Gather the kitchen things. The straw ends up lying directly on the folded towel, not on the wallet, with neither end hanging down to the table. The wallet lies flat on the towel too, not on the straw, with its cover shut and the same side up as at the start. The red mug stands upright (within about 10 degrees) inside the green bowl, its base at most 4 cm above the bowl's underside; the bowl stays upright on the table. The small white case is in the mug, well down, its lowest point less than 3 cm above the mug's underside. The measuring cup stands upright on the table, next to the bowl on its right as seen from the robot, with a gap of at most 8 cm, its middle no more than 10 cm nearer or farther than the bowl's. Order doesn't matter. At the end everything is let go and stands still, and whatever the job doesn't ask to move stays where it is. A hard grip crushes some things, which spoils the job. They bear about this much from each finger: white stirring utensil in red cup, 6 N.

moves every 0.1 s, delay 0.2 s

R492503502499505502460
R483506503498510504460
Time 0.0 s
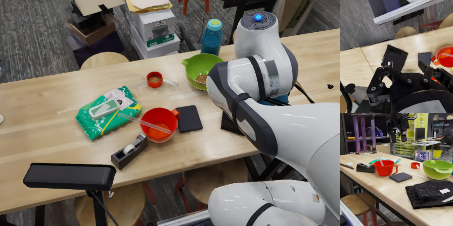C556 R556668371517598509401517500088e554580248

R474509506496513506460
R471509507496515507460
R470509507496516508463
R470509506496516507472
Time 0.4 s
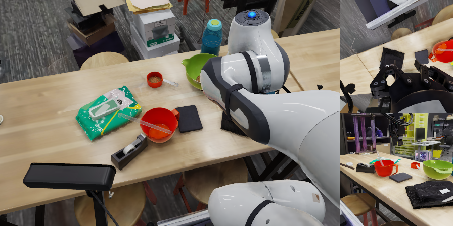C556 R548670373511599504402510515061e553577253

R470510506496516507482
R470510507496516507491
R470510508496516507500
R470509508496516507500
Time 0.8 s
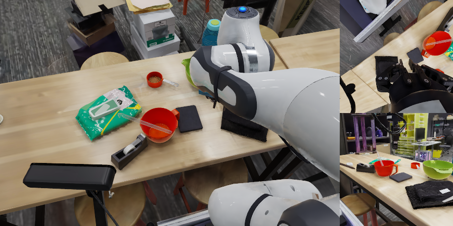C556 R536674375500600497408502538028e552573263

R469510507496516507500
R470510507496516508500
R470510507497516508500
R470510507497517507500
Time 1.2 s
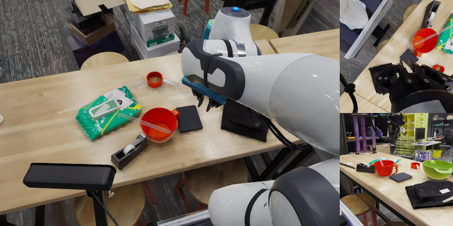C556 R524678378488599492420495559028e551571271

R469510506496516507500
R469510507496516507500
R471510509496516508500
R470510507497516507500
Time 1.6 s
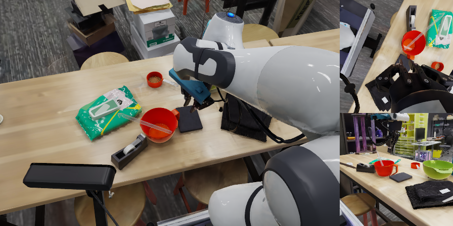C556 R512682380476597491437491577028e550569278

R469510507497516507500
R470510507497516507500
R471511507496516508500
R471511507496516508500
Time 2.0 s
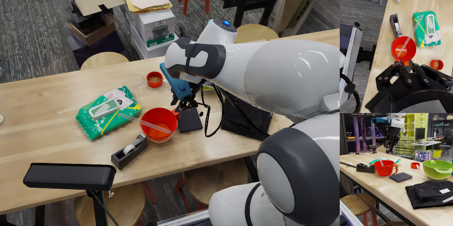C556 R499686383464593493459490591028e549569285

R469511507497516507500
R470510507497516507500
R482507504498510504500
R486506504498508504500
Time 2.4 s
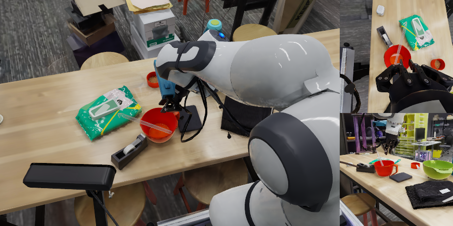C556 R487690386453588498483493598028e547569291

R485505504498509504500
R482508504499509504500
R489507503499506502500
R494506502499505502500
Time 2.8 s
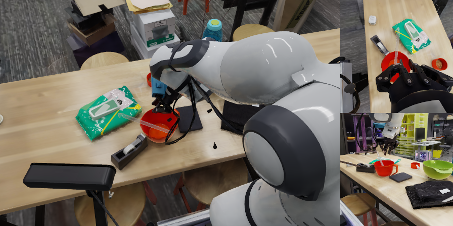C556 R481693387447585502497495600028e545569295

R496506502498504502500
R496509502498503502500
R497508502499502502500
R497507502499503502500
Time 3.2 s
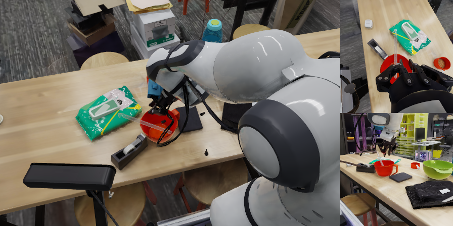C556 R478696388445584504504498600028e544569298

R497507501499503502500
R497507501499502501500
R498504501
hold
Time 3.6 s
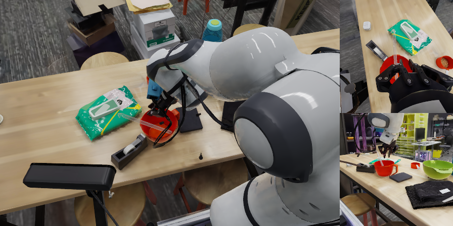C556 R477698388443582504508500600028e543570301

hold
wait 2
R500503491500498500500
R500505482500496501500
R499508477500495501500
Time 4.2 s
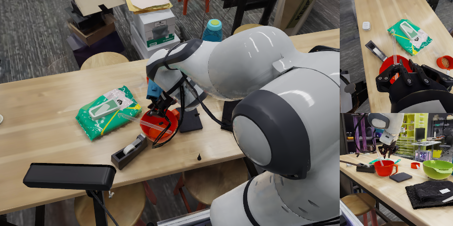C556 R477699388443582504508500600028e543570301

R498507479501495501500
R494511488
R491514495
R490515501
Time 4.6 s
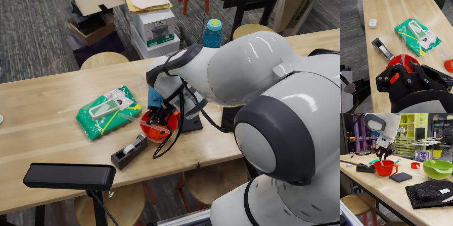C556 R476702380442581501501500600028e543570300

R491513501
R496505502500500500480
R499501501500500500480
R500500500500500500484
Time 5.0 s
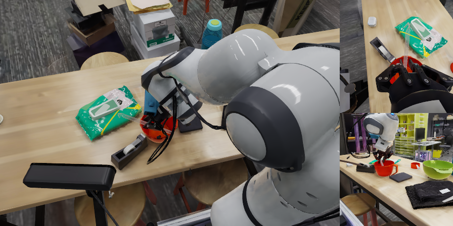C556 R473708379442582501501500600026e540571305

R500500500500500500494
hold
hold
hold
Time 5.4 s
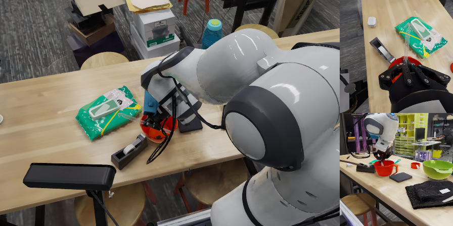C556 R472708379442581501501500600008e540571305

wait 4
R500494500
R500487500
R500477499
R501472498
R502464498
R502457498
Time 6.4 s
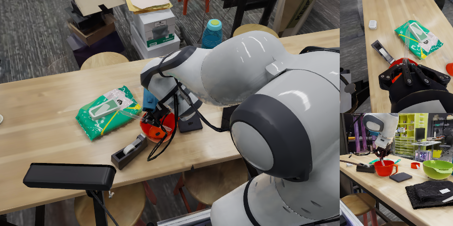C556 R472701380442581501501499600008e542570299

R502453498
R502453497
R502461498
R501465499
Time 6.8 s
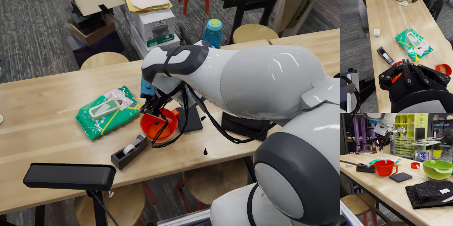C556 R472684380442581501501499600008e547569286

R501483499
R501495499
R502503499
hold
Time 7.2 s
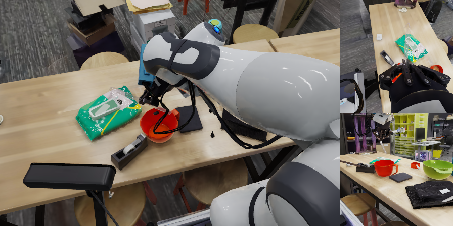C556 R472672379442581501501499600008e550569278

hold
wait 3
R512504503501496498500
R525508505502493496500
R534510508502491496500
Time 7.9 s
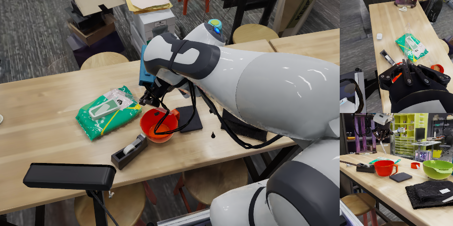C556 R473673379442582501500499600008e550569278

R533509507503491496500
R532509507503491495500
R533510506503491495500
R533510507503490496500
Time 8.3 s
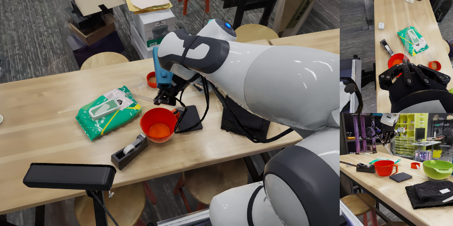C556 R486677382448585497487495599008e550569280

R533510507503490496500
R532510507503491496500
R532510507503491496500
R533510507503491496500
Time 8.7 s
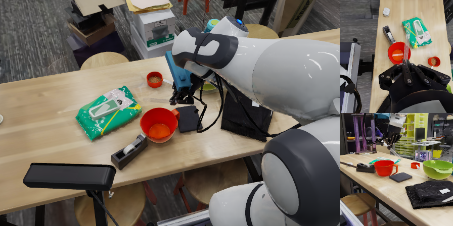C556 R500681385454589494473492596008e550569283

R533509507503490495500
R533509507503490495500
R532509507503491495500
R533510507503491496500
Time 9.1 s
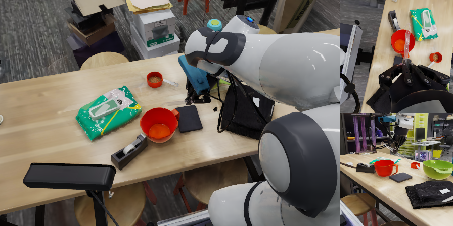C556 R514685388461592493459489590008e551569286

R533510507503491496500
R533510507503491496500
R533510508503491495500
R532510508503490495500
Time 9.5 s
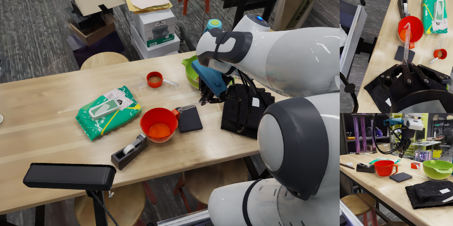C556 R529689391469595492444488582008e551569291

R532510508503490496500
R533510507503491496500
R533510507504491496500
R532510507504491495500
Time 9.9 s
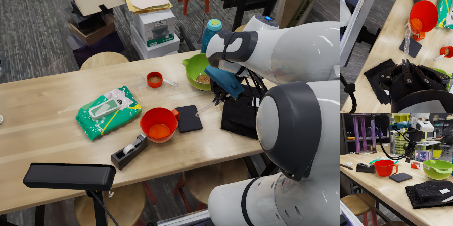C556 R541693393475597492434489574008e552569295

R532510508503491496500
R533511508503491496500
R534510508503491496500
R533510507504491495500
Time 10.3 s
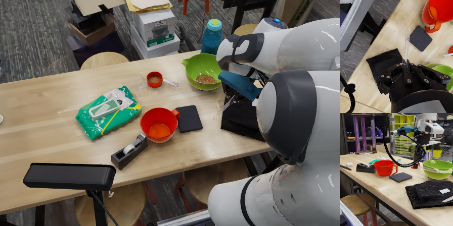C556 R555697396482598494424490564008e553569298

R532509508504490495500
R532510508503490496500
R533511508503491496500
R533510508503491496500
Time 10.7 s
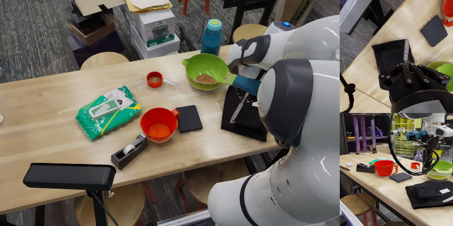C556 R569701399490599497415492552008e555570303

R533510507504491495500
R531509507503491496500
R527509506503492496500
R519507506502495497500
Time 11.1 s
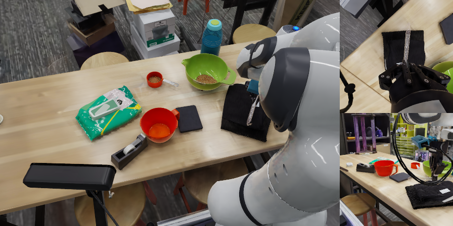C556 R582705402496600501408496539008e556571308

R510509504502496498500
R505512502501496499500
R504513501501497499500
R503511501
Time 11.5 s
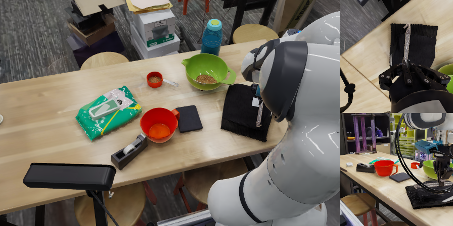C556 R589709403500600503405499531008e558572313

R501507501500499499500
R500506501
R500507501
R499508501
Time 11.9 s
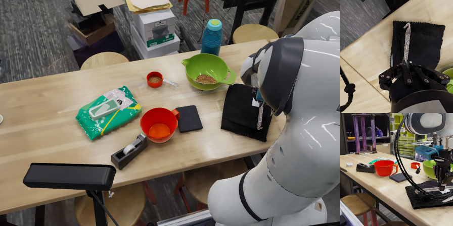C556 R590713403501600503404500529008e558574316

R499506501
R499503501
R499501501
R499501501501500500514
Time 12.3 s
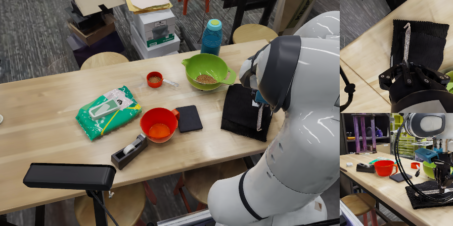C556 R591716403502600503404501529008e558574318

R499501501501500500514
R499501500501500501511
hold
hold
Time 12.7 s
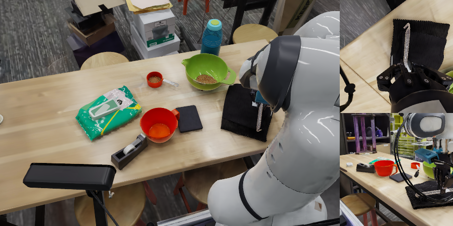C556 R591716404501600503404500528022e558574318

hold
hold
hold
hold
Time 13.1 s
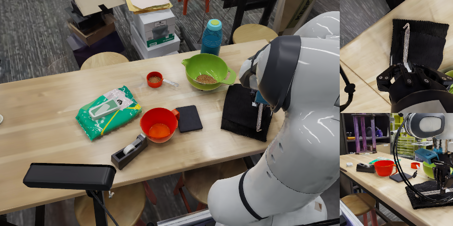C556 R590716404501600504404500528023e558574317

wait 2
R497482499
R494465498
R484459493498499500540
R476469489497499500540
R469487488497499499540
R468493488498498500540
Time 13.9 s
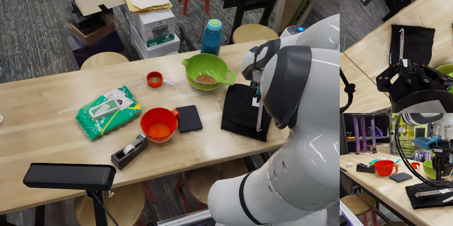C556 R586703402500600503404500528030e557571307

R468497486498498500537
R468499486497498500528
R467500487497498500519
R467499488498499500510
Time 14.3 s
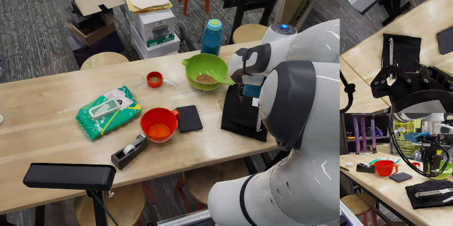C556 R573701398500600500403501525067e554570300

R468498487498499500500
R467498486497498500500
R466499487497498500500
R466499488
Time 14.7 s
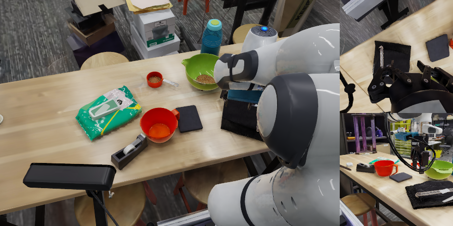C556 R558701392501600496402502522081e552569296

R467499487498499501500
R467498486498498501500
R467498487497498500500
R466499487498498500500
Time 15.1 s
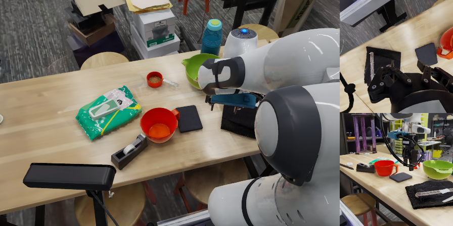C556 R544701387500600493402502519081e551569293

R467499487498498500500
R468499487497499501500
R467499487497499500500
R466499488497498500500
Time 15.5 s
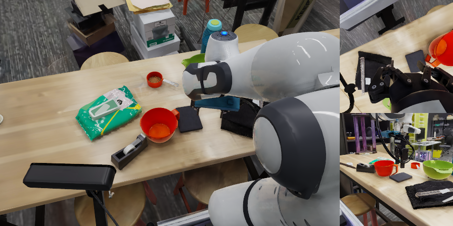C556 R532701382501599490401502517081e549569291

R466499488
R467499489497499501500
R467499489497498501500
R467500489497498500500
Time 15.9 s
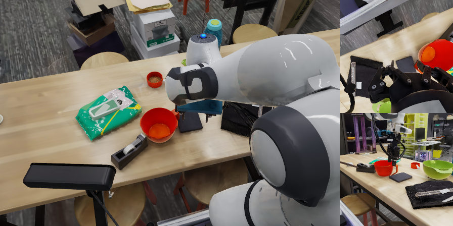C556 R518701377501599487401503514081e548569291

R466500488498498500500
R466500487497498500500
R467499488497499500500
R466499489497499500500
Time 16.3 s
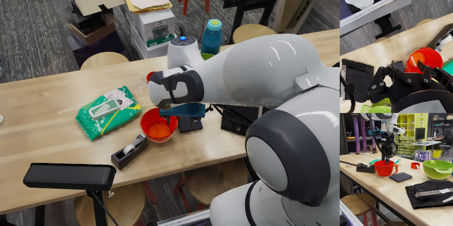C556 R502701371501599483401503510081e545569293

R466499489497498500500
R466499488497498500500
R466500489497499500500
R467500488498499501500
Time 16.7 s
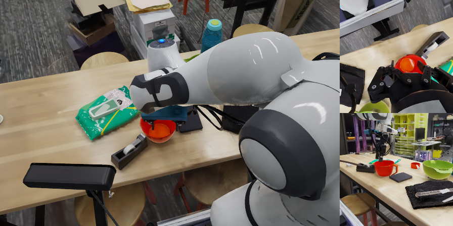C556 R490701367501598480400503508081e543569296

R467499488498498500500
R467499488497498500500
R466499488497498500500
R466500490497498500500
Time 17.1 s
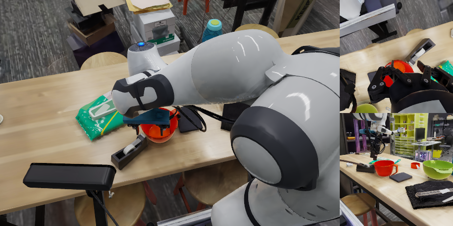C556 R475701361501597477400503505081e539570300

R467499488497498500500
R466499488497499500500
R467500489497499500500
R467500489498498500500
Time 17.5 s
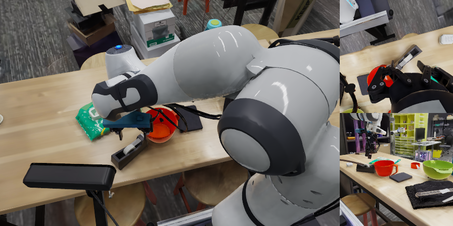C556 R463701357502596474400502503081e535572305

R466499488498498500500
R468499489498498499500
R468499489497498499500
R467500490497498499500
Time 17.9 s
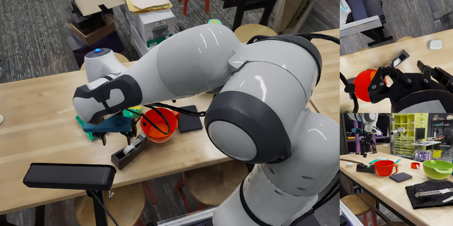C556 R449701352501596471400502500081e530574311

R467500489497498500500
R467499489
R467499489498498499500
R467499489498498499500
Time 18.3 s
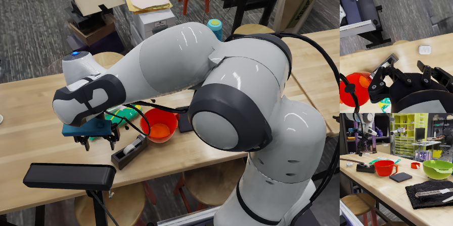C556 R435701347502594467400501497081e524578317

R467500489497498499500
R468500490498498500500
R468504490498498499500
R469508490497498499500
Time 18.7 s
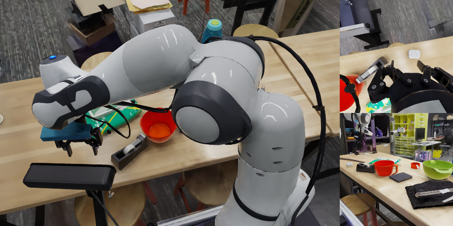C556 R421701342503593464400501495081e517584322

R482507495
R488511498499499500500
R492514498
R488519495499498500500
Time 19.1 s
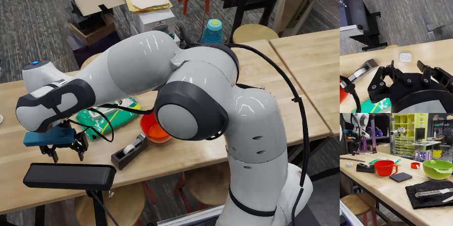C556 R411704339504592461400501492081e510590326

R492513499
R497507502
R501506501
R501510499
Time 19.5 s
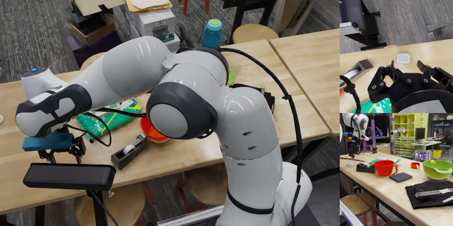C556 R407710337504591460400500491081e506594329

R499511501
R499509501
R499507501500499500500
R499508500
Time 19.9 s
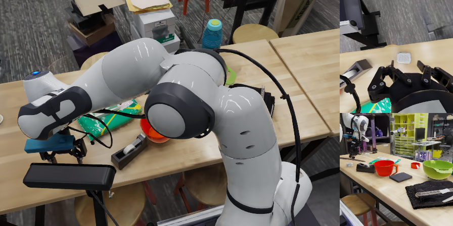C556 R407713337504591460400501491081e505595329

R499507501
R500504501
hold
hold
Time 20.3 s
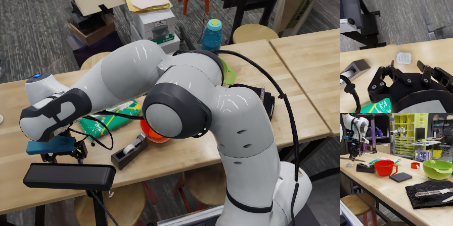C556 R407716337504591459400500491081e505597330

hold
hold
hold
hold
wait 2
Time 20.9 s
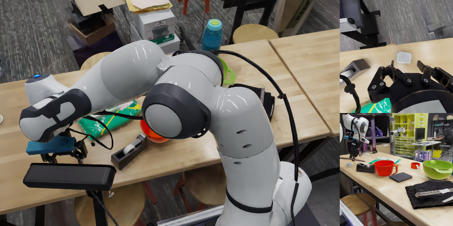C556 R407716337504591460400501490081e504597330

R500508496499503500500
R501513493499506500500
R500514493500505501500
R500511495500503501500
R499508496
R500508496500502500500
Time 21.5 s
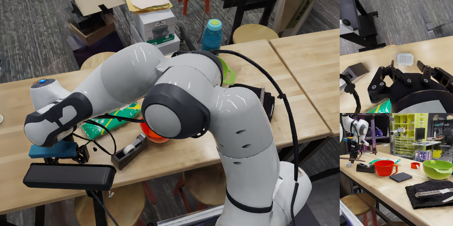C556 R408720335502591459400500496081e504597330

R499509496
R499505497
R499505498
R499507498
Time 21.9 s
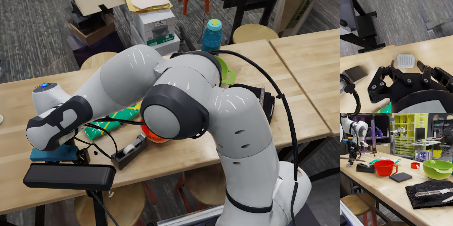C556 R408722334502591459400501497081e504597330

R499506497
R499505498500501500460
R499502499500501500460
R499502500500500500460
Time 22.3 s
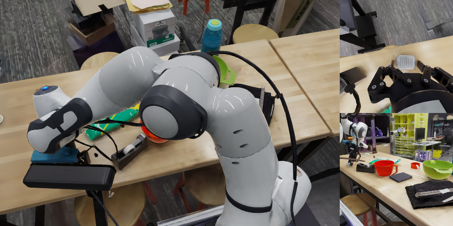C556 R408724333502591459400501498080e503598330

R499502499500500500460
R499502500500500500460
R499502500500500500460
R499502500500500500460
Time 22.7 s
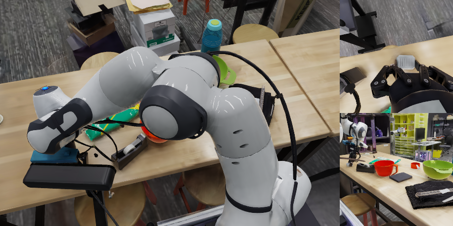C556 R408724333502591459400501498062e503598330

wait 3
R502484501501502500490
R504466503503504499490
R515456508504506498490
R524461510504507498490
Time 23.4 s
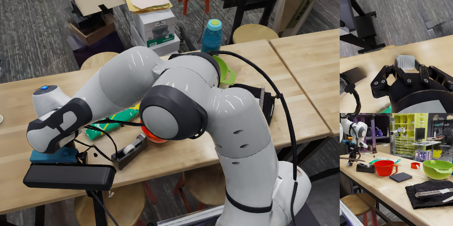C556 R408720334501592461400501500062e505595328

R530480515504507499490
R530488516504507499490
R531491515504506499490
R531492516504506499490
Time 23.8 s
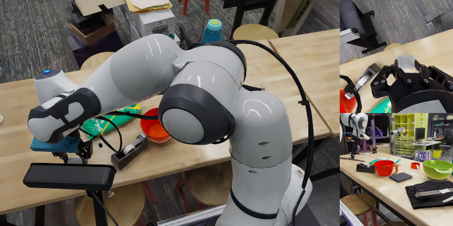C556 R418708340500594467401504511062e514585322

R532493516504506500490
R531493516504506500490
R531492516504506499490
R531492516504506499490
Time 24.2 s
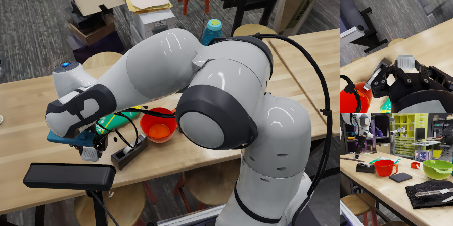C556 R431706347498596473402504519062e521579317

R531493516504506499490
R532493516505506499490
R531493516505506499490
R531493517504506499490
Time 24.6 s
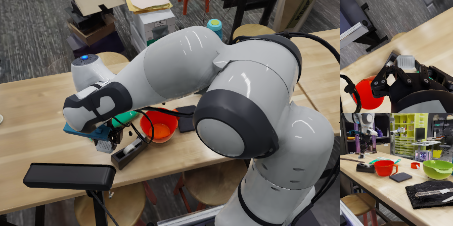C556 R441703354498597478404504527062e527576312

R532494517504506499490
R532493518504506499490
R532493516505505499490
R532493516505505499490
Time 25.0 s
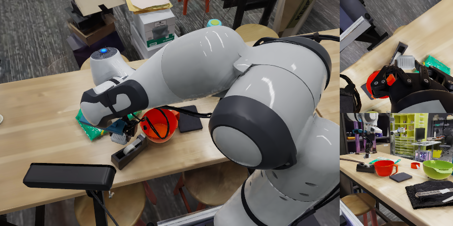C556 R455701362498599484407504537062e534572306

R532494516504506499490
R532494517504506499490
R531493517504506499490
R530493516504506499490
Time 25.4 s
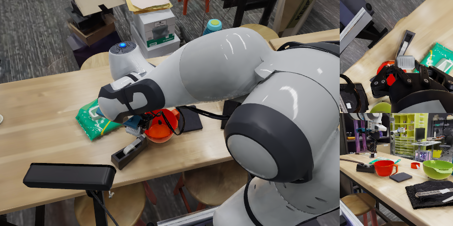C556 R466698369498599489410503544062e538571301

R519496509503503499490
R516497508503503499490
R516497507503503500490
R520495509503503500490
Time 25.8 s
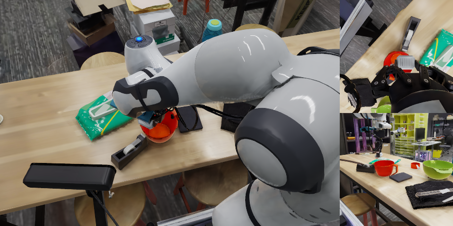C556 R476696375499600494413502550062e542570298

R515496506
R508502503501502499490
R507506503501503499490
R507507503
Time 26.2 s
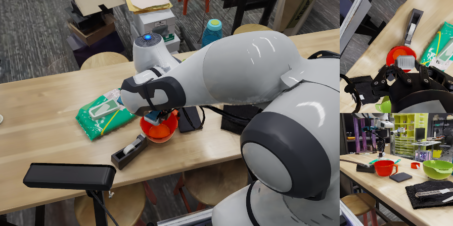C556 R482695378499600497415500553062e543569296

R505506503502501500490
R505505503502502500490
R506506502
R506506502
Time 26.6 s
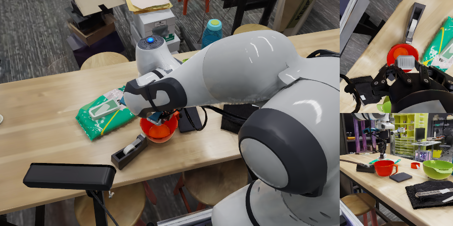C556 R484698379499600499416500555062e543569297

R504503502
R502501501
hold
hold
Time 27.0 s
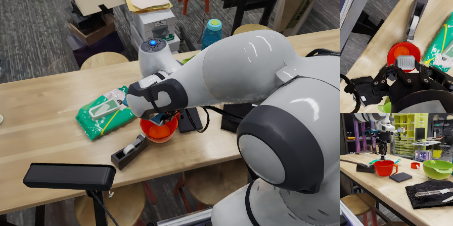C556 R485699380499600499417500556062e543570298

hold
R502510499501501500490
R502522499
R501529499
R499525501
R500516501
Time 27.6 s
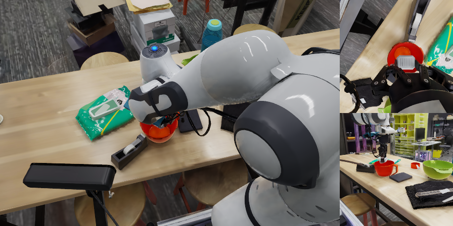C556 R486705379499600500417499556062e542570300

R500512500
R500511500
R500510500
R500509500
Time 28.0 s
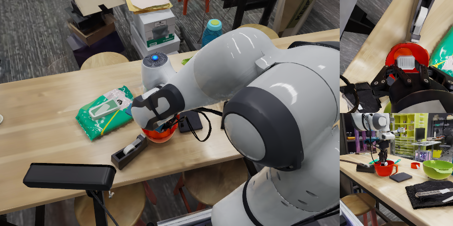C556 R486712379499600500417499556062e539571306

R500505500
R500505500
R500506500
R500507500
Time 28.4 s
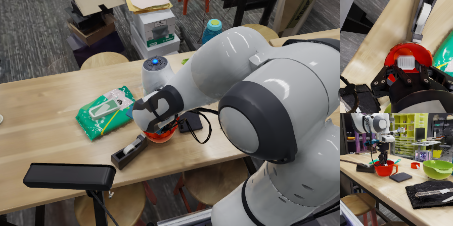C556 R486715379499600500417499556062e538572308

R500505500
R501502500
R500501500500501499514
R500501500500501499508
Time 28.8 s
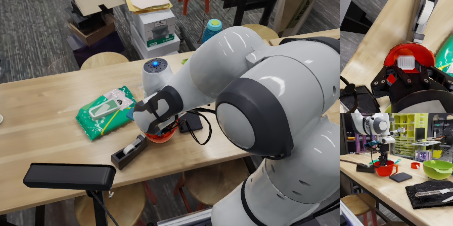C556 R486717380499600500417499556062e538572310

R500501500500500499508
hold
hold
hold
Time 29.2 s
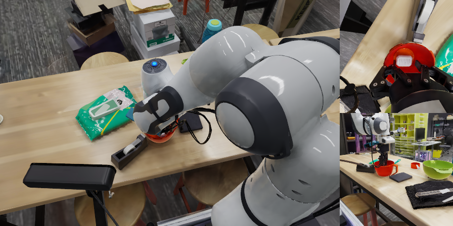C556 R486717380500600500418500557070e538572310

hold
R500482500
R500464500
R499447501
R497446501
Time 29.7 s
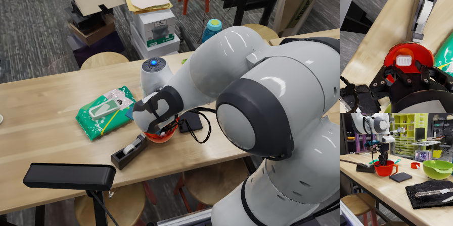C556 R486714380500600501418500557070e538572308

R491467509497506499466
R487484515495511497466
R484500520495512496469
R486503519496511496480
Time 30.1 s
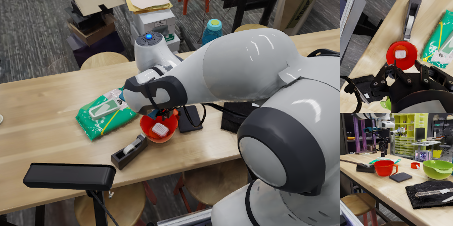C556 R483695383502600497423503563057e542570300

R489501514497509496489
R492500510498506497500
R495504507498504498500
R497507503499504499500
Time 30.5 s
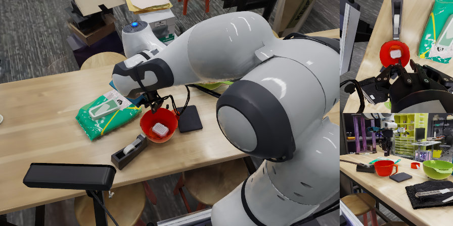C556 R478696389506600493432510572036e538572310

R498508503499504499500
R498506504499503499500
R498506503499503499500
R498506503499503498500
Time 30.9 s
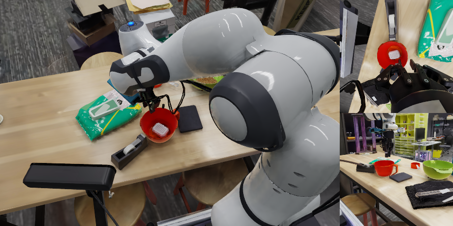C556 R477699391507599490436512576036e536574314

R498505503499503498500
R498503502
hold
hold
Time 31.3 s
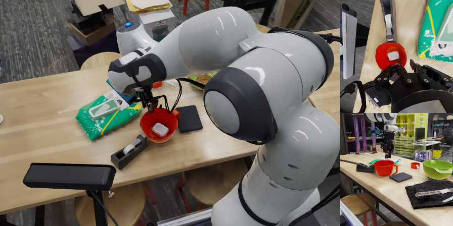C556 R476701392509599488440515579036e534575317

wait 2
R501507500
R501514500500499501500
R500517501
R499514502
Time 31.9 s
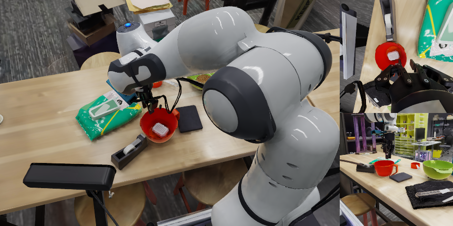C556 R476703392509599488440515578036e534576318

R499508502
R499508501
R500509501
R500509501
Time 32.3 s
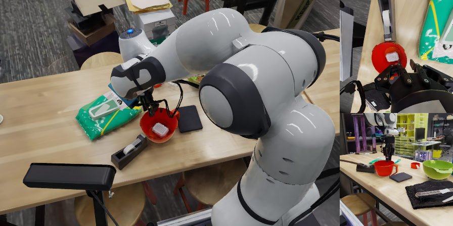C556 R476707392508599488439515578036e533577320

R499508501
R499505501501500500464
R499504501501500500464
R500502500500500500467
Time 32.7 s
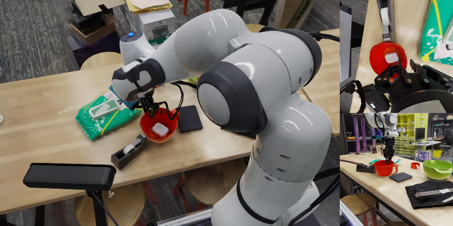C556 R476710392508599488439515578035e532578322

R500501500500500500477
R499501501500500500487
hold
hold
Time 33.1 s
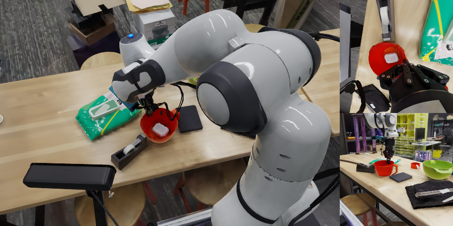C556 R476711392509599489439514578004e532578322

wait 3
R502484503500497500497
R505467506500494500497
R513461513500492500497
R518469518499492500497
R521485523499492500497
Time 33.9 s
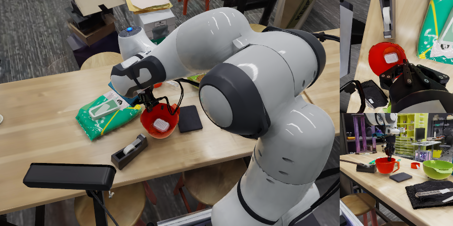C556 R477703394509599490435514574004e533577320

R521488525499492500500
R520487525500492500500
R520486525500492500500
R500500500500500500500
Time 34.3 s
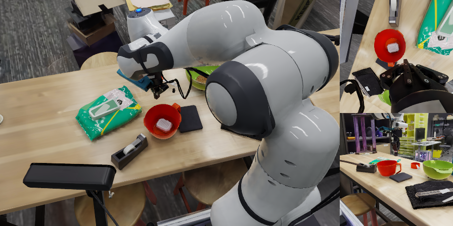C556 R485696404510599491426514566000e536576319

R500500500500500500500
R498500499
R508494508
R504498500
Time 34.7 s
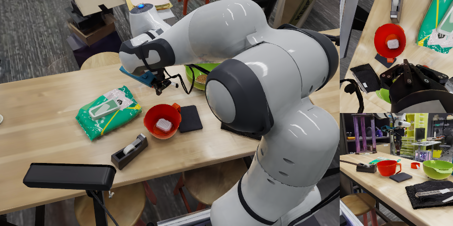C556 R487694408511599492424513563000e536576320

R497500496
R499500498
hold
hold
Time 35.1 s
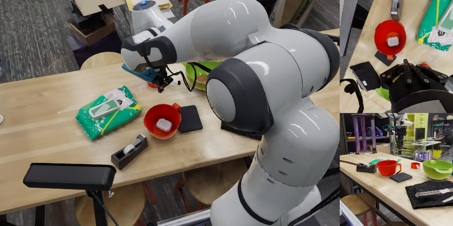C556 R488694409511599492423513563000e537576320

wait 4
R494504490500500499536
R487508480500499499536
R483510476501499499533
R487508481502499499524
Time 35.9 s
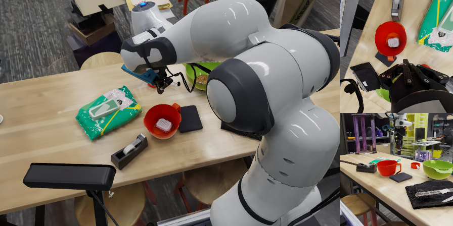C556 R485696404511599491423514562013e536576319

R492507487501500499515
R495505493501500499506
R495503495
R495503494
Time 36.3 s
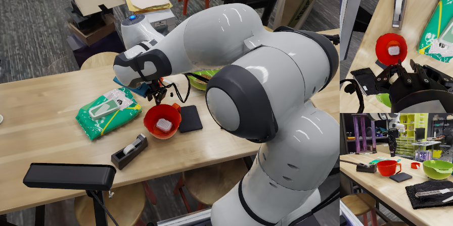C556 R481698398512599492423514562037e535575317

R494504493
R495503494
R497502496501500499500
R497502495
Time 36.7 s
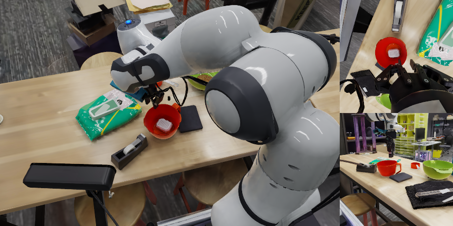C556 R479699395512599492423514562037e535575317

R496503494
R497502496
hold
hold
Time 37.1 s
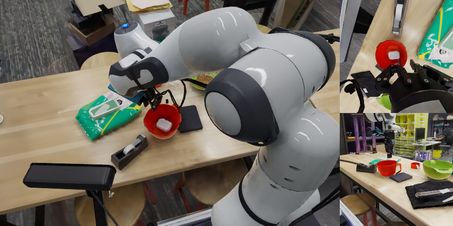C556 R478700393513599493423515562037e534575316

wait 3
R498508501500500499500
R497515501
R496517501501499499500
R498513502
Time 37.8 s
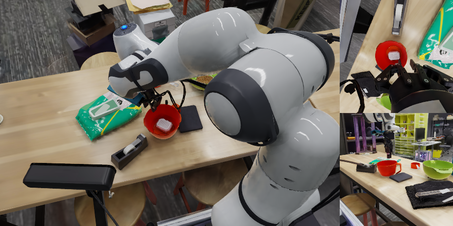C556 R477703393514599493423515562037e534575317

R499508501
R499509500
R499509501
R499506501
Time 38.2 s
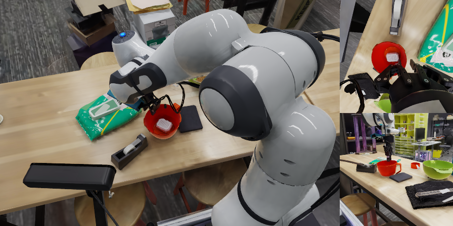C556 R477707393515599494422515561037e533577320

R500505501
R500507501
R500506500
R499504501500500500463
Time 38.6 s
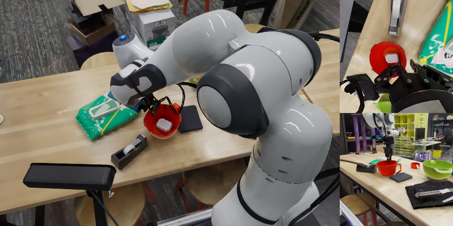C556 R477709393515599494422515561037e532577321

R499502501500500500463
R500502501500500500467
R500502501500500500477
R500501500500500500486
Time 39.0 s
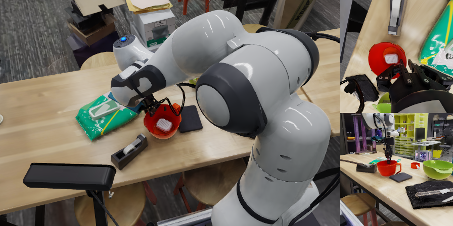C556 R476710393514599494422515561014e532578322

hold
hold
R500483501500498500500
R501465502500495500497
R509450509499492500497
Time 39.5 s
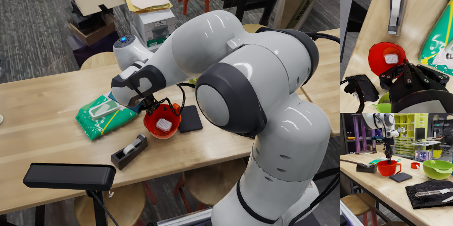C556 R476710393514599494422515561004e532577321

R515451514498490500497
R520469521498490501497
R520480522499490501497
R521487522499491500497
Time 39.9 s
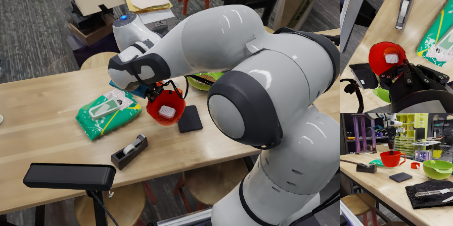C556 R481691399515599496414515549004e536574315

R523488524499491500497
R524490527499491500497
R523494527499492500497
R522494526499492500497
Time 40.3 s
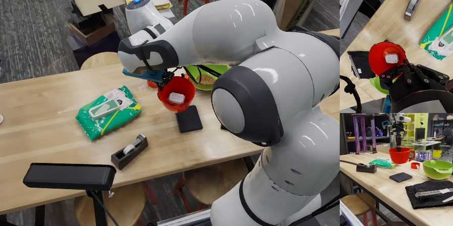C556 R489688408515599497409515538004e538574316

R522492526499492500497
R524492527499492500497
R523493527499491500497
R522493526499491500497
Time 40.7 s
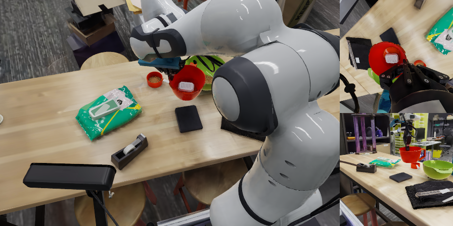C556 R499685419515599498405515527004e539575320

R523492526499492500497
R524492526499492500497
R522493526499492500497
R513495516499495500497
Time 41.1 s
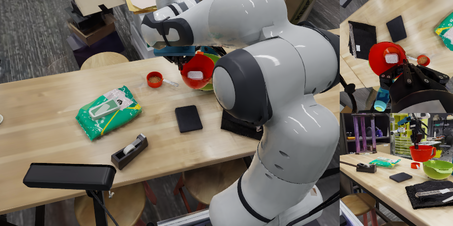C556 R509683430515599499402515515004e540577324

R510495513499496500497
R511495513499495500497
R514495516500495500497
R511496512500497500497
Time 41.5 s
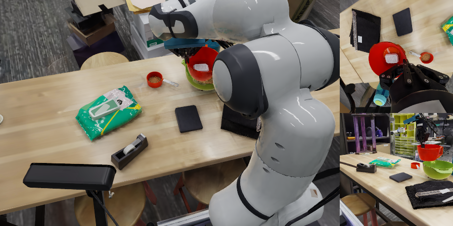C556 R515681437515599499401515507004e541579328

R505501506500497500497
R504504505499497500497
R505506506
R505504506500498500497
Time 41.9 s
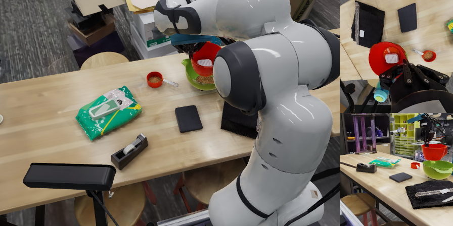C556 R519682441515599500401515501004e542580330

R504503505500497500497
R504504504
R504505504500498500497
R502501503
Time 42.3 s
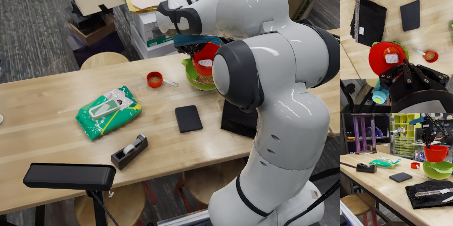C556 R520684443515599500401515499004e542581332

R501498502
R501498501
hold
hold
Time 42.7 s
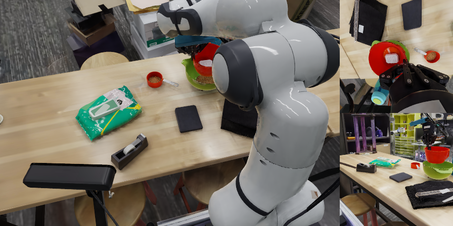C556 R521685444515599500401515497004e542582333

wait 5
R501511500
R503523500
R503533501
R502530501
R501516501
R500512500
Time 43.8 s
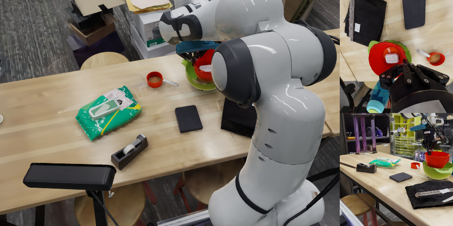C556 R522695444515599500401515497004e542584336

R500513500
R500516500
R500513501
R500506501
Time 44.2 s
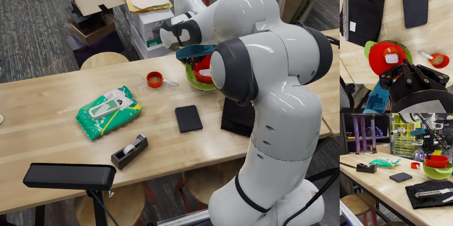C556 R522700443515599500401515497004e542585338

R500505500
R500507500
R500509501
R500507501
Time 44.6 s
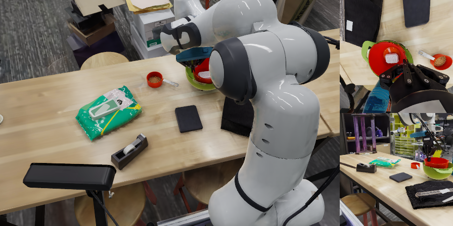C556 R522703443515599500401515497004e542586339

R500505501
R500503500
R500503500
R500503500
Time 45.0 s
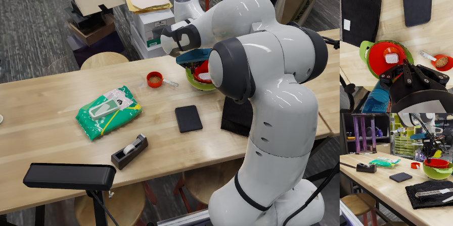C556 R522705443515599500401515497004e542587340

R500502501501500500514
R500502500500500500514
R501502500500500500512
R501502500
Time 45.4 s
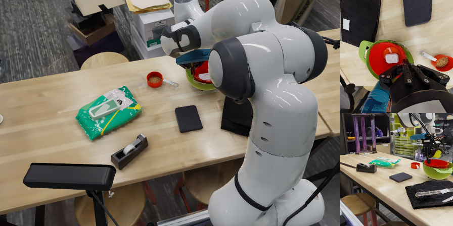C556 R522705444515599500401515497010e542587340

hold
hold
hold
hold
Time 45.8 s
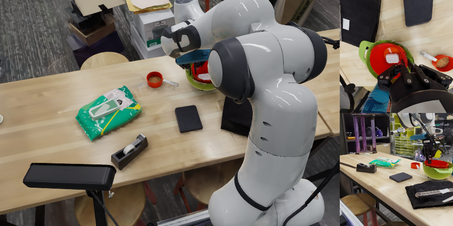C556 R522706444515599500401515497017e542587339

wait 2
R499485497
R499469494
R499466481500499502540
R498477471499498504540
R498497465499497505540
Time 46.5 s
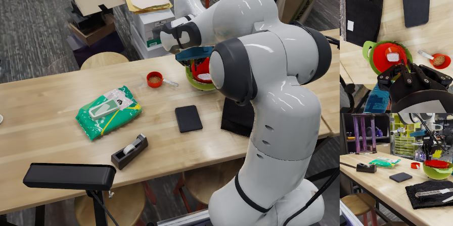C556 R521698442514599501401514497019e542584336

R498502467499497505540
R497503466500497505540
R498503465500497505540
R498504465500497505532
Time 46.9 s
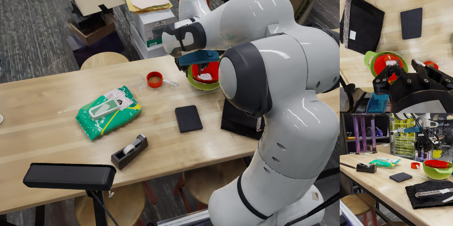C556 R520696429508600499401508493052e544578326

R498504466499497505523
R497505466499497505514
R497505466500497505505
R497509467500497506500
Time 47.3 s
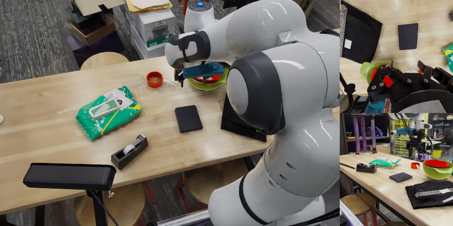C556 R519698416501600498401500488086e545573316

R498513468500497506500
R498519473499497506500
R498523477500497505500
R498515488500498503500
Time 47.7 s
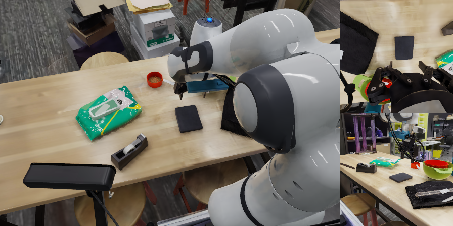C556 R518702403492600497402492484089e546571308

R499515493500499502500
R499516496500499502500
R499521494
R500513496500499501500
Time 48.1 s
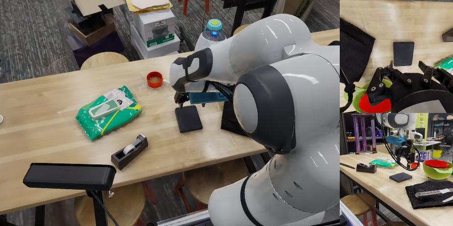C556 R518709397488599497403488481089e546571308

R499508498
R499508500500499502500
R500511499
R500509500
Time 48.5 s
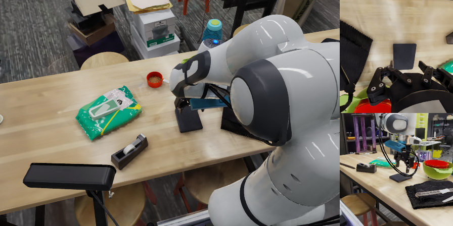C556 R517714396486599497403486480089e545572312

R500507500
R500507500
R499508499500499501500
R499506499
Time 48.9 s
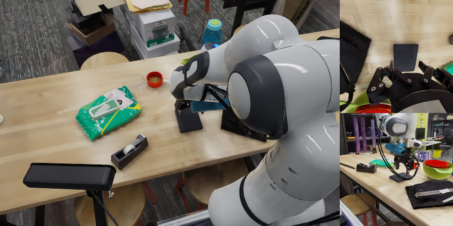C556 R518718396485599497403485480089e545573315

R499503499
hold
hold
hold
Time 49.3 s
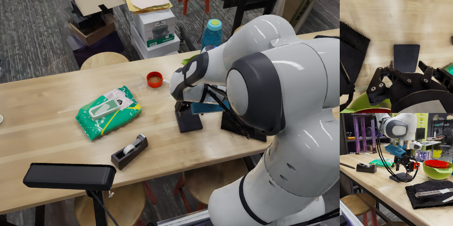C556 R517720396485599497403484479089e545574317

hold
hold
R500503500
R500506500
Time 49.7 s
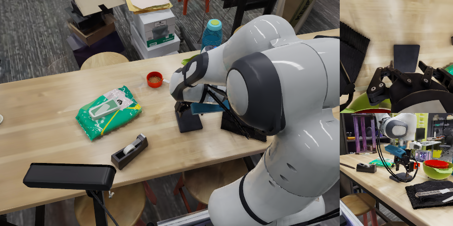C556 R517720396485599497403484479089e545574317

R500506501
R499506501
R499505501
R499506501
R500506501
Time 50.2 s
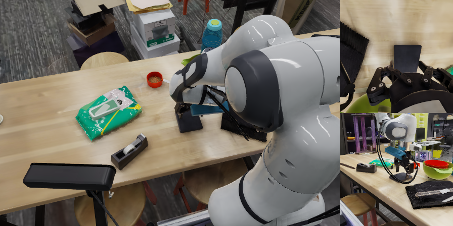C556 R517723396485599497403484479089e545574319

R499506501
R499504501
R499503501
R500502501
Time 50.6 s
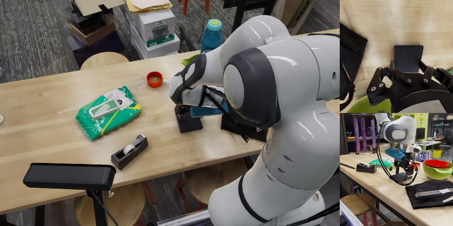C556 R517725396485599497403484479089e544575321

R500504500
R500504501
R500504501
R500500500
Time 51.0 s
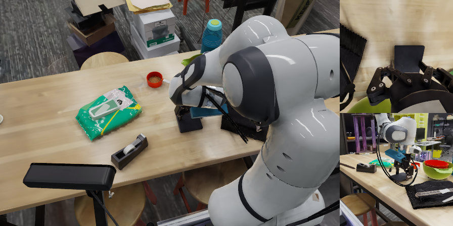C556 R517726396485599497403484479089e544576322

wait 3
R499502499
R498505498
R496505497
R494505497
R493505496
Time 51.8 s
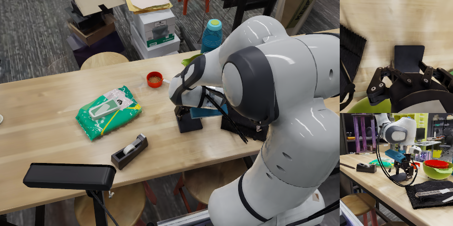C556 R517726396485599497403484479089e544576322

R491506495
R490507495
R490508494
R491508494
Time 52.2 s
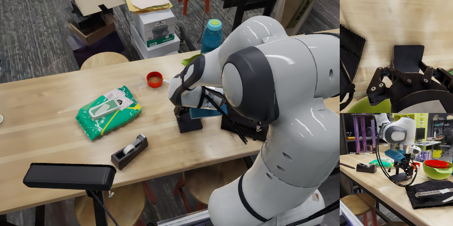C556 R516726396485599498403484479089e544576322

R493509494
R494509494
R495509494
R494509494
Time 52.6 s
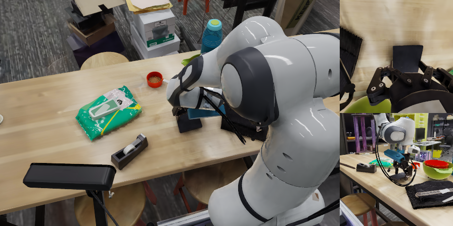C556 R515726396484599498403484479089e544576322

R495509494
R496509494
R497509495
R498508495
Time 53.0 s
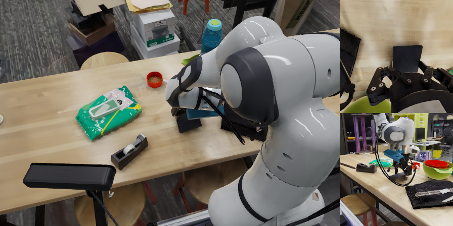C556 R514726395484599498403484479089e543576322

R499508495
R500508495
R500508496
R501508496
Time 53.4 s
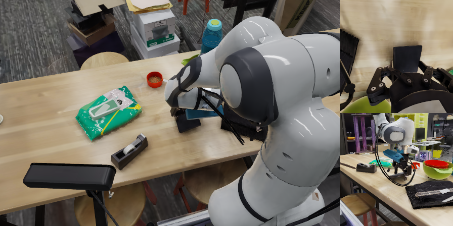C556 R513727395484599498404484479089e543576322

R501507496
R501507496
R501507496
R499505496499500499493
R497503496499500499493
R497501495499500499488
R499500495499500499493
R499498495499500499486
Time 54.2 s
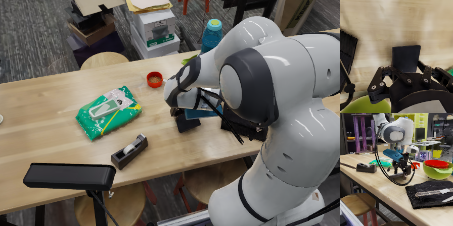C556 R512726395484599498404484479083e543576322

R499496495499499500486
R500495496499499500482
R500497496499500500489
R501495496499500499485
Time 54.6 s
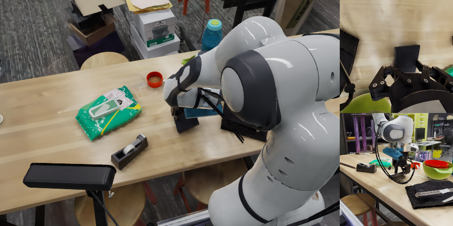C556 R512724395484599498404484479070e543575319

R500492496499500499487
R499489496499500499479
R500488496499500499487
R496481497499500500473
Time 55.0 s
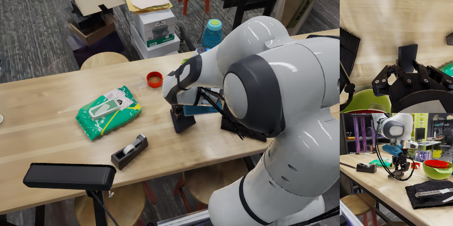C556 R511720395484599498404484479052e544573316

R495480497499500499482
R491481498500500500461
R489482498500500499470
R494482498499500500479
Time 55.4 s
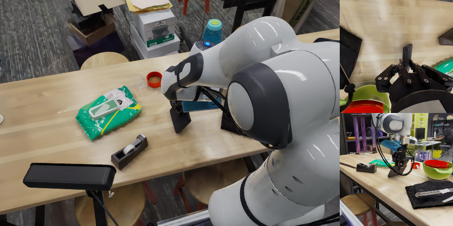C556 R508713394484599497404484479026e544572310

R497478499499500500486
R499483500500500500486
R500493499500501499486
R501502499
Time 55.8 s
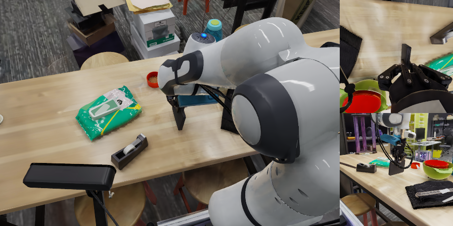C556 R506705394484599497404484479015e544571305

hold
hold
hold
R501489500500494499490
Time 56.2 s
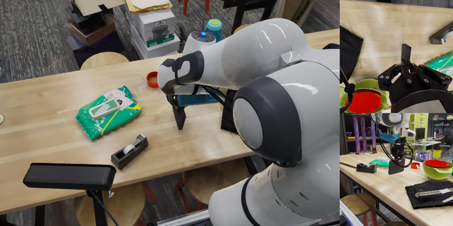C556 R506705393485599497403485479015e545570304

R501478500501488498490
R506470500501484496490
R510472500501482495490
R513481501499482496490
R514485502498482497490
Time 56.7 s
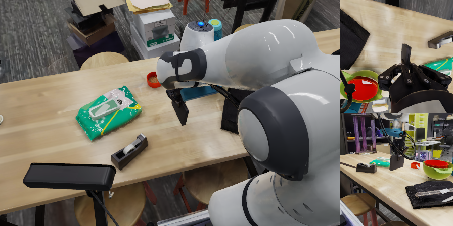C556 R507696394490599496408489461015e545569299

R516490502498482496490
R516491502498482496490
R517494501497482497490
R519495503497482497490
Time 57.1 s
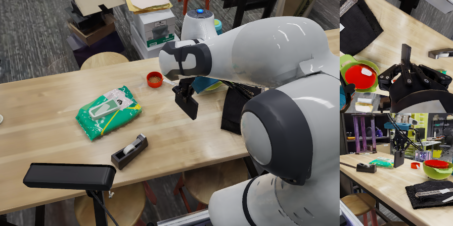C556 R513690395497600493422493438015e546569298

R521497504497482497490
R521499504498482496490
R522499503498482497490
R522499503497482497490
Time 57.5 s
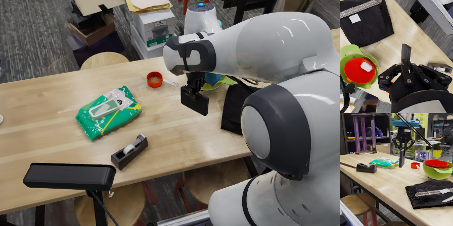C556 R521689396504599489441494419015e547569299

R522498503497482497490
R522498505498481496490
R522499504498481496490
R522499503497482496490
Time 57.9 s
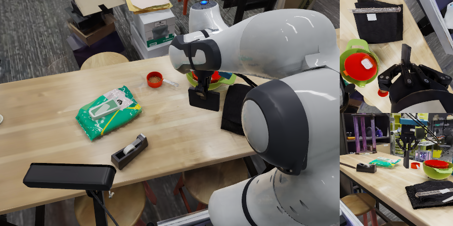C556 R530688397512599488465493407015e547569300

R522499503497482497490
R522499504497482497490
R522499504496482497490
R522499503494483497490
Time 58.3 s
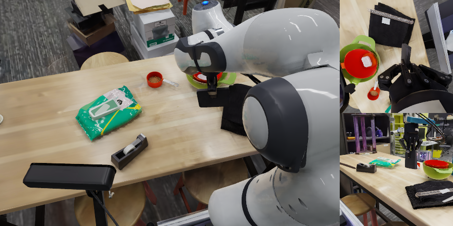C556 R539688399520597490491491401015e548570301

R522499503493483498490
R522498504492483498490
R522498504492483497490
R522498504492483497490
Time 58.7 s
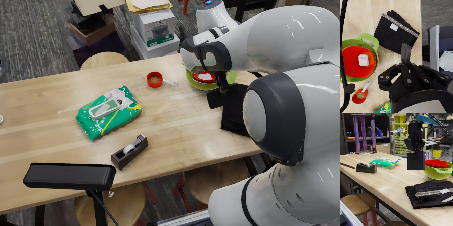C556 R548687400527596488517483403015e548570302

R522499504492484498490
R523499503492484498490
R522499504492483497490
R521499504492483497490
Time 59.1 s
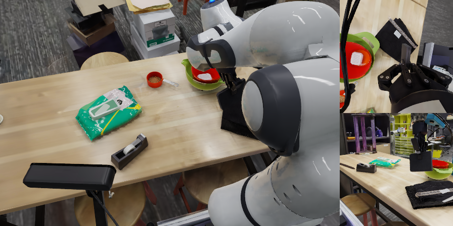C556 R557687401534593485539471413015e549570306

R522498504492483498490
R522498504492483498490
R520500503493483497490
R518503502493483497490
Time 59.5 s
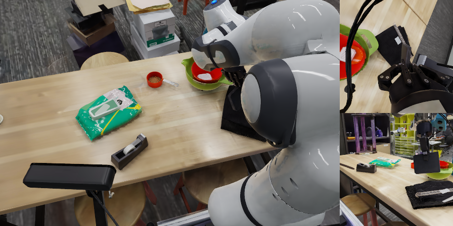C556 R566686403541590484559460429015e549571308

R516506502492483498490
R515508502492483498490
R512512503492485498490
R510515502493488498490
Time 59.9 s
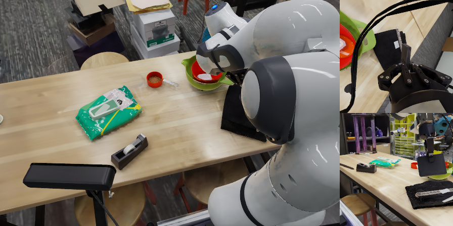C556 R573687404549586485572451451015e550571310

R509514502494491498490
R506508501497495499490
R502506500498497500490
R501506500497496500490
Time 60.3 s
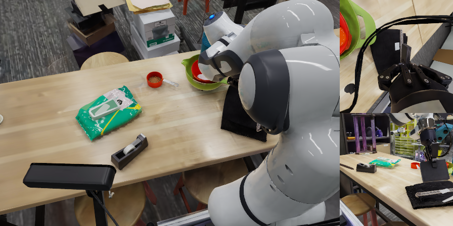C556 R576693405553583486577445468015e550572314

R502509500497496499490
R501508501498496499490
R501507501498496499490
R500507499497497500490
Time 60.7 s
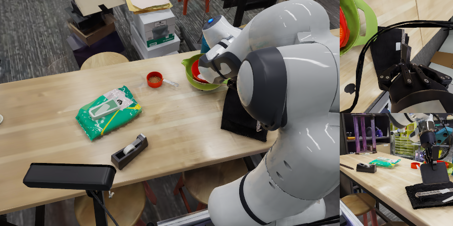C556 R577696405555582486578443474015e550573316

R501506499498498500490
R500503501
hold
hold
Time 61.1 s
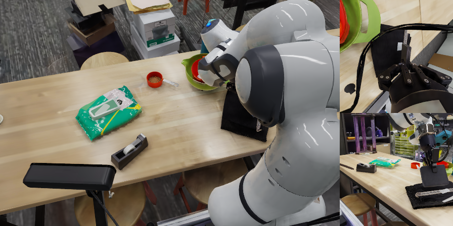C556 R577698405556582485579443479015e549574318

hold
R501507500
R502514499
R502517499
R501513500
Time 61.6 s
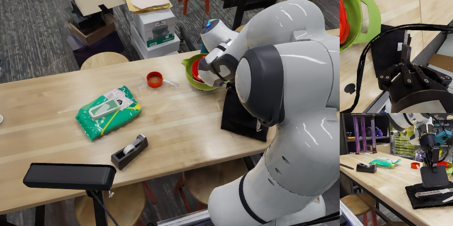C556 R577699405556582486579443479015e549574318

R498507501500500500536
R496507502500500500536
R494512502500500500534
R495514502500500500525
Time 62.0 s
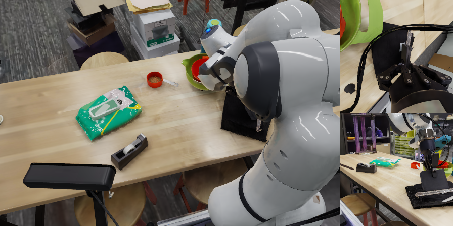C556 R577704405556582485579443479020e549575321

R495516502500500500516
R494516502500500500507
R487510504
R482503505
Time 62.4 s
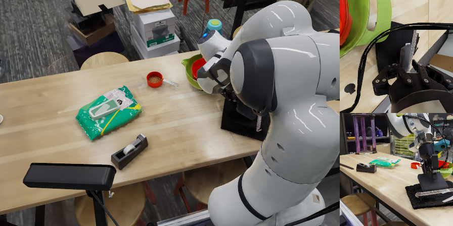C556 R575710405555582485579443480050e549577325

R480498505
R481499504
R486502503500501502500
R490503502501501505500
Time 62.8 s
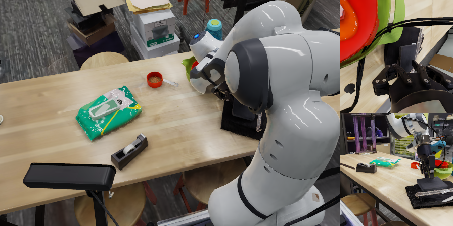C556 R568711407556582486579443480050e547578327

R496503500503500511500
R500503499504500516500
R502503497504500518500
R501504497504500518500
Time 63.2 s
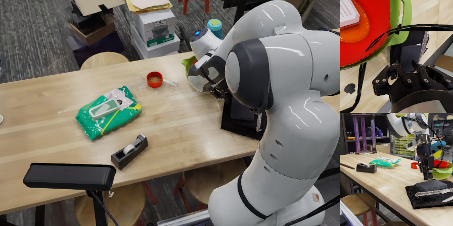C556 R564712409547588488585452478050e548578326

R498505498504500517500
R499503498504500516500
R499504498503500513500
R498506498503500511500
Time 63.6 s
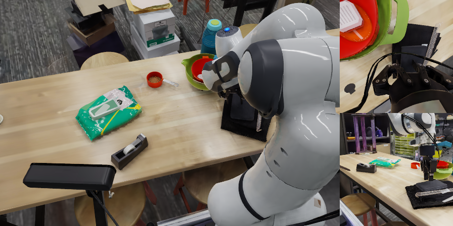C556 R565713408524597494594475475050e552575321

R498506499502500507500
R499503499501500504500
R499500499
R499497499
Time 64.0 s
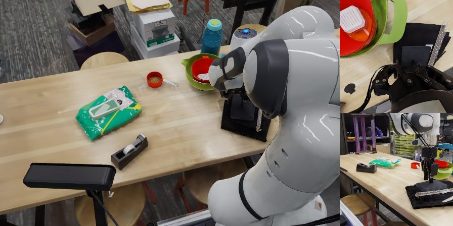C556 R565715408511599497596489475050e553575320

R499485499
R499473498
R499478498
R499493498
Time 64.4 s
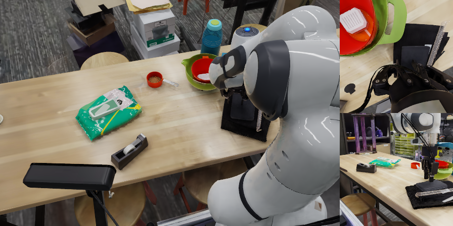C556 R565711409510599498596489475050e553574318

R499506499
R500503500
hold
hold
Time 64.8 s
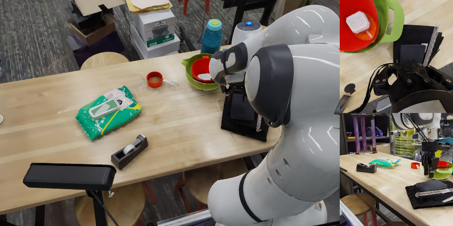C556 R565708408510599497596489475050e553573315

hold
hold
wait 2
R498483500500503500538
R497466501501507500538
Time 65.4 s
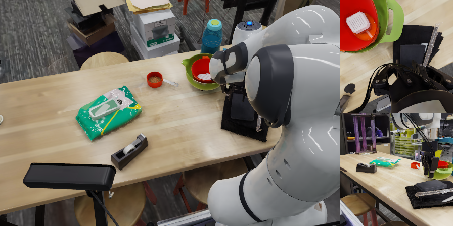C556 R565708408510599497596489475050e553572314

R490457505501511500535
R483464507501512501526
R474481512501513501517
R472489513501515501508
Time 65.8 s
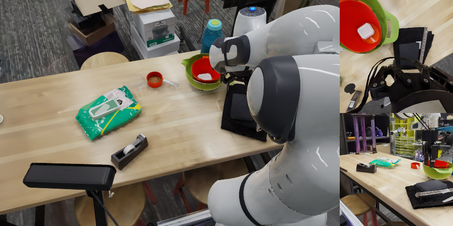C556 R562695409509600498593491463076e551571307

R470497514500514500500
R471503516500512500500
R471506517500511500500
R471507515501511501500
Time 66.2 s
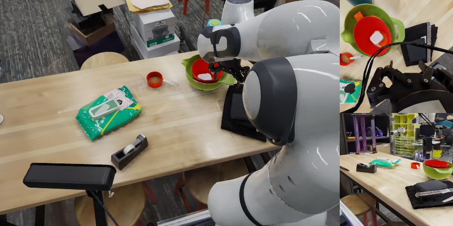C556 R550690414508600497584492446089e550571309

R470506515501511501500
R470506516501511500500
R469506517500511500500
R470507516500511500500
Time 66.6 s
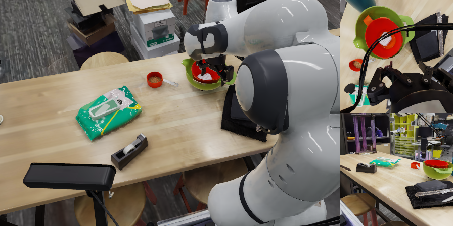C556 R538693420506600497574494433089e548573316

R472506516500511500500
R471506516501511500500
R470506516501511500500
R470507515501511500500
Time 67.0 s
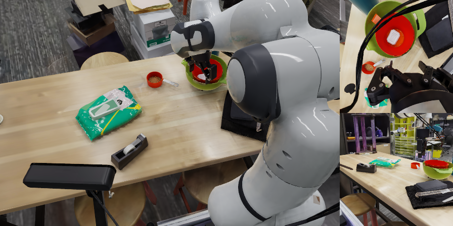C556 R525695426505600497562495422089e546576323

R471507516500511500500
R471507516500511500500
R471506517501511500500
R471506516501511500500
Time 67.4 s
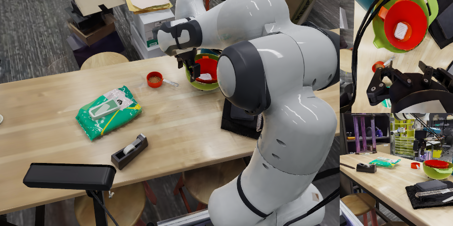C556 R512697431503600497548496412089e543580330

R471506516501511500500
R471507516500511500500
R470508516501511499500
R470507516501511499500
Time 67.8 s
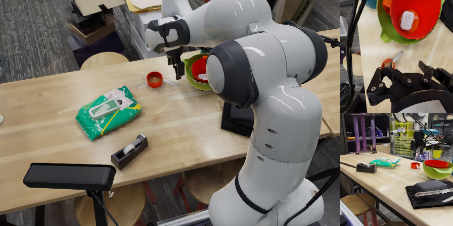C556 R500700437501600498533498406089e539585337

R471507516501511500500
R473507516500511500500
R484505511500507500500
R487510508500506499500
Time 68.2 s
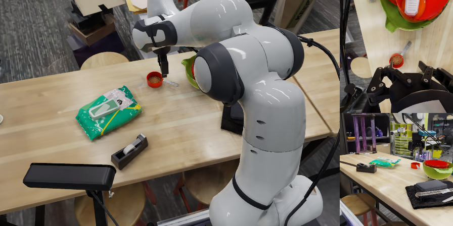C556 R487702443500600499518499402089e534591343

R490512507501508500500
R486515508501507500500
R491510506501504500500
R497508504500503499500
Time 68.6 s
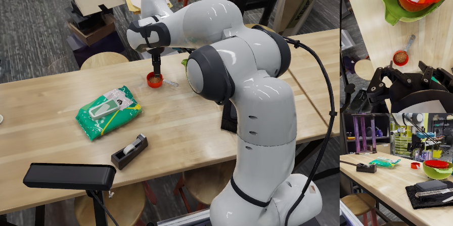C556 R481706446500600499507499400089e531595346

R500509503
R498512502500502499500
R498511503
R499508503501502500500
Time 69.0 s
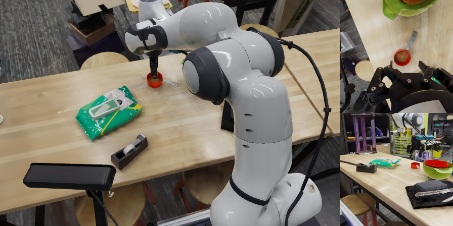C556 R480710447500600499504499400089e530598348

R499508502
R499509502501502500500
R499508501
R499505501
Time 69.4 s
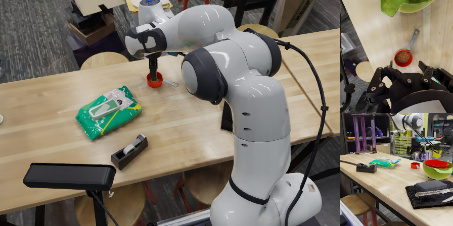C556 R479713447500600499501499400089e529599349

R500502501
hold
hold
hold
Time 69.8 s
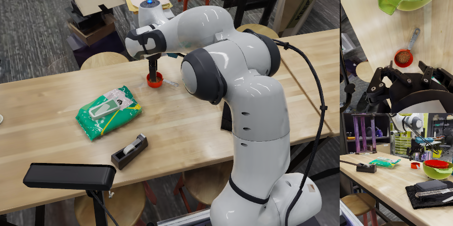C556 R479714447499600500500500400089e529600349

hold
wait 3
R501510501500502499500
R501517502499504499500
R501518503
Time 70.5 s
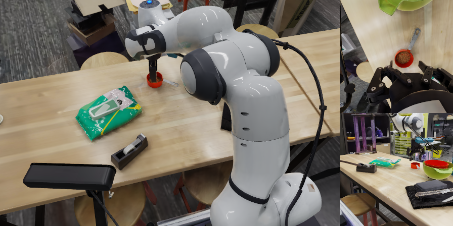C556 R479714447500600500500500400089e528600350

R500512503
R501507501
R500509500500501500500
R500509500
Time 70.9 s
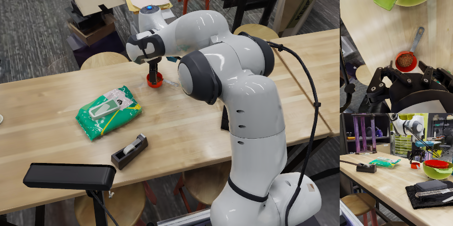C556 R479721448501600499497499400089e527604352

R500506500
R500505500
R500506500
R500506500
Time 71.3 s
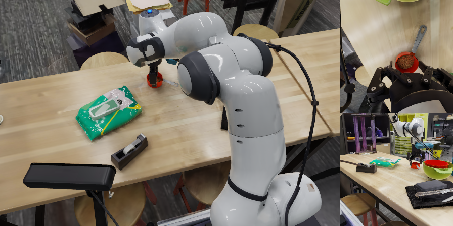C556 R479724448501600499496499400089e527605353

R500503500500500500460
R500501500500500500460
R500501500500500500460
R500501500500500500460
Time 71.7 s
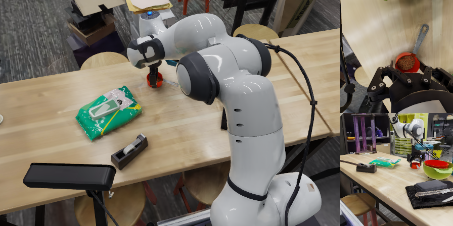C556 R479726448501600499496499400081e527606353

R501499499500500500460
R501499499500500500460
R501498499500500500460
hold
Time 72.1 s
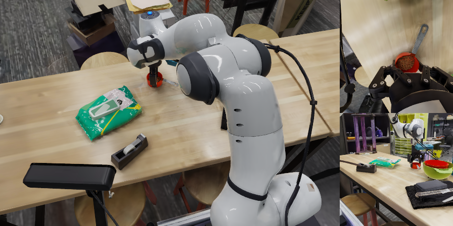C556 R479726448501600499496499400075e527606353

hold
hold
hold
hold
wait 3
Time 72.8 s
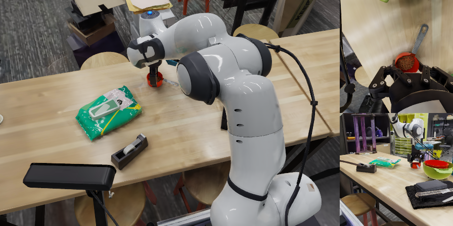C556 R480725448501600499496499400075e527605353

R500482500
R500465500
R500447499500499500490
R499444498
R502446499499498501490
R504446500
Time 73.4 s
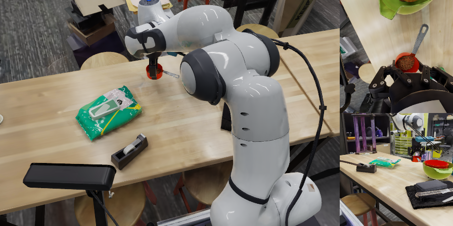C556 R480709448501600500496500400075e529599349

R515458500
R522469499500498500490
R529485500
R532491500500498500490
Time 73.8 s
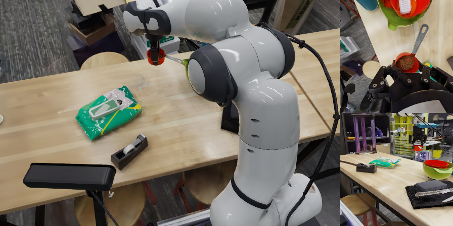C556 R484689448501600500498500400075e532592343

R533498499
R533500499500498501490
R532501500
R533500500500498501490
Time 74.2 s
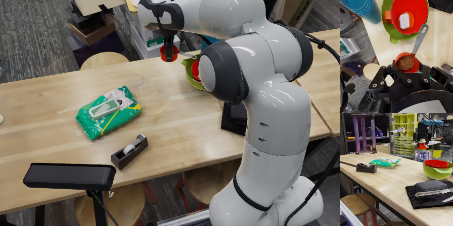C556 R498685449501600500501500400075e537588340

R533500500
R533500500500498501490
R533500500
R532500501500498500490
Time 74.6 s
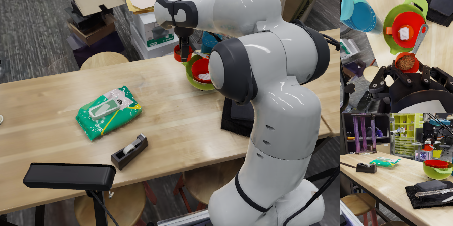C556 R512686449501600500503500400075e542585338

R532500501
R532500500500498501490
R534500500
R534500500500498501490
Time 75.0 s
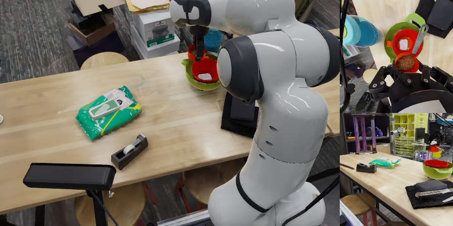C556 R526686449501600499505499400075e546584336

R532500501
R532500501501498500490
R533500501
R533500500500498501490
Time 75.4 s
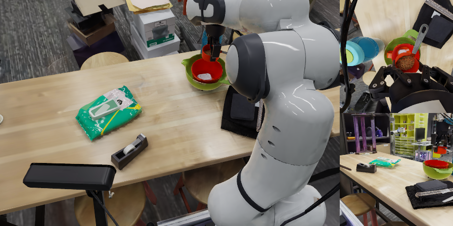C556 R543685449501600500508500400075e550583335

R532500501
R533500501500498501490
R533502503
R532503505500498500490
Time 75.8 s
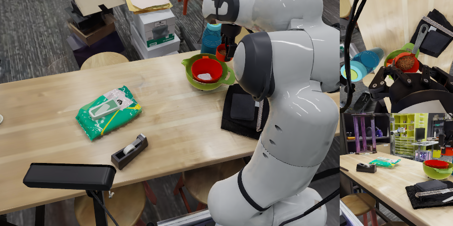C556 R556685449500600500510500400075e553583335

R529508512
R527512517
R523517522500498501490
R521518524
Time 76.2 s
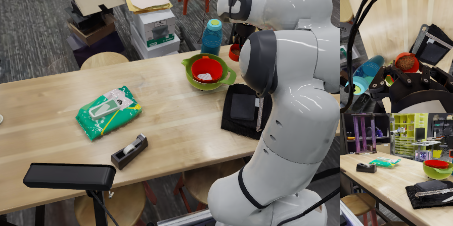C556 R569687451500600500511500401075e557585337

R516521522
R514524520
R509529514
R506532509
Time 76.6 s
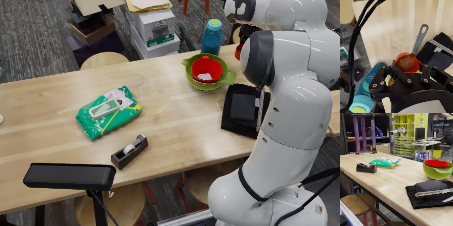C556 R577696459500600500513500401075e560592346

R501535504
R499533502
R499520502
R499516502
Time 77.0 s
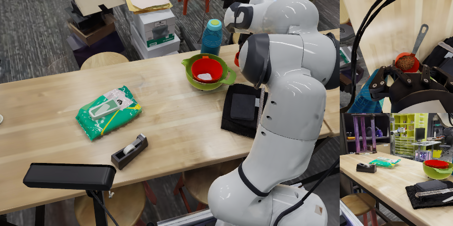C556 R579709462500600500513500401075e562599352

R500515502
R500521501
R500518502
R500510502
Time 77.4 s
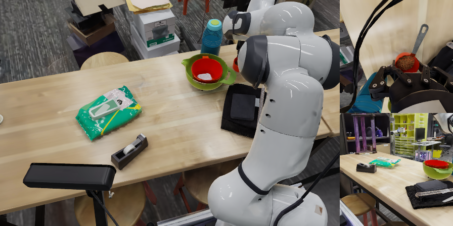C556 R579718462500600500513500401075e562602354

R500507502
R500509501
R500510502
R500508502
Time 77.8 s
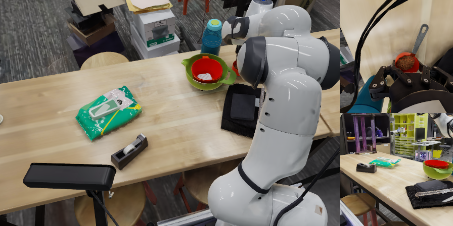C556 R579721462500600500513500401075e562604355

R500506502
R500505502
R500504502
R500503502
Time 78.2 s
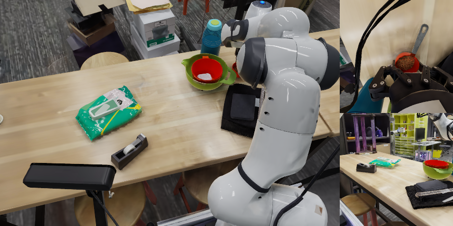C556 R579724462500600500513500401075e563605356

R500502502500499500514
R500501502500499500514
R499501501500500500514
R499501500500500500507
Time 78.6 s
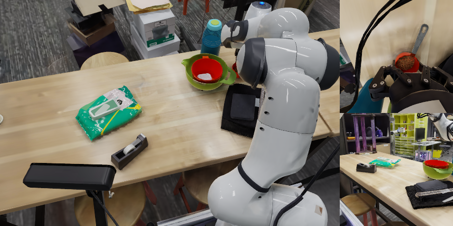C556 R579725462500600500514500401078e563605356

hold
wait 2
R500484500
R500467500
R500449499
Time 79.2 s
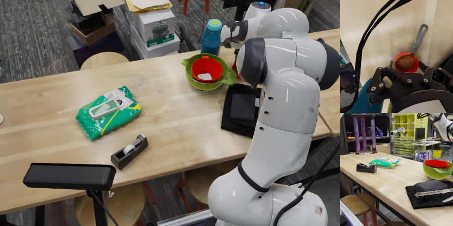C556 R579724462500600500514500401088e563605356

R500445498
R500454499
R499460499
R499479499
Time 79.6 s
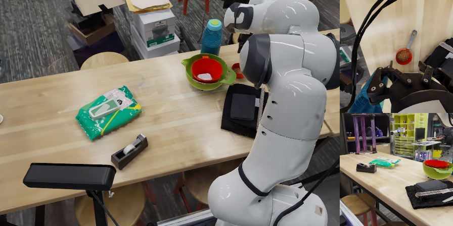C556 R579705462500600500514500401088e562598351

R500494499
R500504499
R500502500
hold
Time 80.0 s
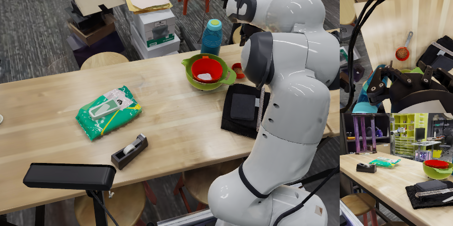C556 R579697462500600500514500401088e562595349

hold
hold
hold
hold
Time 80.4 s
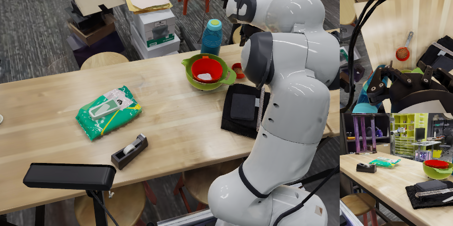C556 R579697462500600500514500401088e562596349

hold
hold
hold
hold
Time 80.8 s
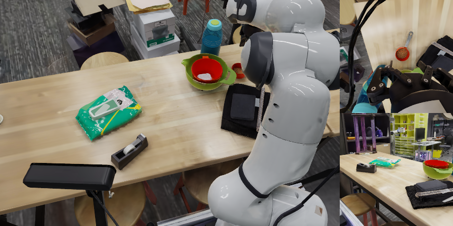C556 R579697462500600500514500401088e562595349

hold
hold
hold
hold
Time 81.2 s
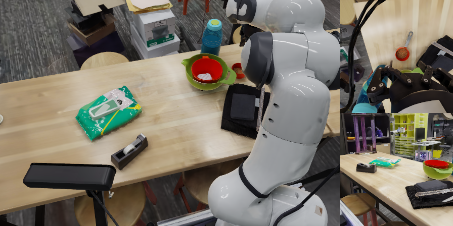C556 R579697462500600500514500401088e562595349

hold
hold
hold
hold
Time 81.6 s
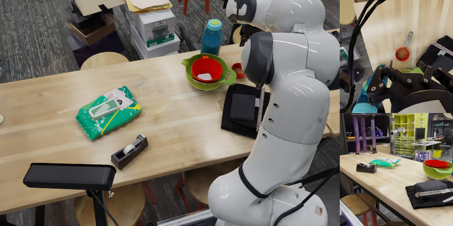C556 R579697462500600500514500401088e562595349

done
